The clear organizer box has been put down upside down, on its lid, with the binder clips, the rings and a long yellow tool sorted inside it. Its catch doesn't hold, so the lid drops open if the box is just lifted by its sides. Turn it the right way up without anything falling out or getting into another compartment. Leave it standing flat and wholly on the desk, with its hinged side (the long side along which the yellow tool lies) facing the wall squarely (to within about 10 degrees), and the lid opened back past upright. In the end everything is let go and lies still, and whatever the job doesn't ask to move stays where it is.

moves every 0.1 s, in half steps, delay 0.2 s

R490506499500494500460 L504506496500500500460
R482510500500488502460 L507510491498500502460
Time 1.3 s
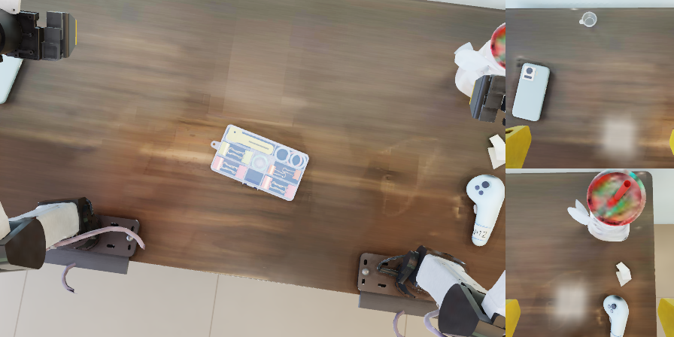C580 R592699316509588546599497487094 L415699341505588547599500490094

R451526497502464500460 L527522475500500500460
R423532496508440497460 L550528462502502498460
R390546490510412495460 L574540442503502494460
R372554490511396493476 L586548435503500492477
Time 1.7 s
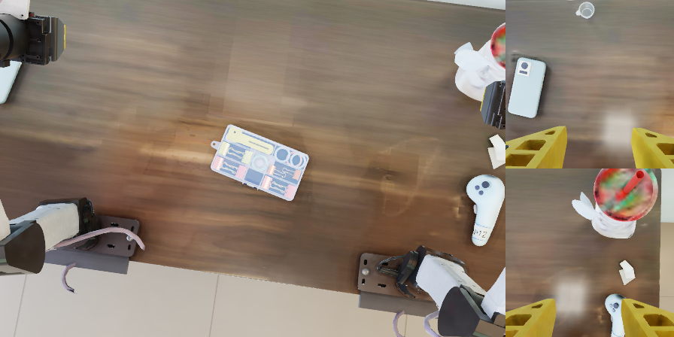C580 R589703316505589545600497494034 L417704339506590544599500488033

R362566487511384493494 L591556428499498490500
R360572487511380493500 L589560430499494490500
R360580485510380495500 L586564435499492490500
R360586485508378495500 L584568435499488490500
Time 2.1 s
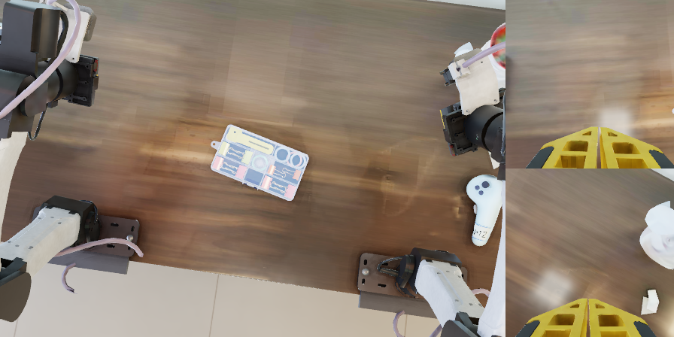C580 R569715314485589544590494543000 L433714327512590542598497478000

R361592481508380495500 L582570437499486490500
R363600480508380497500 L582572437499486488500
R367604476508382497500 L582576439499484490500
R370604474506382497500 L582580439497484490500
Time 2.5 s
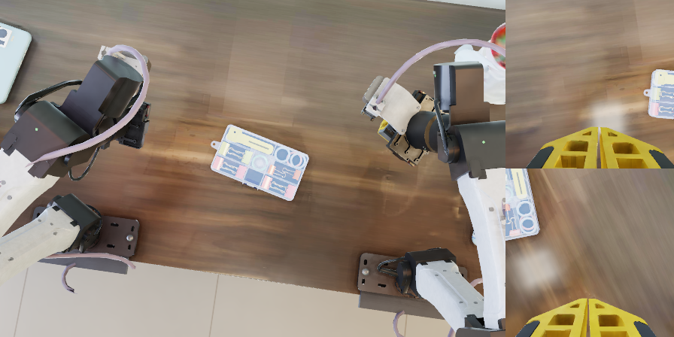C580 R546731311465589530548490587000 L450727315518591538596493472000

R387584480508396499500 L584584439497484490500
R402562488510412503500 L582586439497484492500
R435530493511440505500 L573576446497486492500
R459510496509462507500 L561566453499486492500
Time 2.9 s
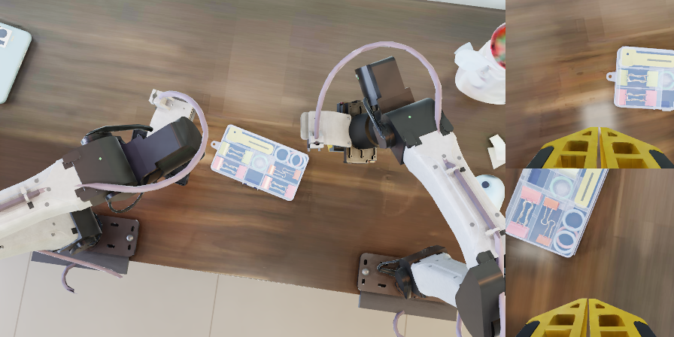C580 R527749308458590508493489599000 L467742302523591536595488469000

R476492503507478507500 L537542472499486494500
R480490504505486508500 L519522486502488496500
R486490503505492506500 L512498501501490494500
R490488503505496506500 L512486503501494492500
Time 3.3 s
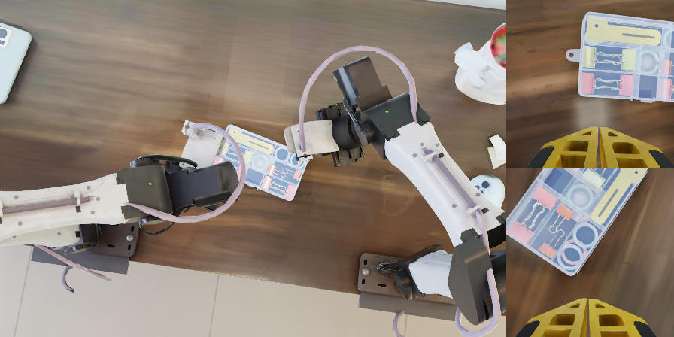C580 R523753307458591502476487596000 L477753294524591534595486472000

R490488503503496506500 L510486503501496494500
R490488503503496506500 L510488503501496494500
R490488503503496506500 L510488503501496494500
R490488503503496506500 L510486503501496494500
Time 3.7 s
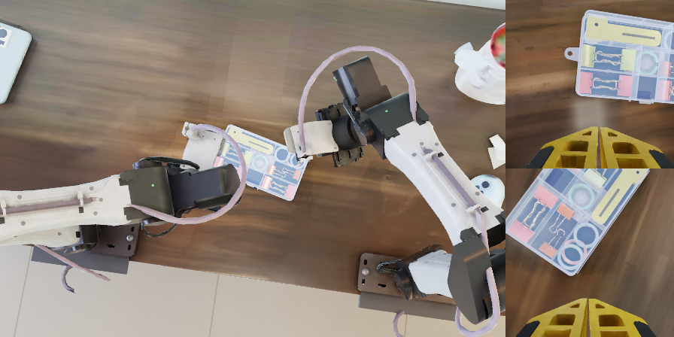C580 R523753307458591502475486596000 L477754294524591534595485474000

R490488503505496506500 L510488503501498494500
R490488503505496506500 L510486503501498494500
R492488503502496504500 L510488503501498494500
R492488503502496504500 L510486503501498494500
R492488503502496504500 L510488503501498494500
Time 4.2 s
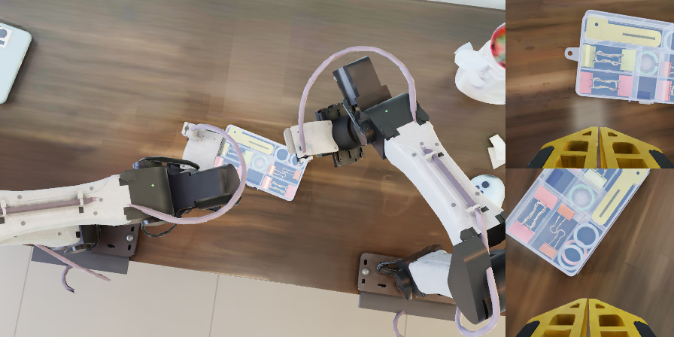C580 R523753307458591502475486596000 L477754294524591534595485474000

R492488503502498504500 L510488503501498494500
R490488505502498504500 L510488503501498494500
R492488503 L510488503501498494500
R492488503 L510488503501498494500
R492488503 L510488503501498494500
R492488503 L508488503
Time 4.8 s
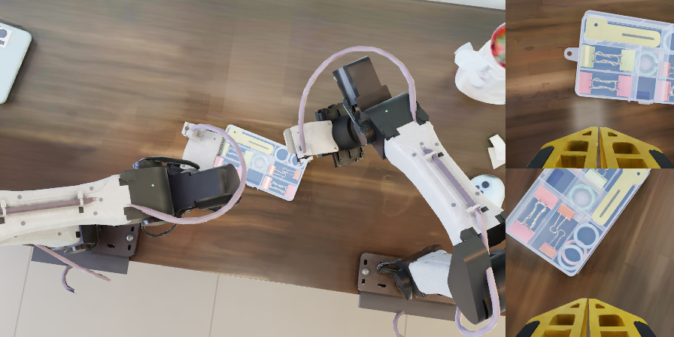C580 R523753307458591502474486596000 L477754294524591534595485474000

R492488503502498504500 L506488501
R492488503 L506488501
R493496507504494502500 L510488501498494496500
R493502509508492497500 L512488501493492495500
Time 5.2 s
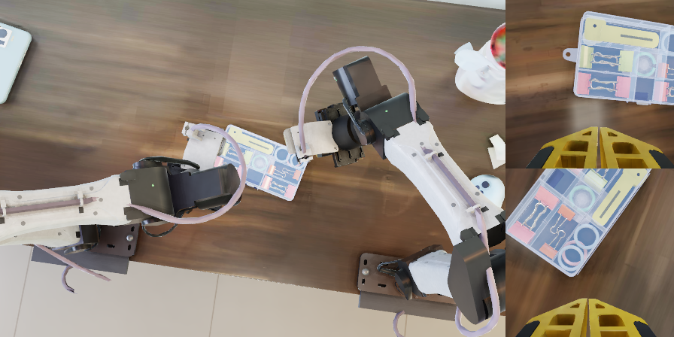C580 R522753307457590502474486596000 L477754294525591534595484474000

R488514519515482490500 L513502493473474495500
R487526530524472483500 L512518483456458499500
R492550535529462473500 L511534475436438499500
R500566534534456464500 L515540468421426496500
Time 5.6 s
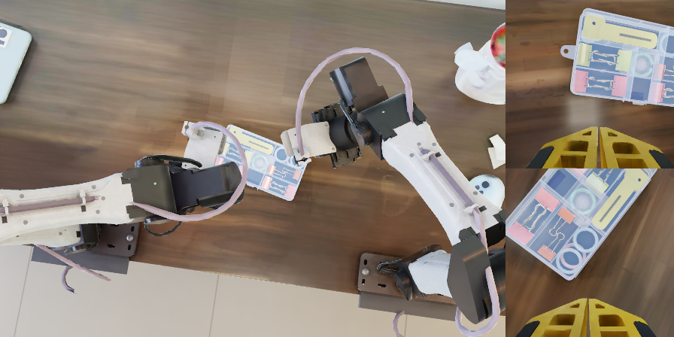C580 R521754307458591502469483594000 L478754294523593530597482482000

R503570532532458464500 L510550463423428496500
R511570527529462467500 L504560459430436499500
R517574512517476474500 L504558465449456497500
R522578498508484479500 L495562472466472502500
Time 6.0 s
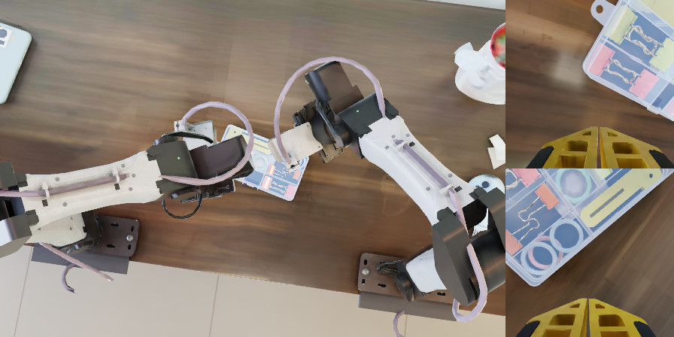C580 R518761313467594511448473581000 L478762290515599504596484522000

R520562484502496486500 L486552483482488504500
R518544476501506490500 L482542498493496507500
R511528455497518494500 L477524514499500508500
R509516437494532497500 L473514527503502510500
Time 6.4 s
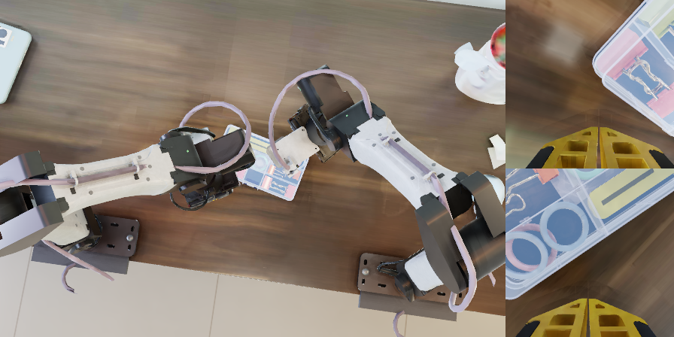C580 R518770314471595514440471575000 L480770288517598493592486537000

R506504423490546501500 L476506539507508507500
R501504417488556503500 L479500547511512507500
R493510412483566506500 L479500550513514509500
R488514409479574506500 L479498552513516509500
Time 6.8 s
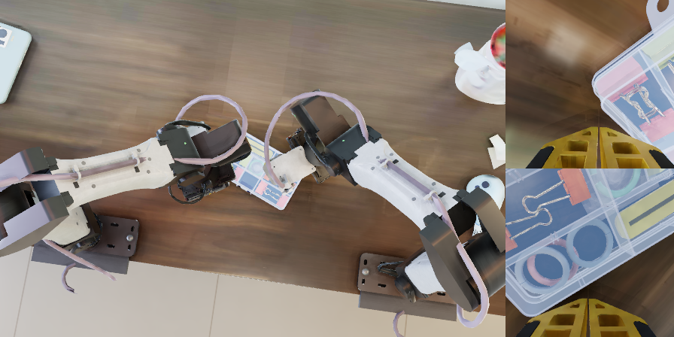C580 R517771305473595515449472582000 L478771292516599494592487537000

R477512414479582506500 L484498556513518509500
R467508421479588508500 L488496560513518509500
R447502435479594510500 L492498559513520507500
R432500449479598512500 L494496561513520505500
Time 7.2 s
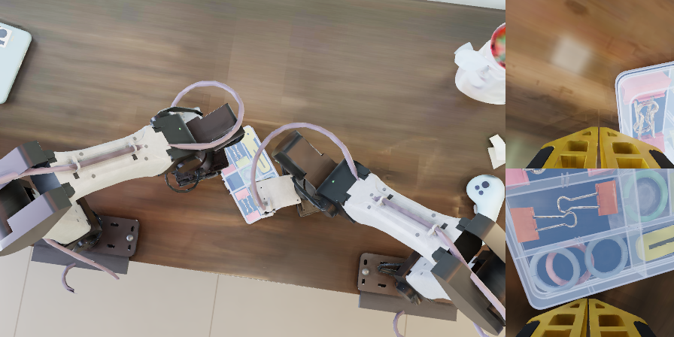C580 R512771289473595513475480595000 L474771299512599498594489532000

R420500462481600512500 L498496561512520503500
R409498474481600514500 L505496564512520501500
R408496488483600512500 L513496561514520501500
R411498495483596512500 L516498559514520501500
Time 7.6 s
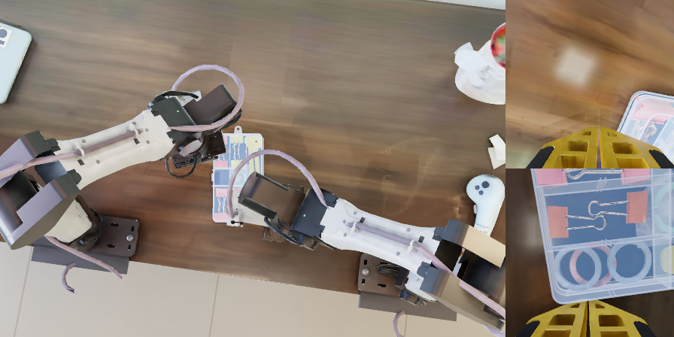C580 R500772277474596511514492599000 L473771308510599503596489525000

R414500507485592510500 L522498554514518501500
R419502515485586510500 L526498552514516501500
R426502524487578507500 L531498541514516501500
R433502527489572507500 L534498533514516501500
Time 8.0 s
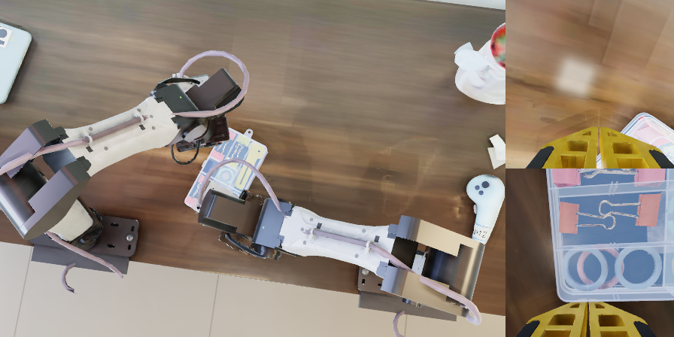C580 R485772275474596511553504585000 L475772316511599508598487517000

R450500525494556505500 L527496525510514501500
R464500522498544504500 L520494520508512501500
R483470514503530506500 L508468519506508499500
R495442507507520505500 L498444522506506497500
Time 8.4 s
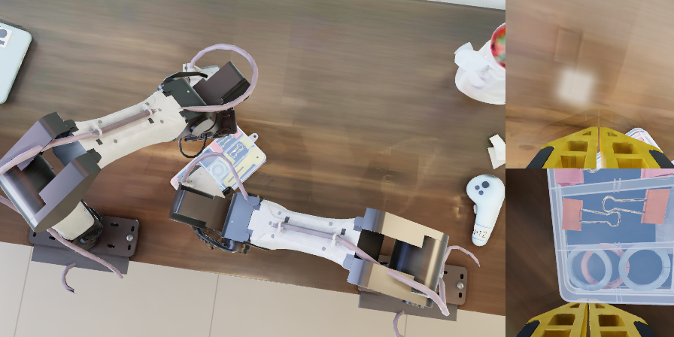C580 R475772277474596511576513564000 L478772320512598513598486511000

R527432509508512501540 L469428513506508497540
R548420517512508503540 L446418506508512495540
R564420533516506502540 L429414492513522493540
R583438539516504498540 L417422477515530492540
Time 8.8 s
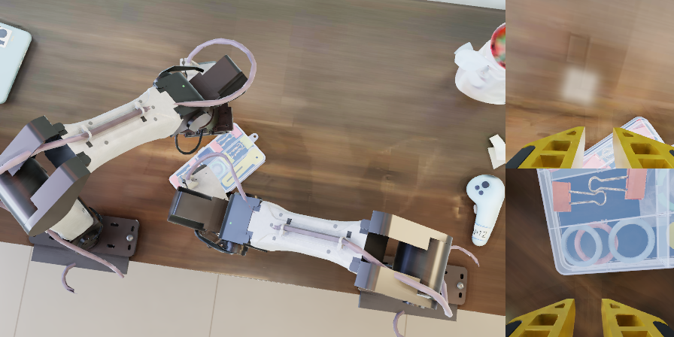C580 R478766276477597511581513557028 L475765321511599513599488509028

R592458553517504492531 L413436455516540496540
R591466557517502490512 L422444446518548498525
R579472558519498490500 L448456425520566498510
R569478561521498490500 L467464413522580500500
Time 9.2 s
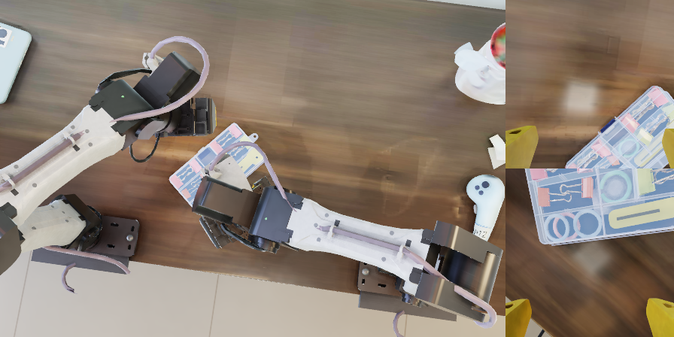C580 R488755280476596514582512556079 L462751318517596522598483497088

R547486567521496490500 L491474396522596502500
R532490573521496488500 L510482382524608501500
R516494573521496488500 L521492377525614503500
R500492572519498490500 L525498377527614505500
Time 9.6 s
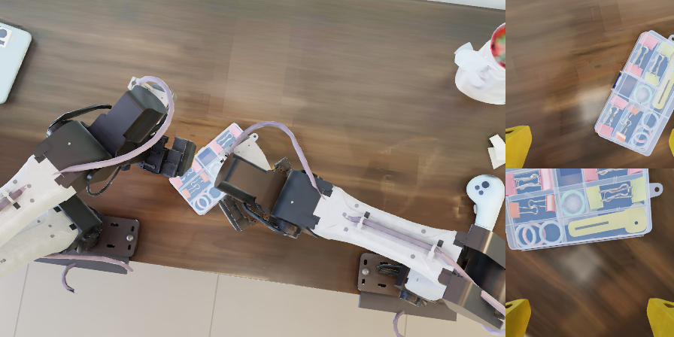C580 R496751288478595520581507558079 L457743305529592526589484457093

R481496570517498492500 L537502373525612503500
R471500567515500494500 L541504373522608500500
R456502555512500495500 L546506368516604498500
R444504544510502495500 L552504364512600495500
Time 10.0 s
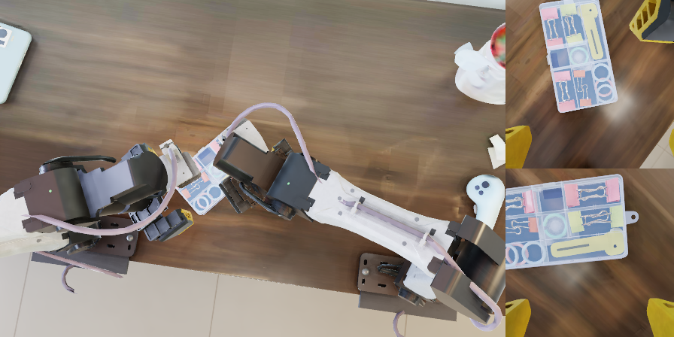C580 R495750296480595524580502560079 L464739283546588514545491411093

R438504541508504495500 L552502370510592495500
R442506538508504495500 L549496376509588493500
R453504529508504497500 L534492408505566493500
R468504522508504497500 L525484433503550494500
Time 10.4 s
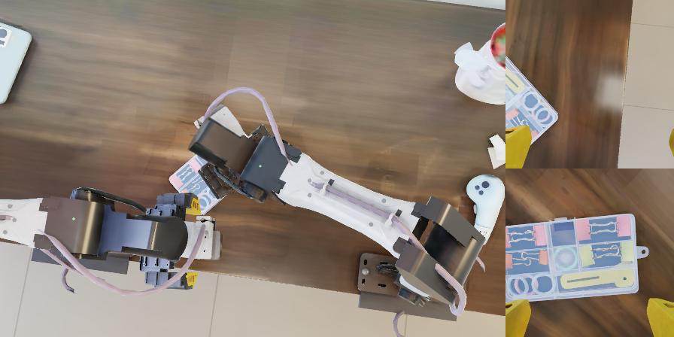C580 R485751302481595524580501560079 L474740261551586493493497400093

R488500515506506497500 L513486466502528496500
R499498512506506497500 L506488485502514496500
R503498512506504497500 L503490492502508496500
R501498512506504497500 L503488492500508496500
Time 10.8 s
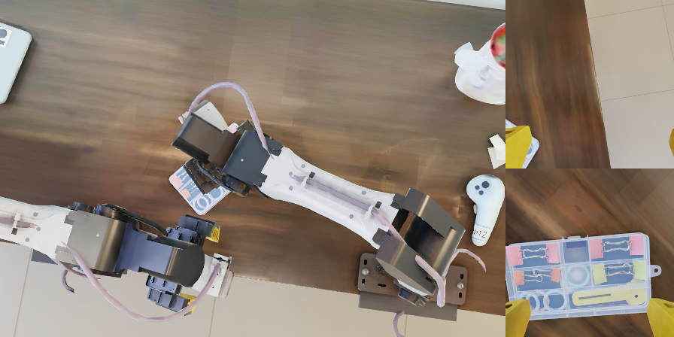C580 R481752303480595524579501561079 L477742253548586485471500404093

R501498512506504497500 L503488494500508496500
R501498512506506499500 L503488494500506496500
R501498512506506499500 L503488494500506496500
R501498512506506499500 L503488494500506496500
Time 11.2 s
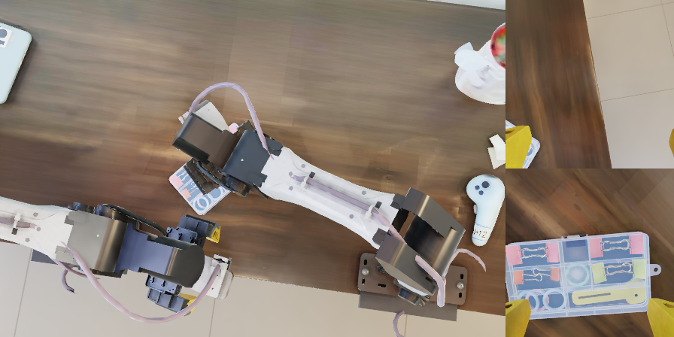C580 R481752303481595524579501561079 L477742253548587485470500405093

R501498512506504497500 L503488494500506496500
R501498512506504497500 L503488494500506496500
R501498512506504499500 L503488494500506496500
R501498512506504499500 L503488494500504496500
R501498512506504497500 L503488494
R501498512506504497500 L503488494
R501498512506504499500 L503488494
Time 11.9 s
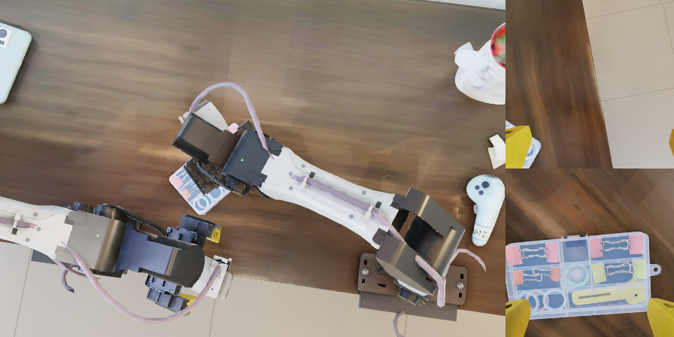C580 R481752303481595524579501561079 L477742253548586485469501405093

R501498512506504499500 L503488494
R501498512506504497500 L504490496
R501498512506504497500 L504492498
R501498512506504499500 L504492498
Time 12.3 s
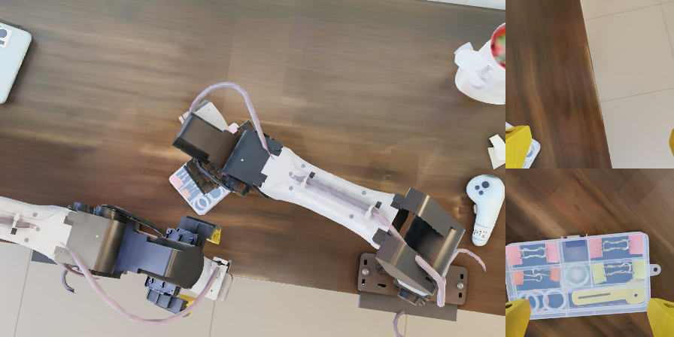C580 R481752303481595524580501561079 L477741252548586485469501405093

R494502515 L504492498
R486506518504502500500 L504492498
R463522534502498500500 L506498497502502498500
R443536548502494498500 L508504499506502499500
R430556556500488496500 L518524500518504500500
R424566560497486494500 L528544501530506501500
R435572555498486496500 L536564500546508499500
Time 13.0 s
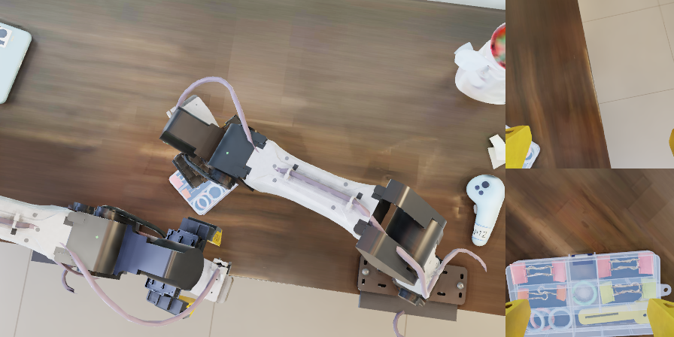C580 R474755307481595524579500562079 L478741251549586485467502406093

R451572547500490498500 L539576504558508500500
R483578526498492496500 L533588509568508497500
R503582512497496494500 L528590513574508494500
R512546503500498498500 L518586514577508490500
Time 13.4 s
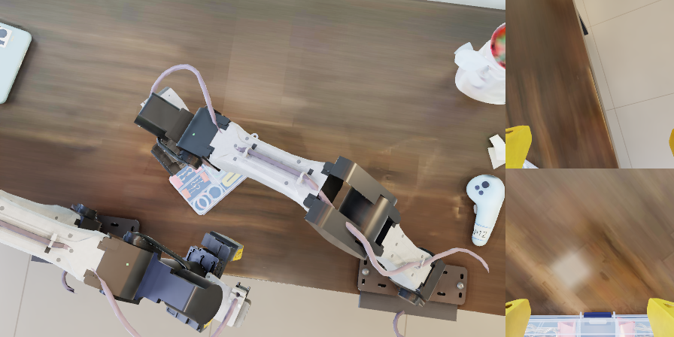C580 R464767313481596521575500567079 L487747247552585497461521410093

R520518496500500500500 L512580515579508488500
R534508482502504496500 L503570514580508481500
R543496473503508494500 L499560512578510478500
R562490455501516492500 L491550511578510474500
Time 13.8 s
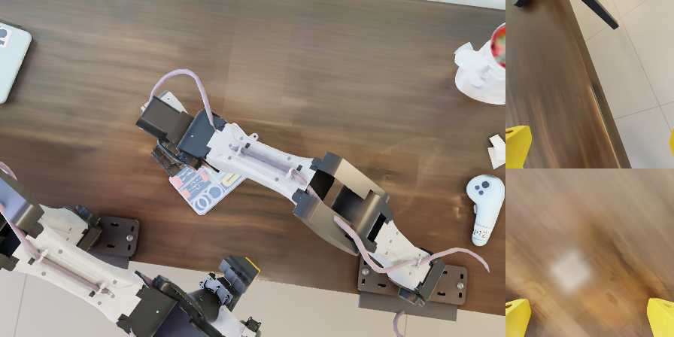C580 R463773313480596521574500567079 L493759241560578519456551426093

R572492444499522492500 L485542512577510470500
R579494429497524492500 L475534511575512466500
R580494423495526494500 L471526511574512462500
R579494415495526494500 L467516516568510463500
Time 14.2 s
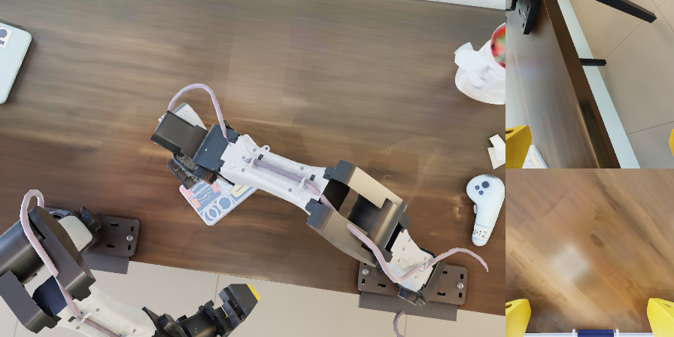C580 R473773306486597519577499563079 L493767235573559534460578452093

R581494411495524494500 L468508518560510463500
R576496401493520495500 L474498525545504473500
R575498395489518495500 L479494530536500482500
R569498396489514493500 L485494532525498489500
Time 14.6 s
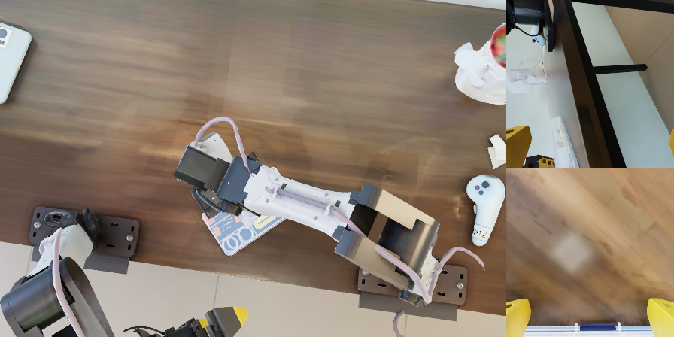C580 R485773291491598516583499556079 L490770230585535539472593477093

R568500400487512493500 L487498530519498494500
R562502407489510493500 L487504530518498496500
R561502413489508493500 L487506528516498498500
R547504435491506495500 L487508528514498499500
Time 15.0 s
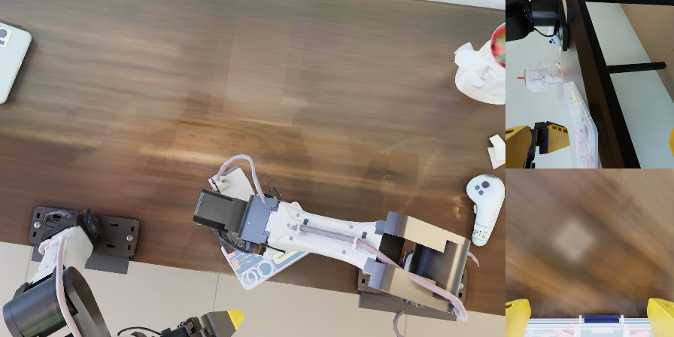C580 R495772274494599511585499553079 L489769231587527541477596484093

R538504456494506497500 L489508527514498501500
R526504477496506496500 L489508527514498501500
R521504486 L487508528514498501500
R514502497500502498500 L492506523510498499500
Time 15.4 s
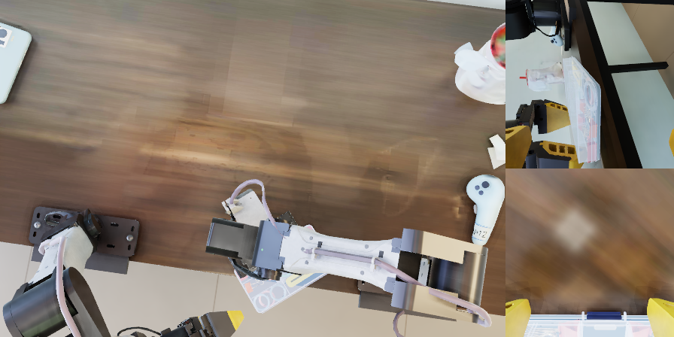C580 R500772264496600507585500552079 L489768231587527541478596485094

R508502503502502498500 L496504519506496499500
R508502503 L494504521506496499500
R508502503 L494504521506496499500
R508502503 L496504519
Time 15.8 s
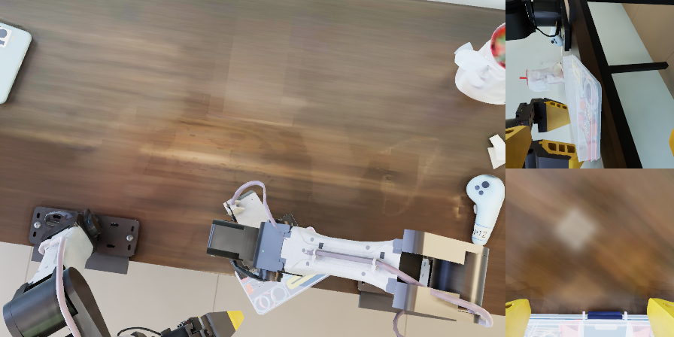C580 R500772264496600506586500551079 L489768231587527541478596485094

R508502503 L496504519
R508502503 L496504519
R508502503 L496504519
R508502503 L496504519
R506502501 L496504519
R506502501 L496504519
R506502501 L496504519
R506502503 L496504519
R506502503 L496504517
R506502503 L496504517
R506502501 L496504515
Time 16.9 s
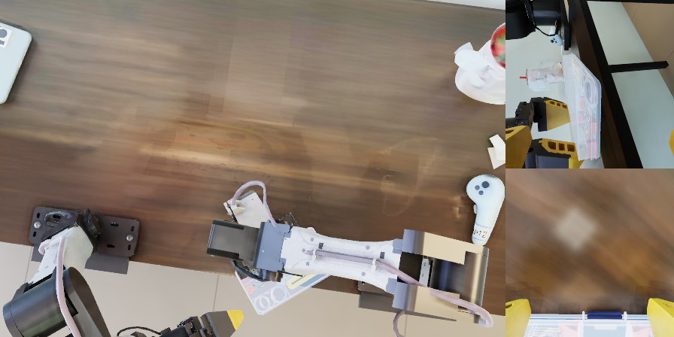C580 R500772264496600506586500551079 L489768231587527541478596485094

R506502501 L495504513
R506502501 L495506513
R506502503 L495506513
R506502503 L495506513
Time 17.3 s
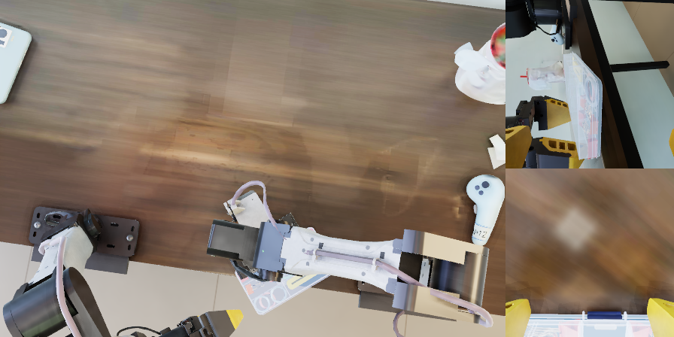C580 R500772264496600506586500551079 L489768231587526542478596485094

R506502501 L495504513
R506502501 L495504513
R506502501 L495504513
R504502502 L495504513
R504502502 L495504511
R504502502 L495504511
R504500502 L497504510
R504502502 L497504510
R504502502 L497504508
R504502502 L497504508
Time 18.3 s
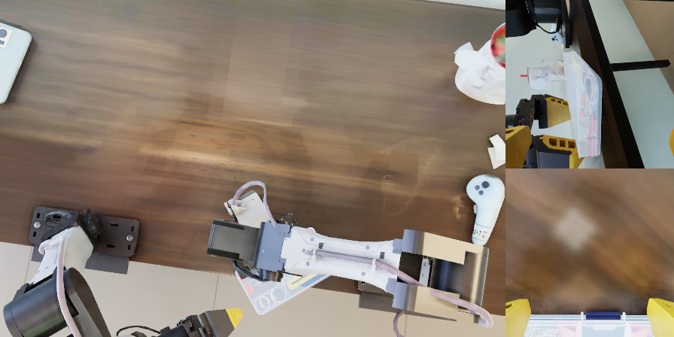C580 R501773264497600507586499551079 L489768232587526542478597486094

L497504508
L497504508
L497504508
L497504508
L499502506
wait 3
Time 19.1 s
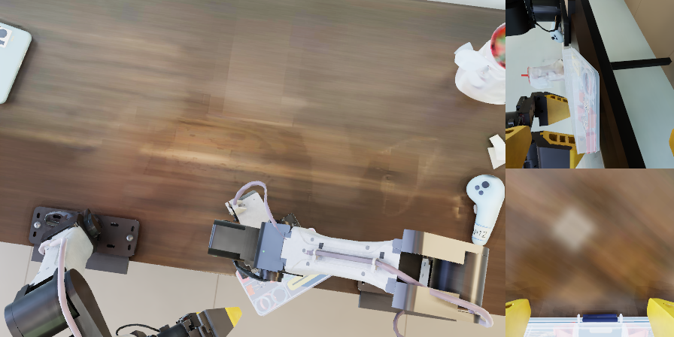C580 R501773264497600507586499551079 L489769233587525543478597487094

R494488505502500504500 L501502508
R487478509 L501502514502500502500
R480454520501500506500 L514500519
R469432531501500508500 L526498519503500506500
R448406560499498510500 L539500522509502509500
R436394579499494510500 L543508526513504513500
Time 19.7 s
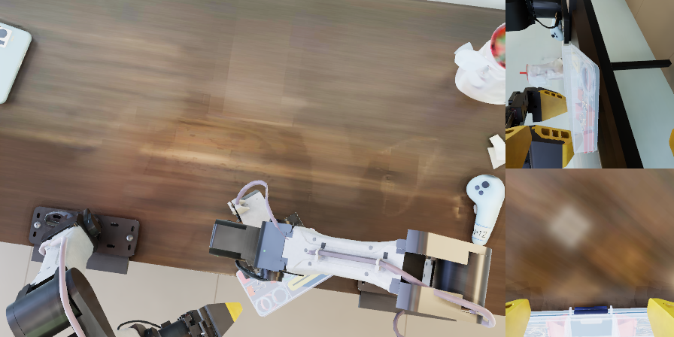C580 R503770265500600507587496550079 L490769235587525543481597484094

R461384603502484518481 L547508527516506514500
R494388615504472522481 L547512527520508518500
R556408615508460519490 L545512523520510518500
R588416609512448523500 L544510517516512518500
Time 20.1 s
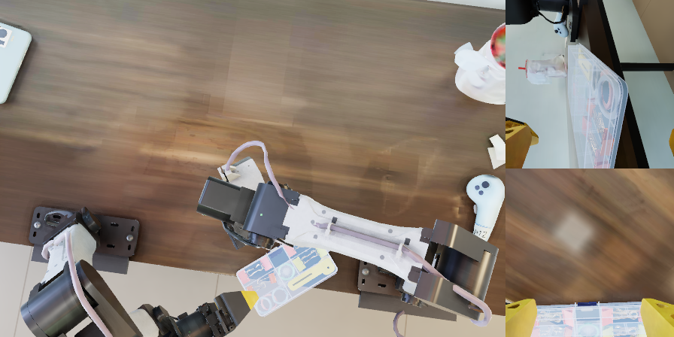C580 R500754278497600508587499549066 L498768239586523545484597480094

R615420596522438520500 L535500506512512515460
R633436580528432513500 L528490497507512509460
R644448563537426504500 L519482488503510506460
R646450553546422497500 L513476489503508506460
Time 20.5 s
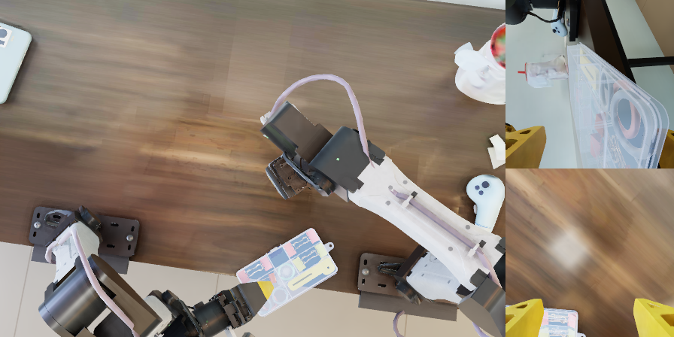C580 R518739299486598517580501560061 L504768244586524546480597486063

R652458530555418484500 L511466487498508502460
R657464515561416471500 L512462485496508500472
R652478492561418451500 L512478481497510506476
R643488479562418437500 L514474478494510505477
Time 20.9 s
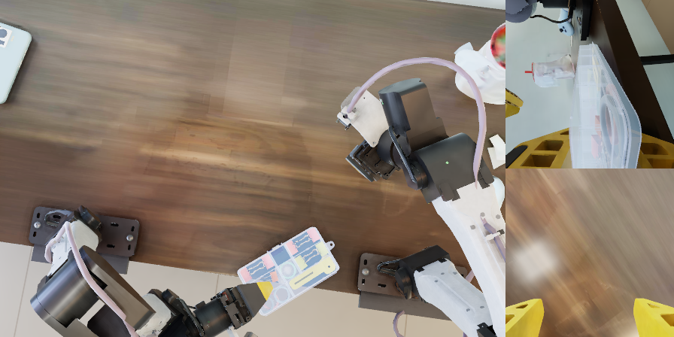C580 R547731307483592537564482575061 L505764245585523547481597488025

R602496475548428437500 L516476478494510503477
R568500479534436442500 L518480476492510501490
R525498493518450464500 L518484476492510503490
R502500502508462479500 L518484476492510501490
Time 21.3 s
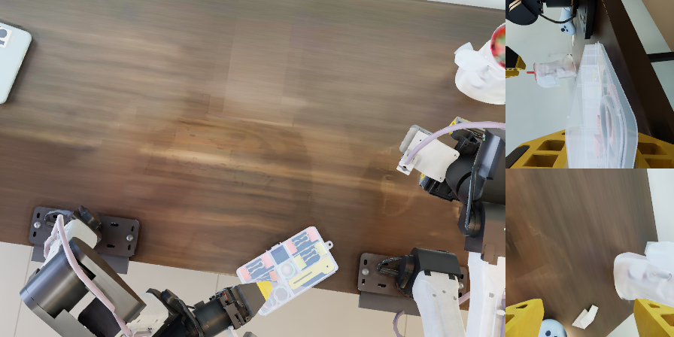C580 R573729302498580560533444576061 L504762245585523547479597489023

R489494509505474491500 L516488476492510501490
R491490511504484498500 L514490476494508499490
R493492511504490500500 L514490476494508499490
R493492511504492502500 L514490476492510501490
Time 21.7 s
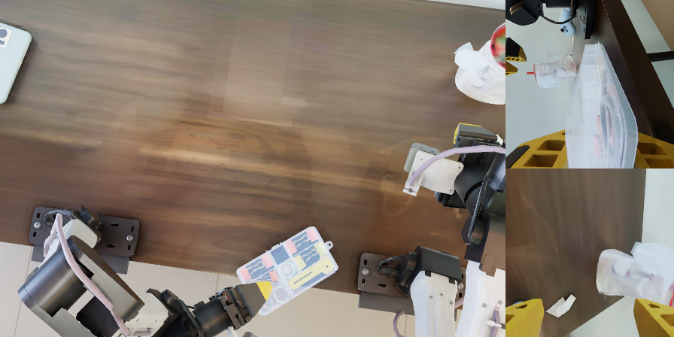C580 R576729301499577563514437577061 L504762245585524547478597490023

R493492511502492504500 L514490476494510501490
R493492511502492504500 L514490476494510501490
R493492511502494504500 L514492476494510501490
R491492511502494504500 L514490476492510501490
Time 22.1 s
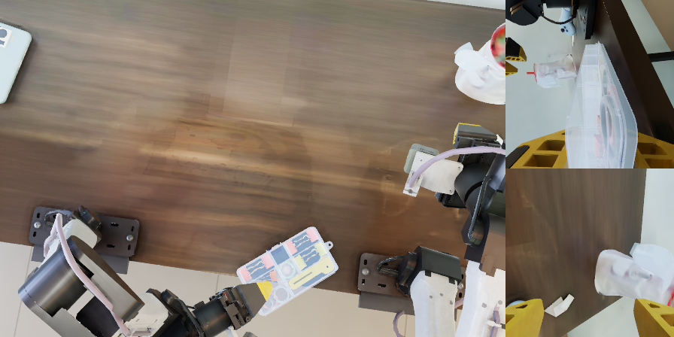C580 R576729301499577563512437577061 L504761245585524547479597489023

R491492509502494504500 L514492476494510501490
R493492511502494504500 L514492476494510501490
R493492511502494504500 L514492476494510501490
R491492511502494504500 L512492477494508501490
R491492511502494504500 L512492477494508501490
R493492511502494504500 L514492478494508501490
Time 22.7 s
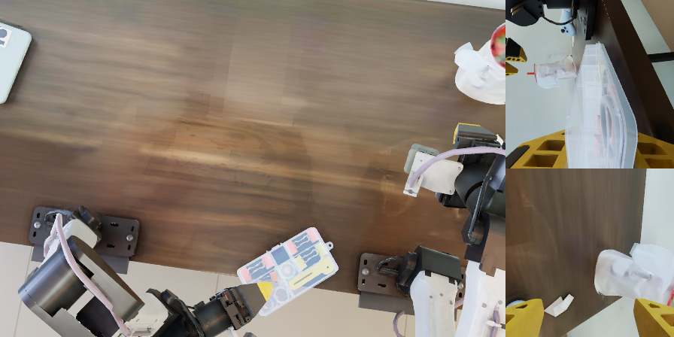C580 R576729301499577563512437577061 L504761245585524547479597489023

R493492509502494504500 L514492478494508501490
R493492509502494504500 L512492479494508501490
R491492511502494504500 L516486478492510501490
R491492511502494504500 L518480480492510501490
R493492511502494504500 L519462490492512503490
R493492509502494504500 L520446500492512503490
R493492511502494504500 L526430513477510492490
R493492511502494504500 L525422526464506484490
R491492511502494504500 L524426538445502476490
R491492509502494504500 L524426540430502469490
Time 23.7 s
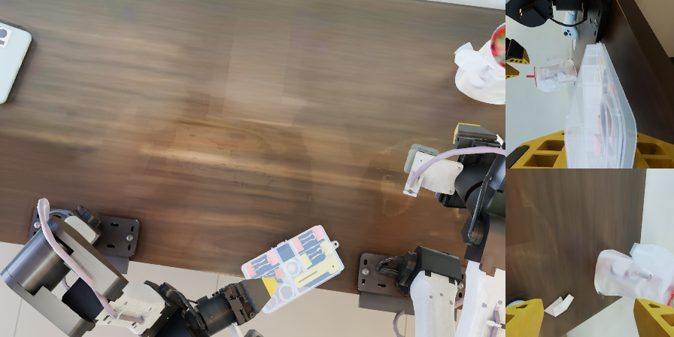C580 R576729301499577563512437577061 L507755247586527543478596484023

R493492511502494504500 L521436548414500465490
R493492511502494504500 L517444550404500464490
R491492509502494504500 L514450555393500463490
R493492509502494504500 L512454555387500462490
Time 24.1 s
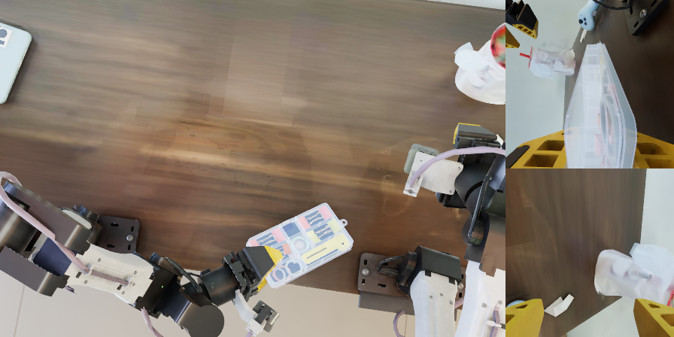C580 R576729301499577563512437577061 L509747259587528540493588454023

R493492511502494504500 L510458555381500462490
R491492511502494504500 L508460553375502463490
R491492511502494504500 L506458554371504461490
R493492511502494504500 L506454554369506462490
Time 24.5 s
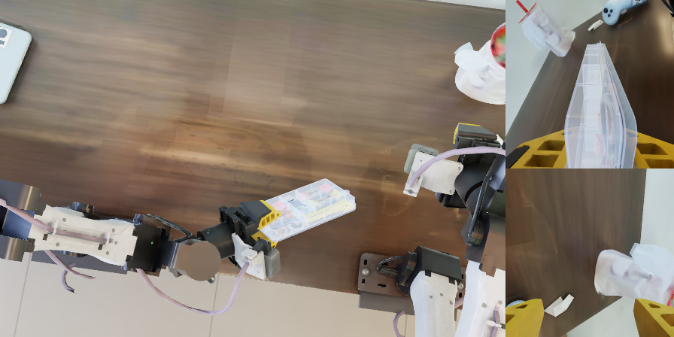C580 R576729301499577563512437577061 L509743276588532534514552416023

R493492509502494504500 L506458552369508464490
R493492509502494504500 L507456550370510466490
R491492511502494504500 L505456546372510467490
R491492511502494504500 L505456548374510469490
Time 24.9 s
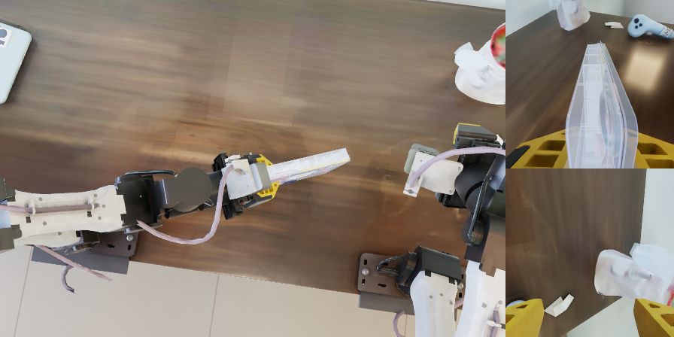C580 R576729301499577563512437577061 L506743295590536526531491405023

R493492511502494504500 L501456546380508473490
R493492509502494504500 L497460547385508476490
R493492511502494504500 L495466545393508479490
R491492511502494504500 L493470545399508481490
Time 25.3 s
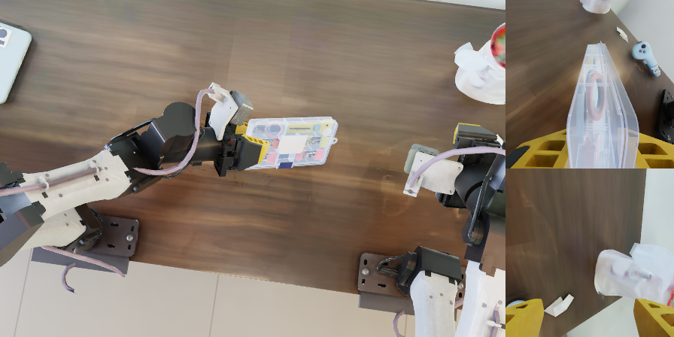C580 R576729301499577563512437577061 L502746309591540512537434435023

R491492511502494504500 L490480541414510481490
R493492511502494504500 L488486537424510484490
R493492509502494504500 L487498530448514485490
R493492509502494504500 L487506526468516483490
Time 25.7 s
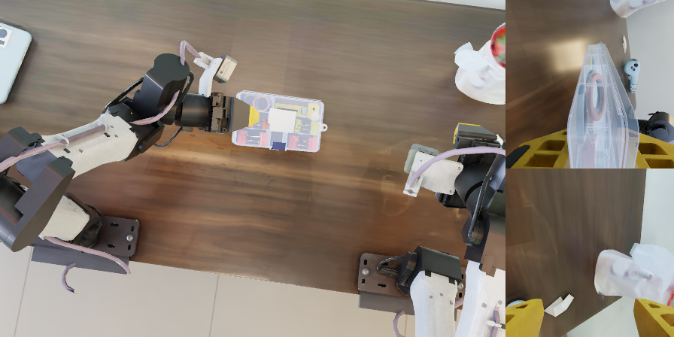C580 R576729301499577563512437577061 L497751320592540499539410481023

R491492511502494504500 L496508517488518483490
R491492511502494504500 L503510510500520484490
R489498509502494504500 L513504505509516489490
R485504508502496502500 L514512502510512495490
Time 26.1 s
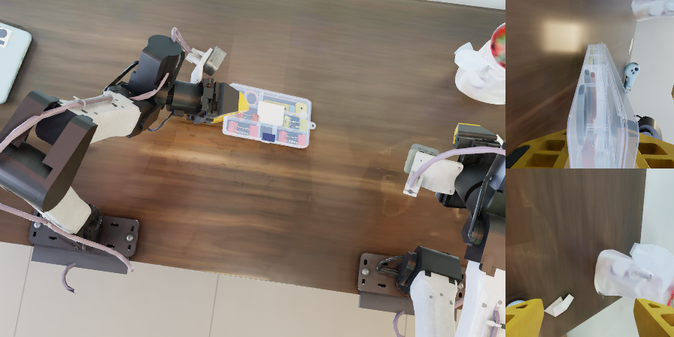C580 R576729301499577563512437577061 L493759325592538491538408501023

R456514507506498501500 L512508501506508499540
R430526505506500499500 L508508501504506500540
R410538506506506499500 L510494499506506501540
R404546506506516497500 L514474497510508499519
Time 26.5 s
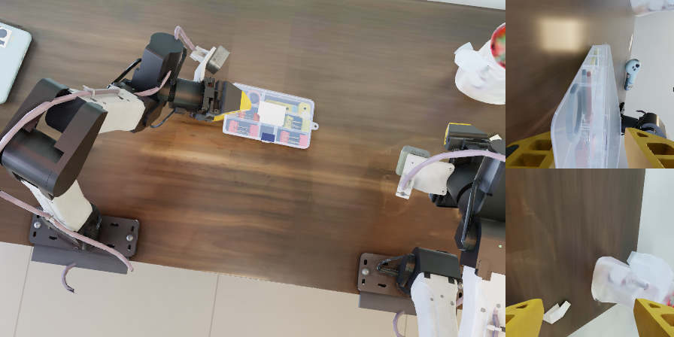C580 R571731301497576565507435576061 L494762325592538489538407499047

R406548506510524495500 L512484497512508515513
R411544510513532495500 L510496497513506529500
R407532518518536498500 L510502501520506538500
R398516523525534503500 L511504505525506542500
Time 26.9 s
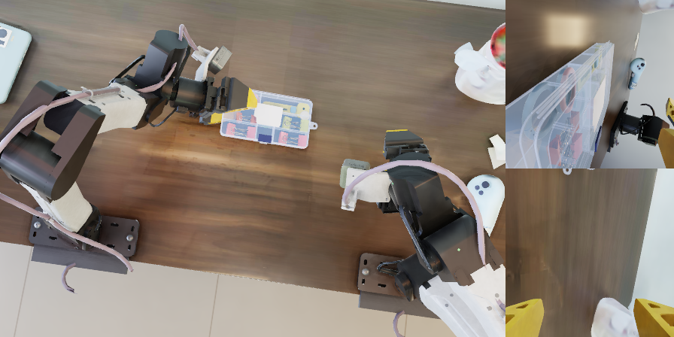C580 R549739300492574567498433574061 L494762325589543487543410500079

R394518521525530503500 L511510509525506546500
R387518518525526505500 L509514511525506550500
R377514519525520507500 L505516513523506548500
R367510518525516509500 L504514516523506544500
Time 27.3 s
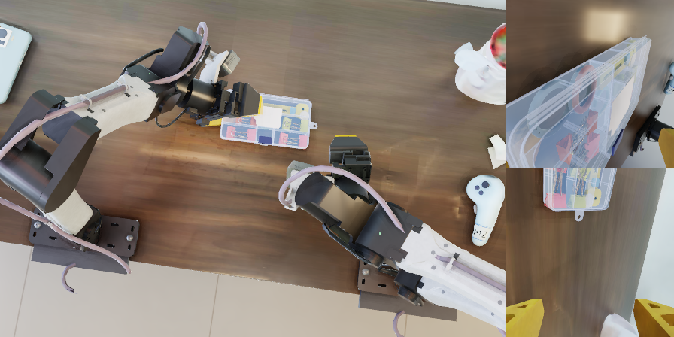C580 R531748301502570571498429570061 L494765323574566486566425497080

R367516516523514508500 L495498525521504528500
R369522516523512508500 L481486532520502516500
R393522517519510508500 L468490520513502507500
R417524517517508508500 L458494502504506502500
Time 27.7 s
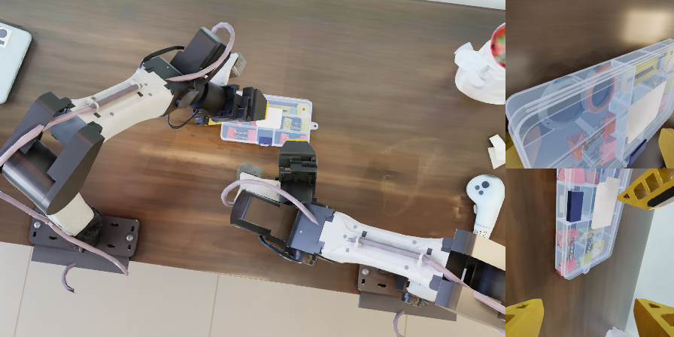C580 R512755302507564577499423564061 L492768323558581489581442493080

R460530518510506503500 L442484502504506498500
R490542519504504498500 L432474499502506498500
R500536516 L423444512507508493514
R505534512 L424414524515510488514
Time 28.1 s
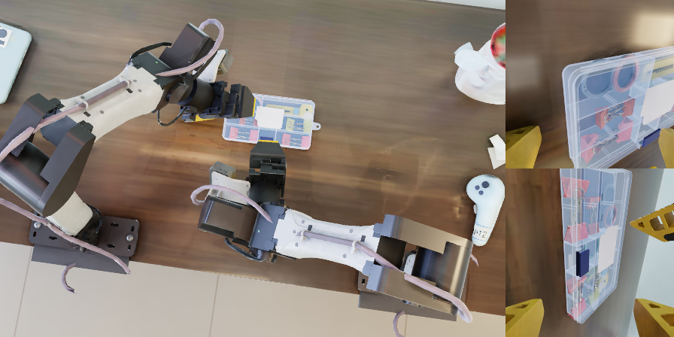C580 R502761304508560580502420560061 L484768325554584491584446494080

R507528509499500492500 L412392527518512482507
R505522508499500492500 L404380526520514480500
R503516506499500494500 L400376529524516479500
R503516506499500494500 L401376531528518479500
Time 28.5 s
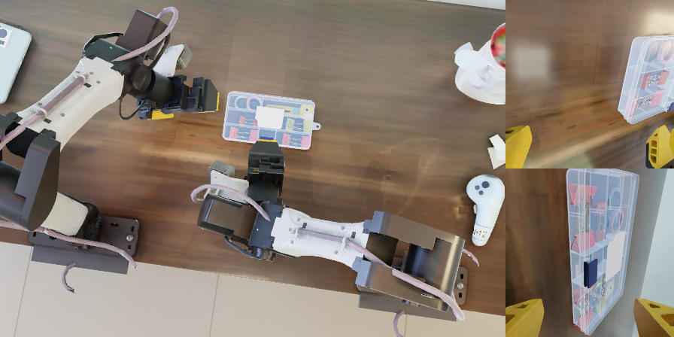C580 R501764305508559580503419559061 L465761325550586488587450500093

R503516506 L423400530528520481500
R505516506499500494500 L441424528526520483500
R505516506499500494500 L474446523523520486500
R503516506499500494500 L496460521521516486500
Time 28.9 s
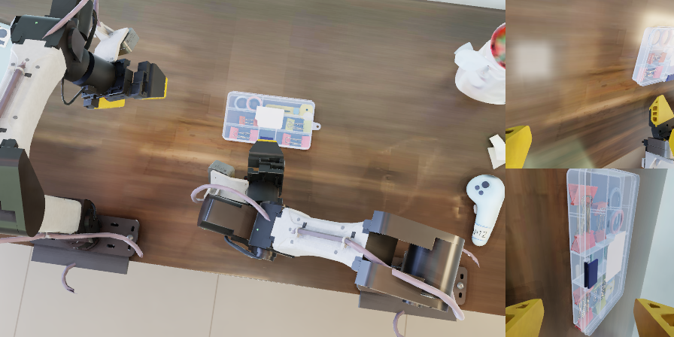C580 R501764305508559580503419559061 L446748327551585489586448500093

R497506506500500498500 L511474513517512488500
R488498505502500500500 L515478506511508489500
R488498505 L515478506509506489500
R489498507 L515478504509504489500
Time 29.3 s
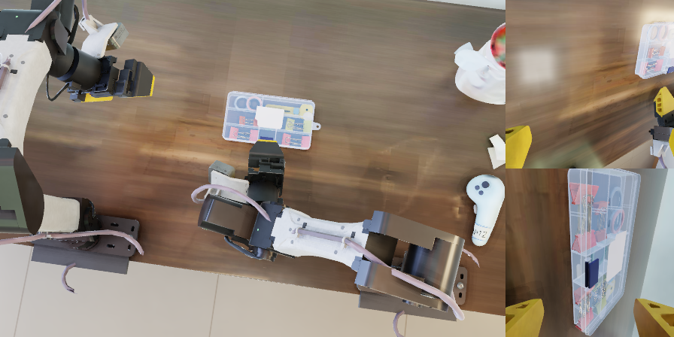C580 R501764305508559580503419559061 L442745328552585490585447493093

R489498507 L515478506509504489500
R489498507 L515478504507504489500
R489498507 L515478504507504489500
R489498507 L515478504509504489500
R488498505 L515478506509504489500
R490498505 L515478504507504489500
R494498505 L515478504507504489500
R494498505 L515478504509504489500
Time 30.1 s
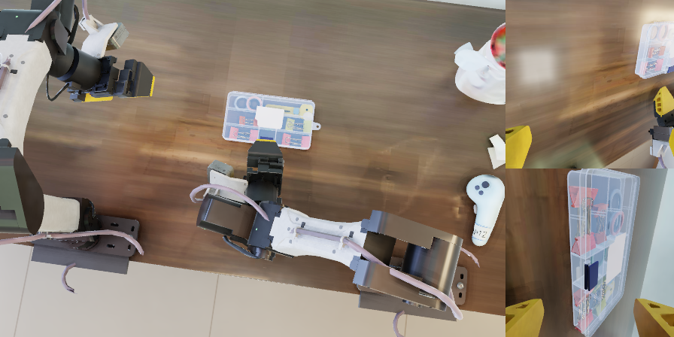C580 R501764305508559580503419559061 L442745328552585490585447492093

R494498503 L515478504509504489500
R494500503 L515478504507504489500
R494500505 L515478504507504489500
R494500505 L515478504507504489500
R494498503 L515478504509504489500
R494498503 L515478506509504489500
R494498505 L515478504507504489500
R494498503 L515478504507504489500
R495500509498502502500 L515478504509504489500
R498504514496502502500 L515478506509504489500
R503506530492504503500 L515478504507504489500
R508512541488504503500 L514478502507504489500
R509514547486500501500 L515478504507504489500
R505514546486498501500 L515478504509504489500
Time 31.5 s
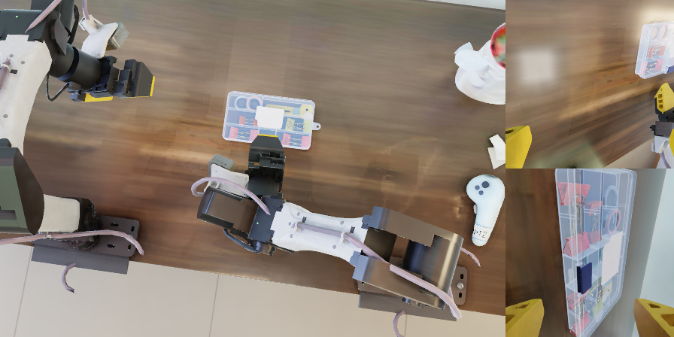C580 R502764309510559580505420559061 L442745328552585490585447492093

R500512536488494499500 L515478506509504489500
R495510529490490499500 L515478504507504489500
R495498527498494498500 L515478504507504489500
R499486526508498495500 L515478504509504489500
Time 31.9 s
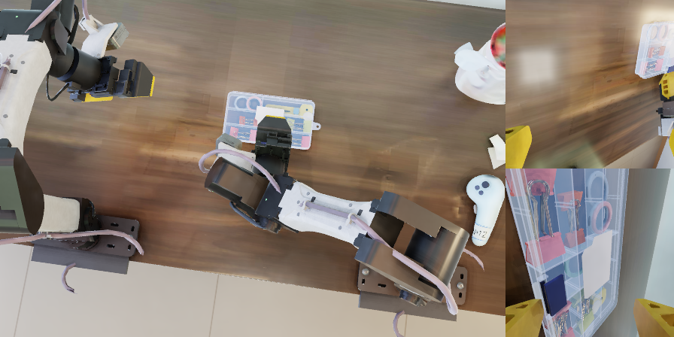C580 R505765316511562577507422562061 L442745328552585490585447492093

R496476521516500496500 L515478506509504489500
R492464519524502495500 L515478504507504489500
R496460521528506495500 L515478504507504489500
R498456522529506493500 L515478504507504489500
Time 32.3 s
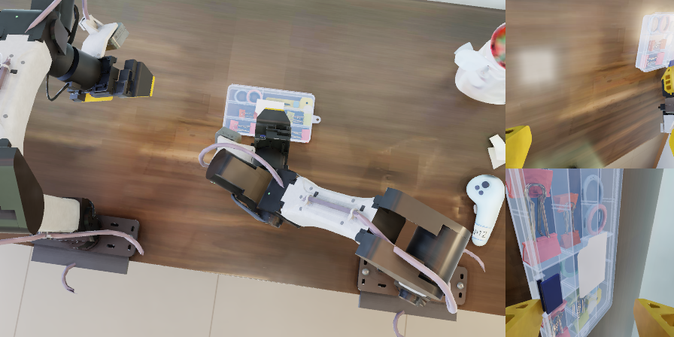C580 R504763320510559580506420559061 L442745328552585490585447492093

R505454530527508493500 L515478504509504489500
R510456535525508491500 L515478506509504489500
R502452542520506498500 L515478504507504489500
R495446549512502501500 L515478504507504489500
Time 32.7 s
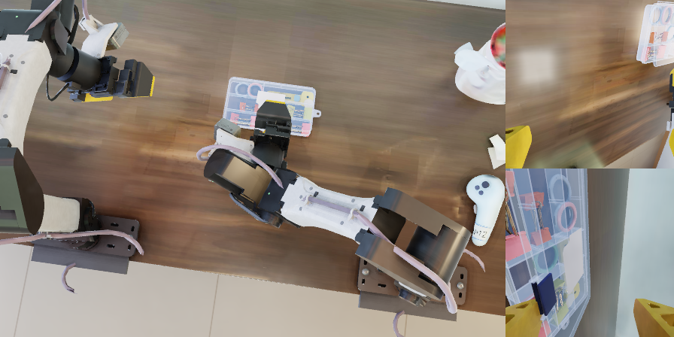C580 R505757324514548587507412547061 L442745328552585490585447492093

R498448559506500501500 L515478504509504489500
R499450564 L515478506509504489500
R501468568498494500500 L515478504507504489500
R497486571492492497500 L515478504507504489500
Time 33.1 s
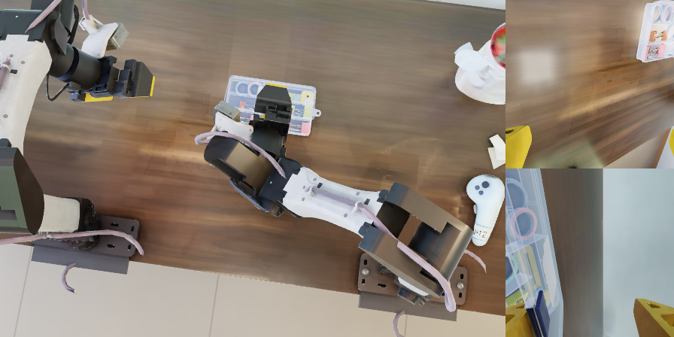C580 R505751331517542589507409541061 L442745328552585490585447492093

R496494573490490497500 L515478504509504489500
R492500575488488499500 L515478506509504489500
R494508573486486499500 L515478504507504489500
R494512573484486502500 L515478504507504489500
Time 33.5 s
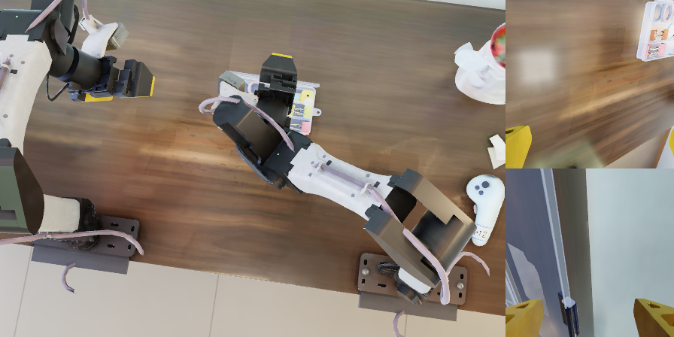C580 R508747343518543589507410542061 L442745328552585490585447492093

R492518571484484502500 L515478504507504489500
R489524568482484502500 L515478504509504489500
R487524550484484502500 L515478506509504489500
R485522534486486503500 L515478504507504489500
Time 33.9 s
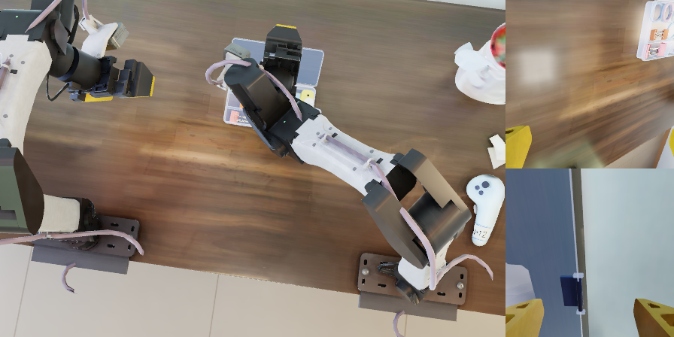C580 R510748355516548586506412548061 L442745328552585490585447492093

R485498492488490503500 L515478504507504489500
R487476457490494505500 L515478504509504489500
R491452433493496507500 L515478506509504489500
R489422419496496515500 L515478504507504489500
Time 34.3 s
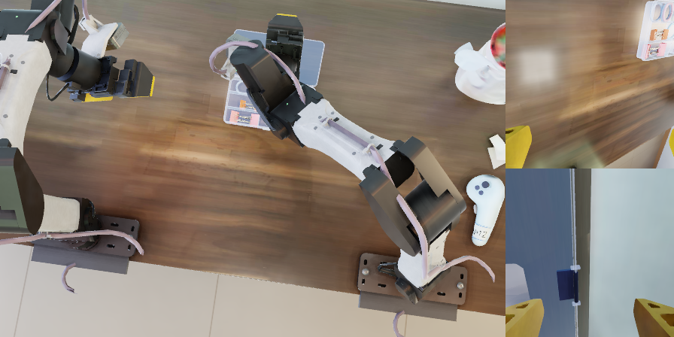C580 R511752358515555582501417555061 L442745328552585490585447492093

R524424405492498517533 L515478504507504489500
R564442399486500520533 L515478504509504489500
R597460391482500516516 L513478507509504489500
R607466386479496514500 L515478504507504489500
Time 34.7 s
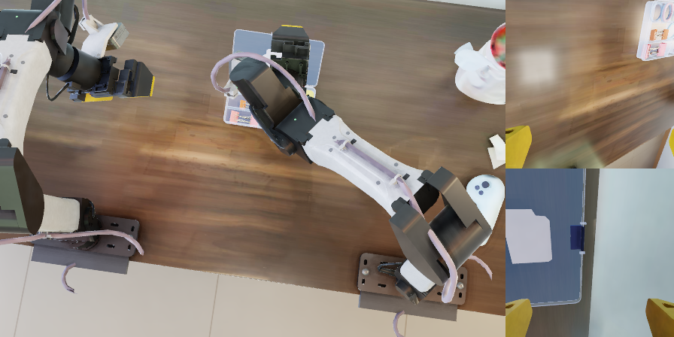C580 R514742345514560579501420560085 L442745328552585490585447492093

R617466389479498512500 L515478504507504489500
R617470389479498512500 L515478504507504489500
R604474396481496512500 L515478506509504489500
R594480403481494512500 L513478507509504489500
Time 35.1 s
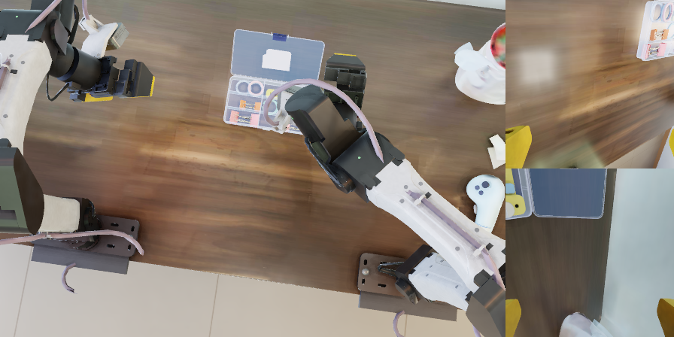C580 R535734326514568572504427568093 L442745328552585490585447492093

R557494434485492510500 L515478504509504489500
R526508459487490507500 L515478504507504489500
R498516482490490505500 L515478504507504489500
R493512491492492505500 L515478504507504489500
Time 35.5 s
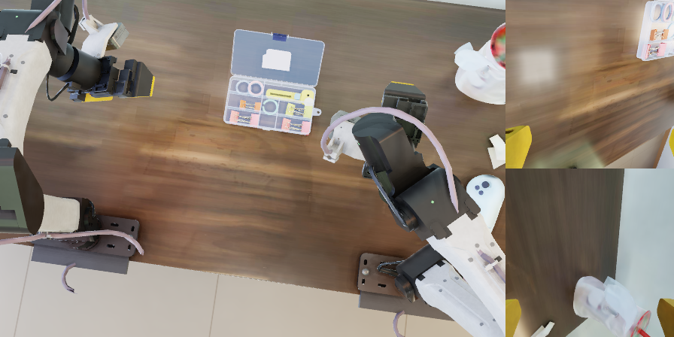C580 R551727313512572568508431571093 L442745328552585490585447492094

R491510493494494505500 L515478506509504489500
R493510493496494504500 L515478506509504489500
R493510493496496504500 L515478504507504489500
R493510493496496504500 L515478504507504489500
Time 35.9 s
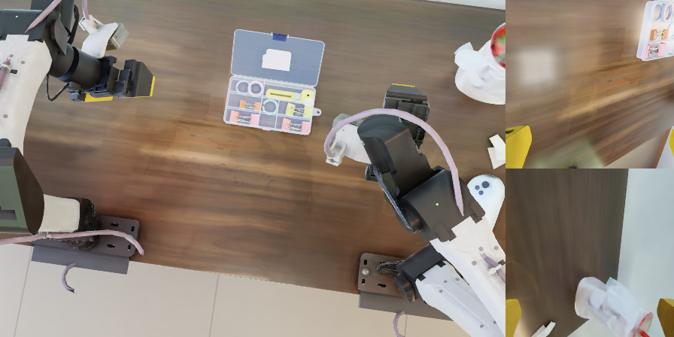C580 R551727313511573567507432573093 L442745328552585490585447492094

R493510493496496504500 L515478506509504489500
R493510493496496504500 L515478506509504489500
R493510493496496504500 L515478504507504489500
R493508493496496504500 L515478504507504489500
R495508494 L515478504509504489500
R498508496 L515478506509504489500
R500508496 L515478504507504489500
R500506496 L515478504507504489500
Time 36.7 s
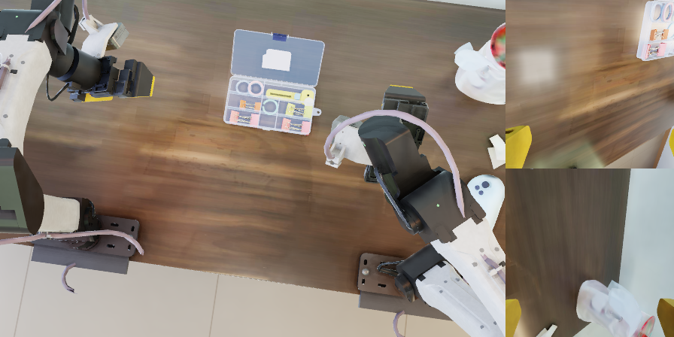C580 R550727312508574567507432573093 L442745328552585490585447492094

R500504498 L515478504507504489500
R500504498 L515478506509504489500
R500504498 L515478506509504489500
R500504498 L515478504507504489500
R500504498 L515478504507504489500
R500504498 L515478504509504489500
L515478506509504489500
L515478504507504489500
L515478504507504489500
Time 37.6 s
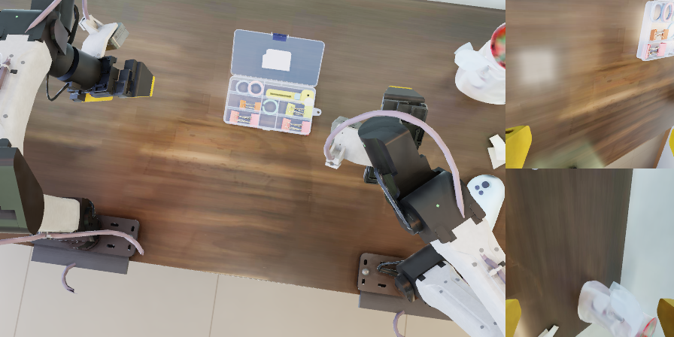C580 R550728312508574567507433574093 L442745328552585490585447492094

L515478504509504489500
L515478504509504489500
L515478504507504489500
L515478504507504489500
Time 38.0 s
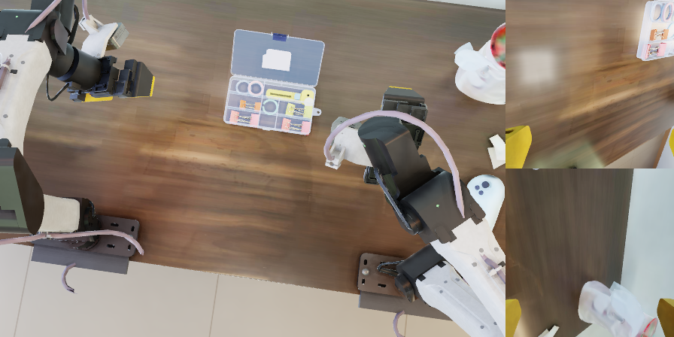C580 R550728312508574566507433574093 L442745328552585490585447492094

L515478504507504489500
L515478504509504489500
L515478506509504489500
L515478504507504489500
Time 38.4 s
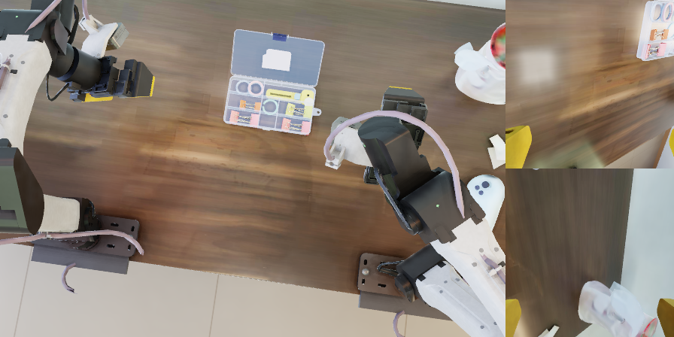C580 R550728312508574566507433574093 L442745328552585490585447492094

L515478504507504489500
L515478504509504489500
L515478506509504489500
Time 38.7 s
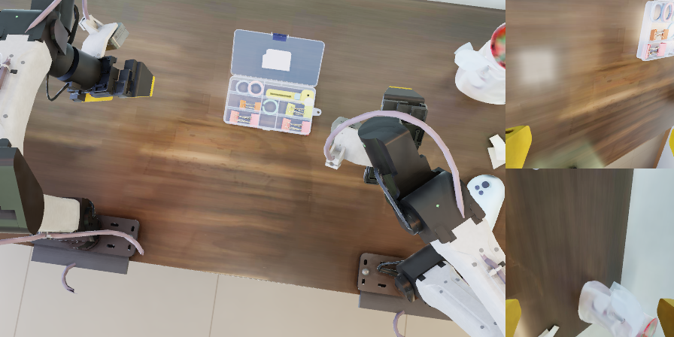C580 R550728312508574566507433574093 L442745328552585490585447492094

done
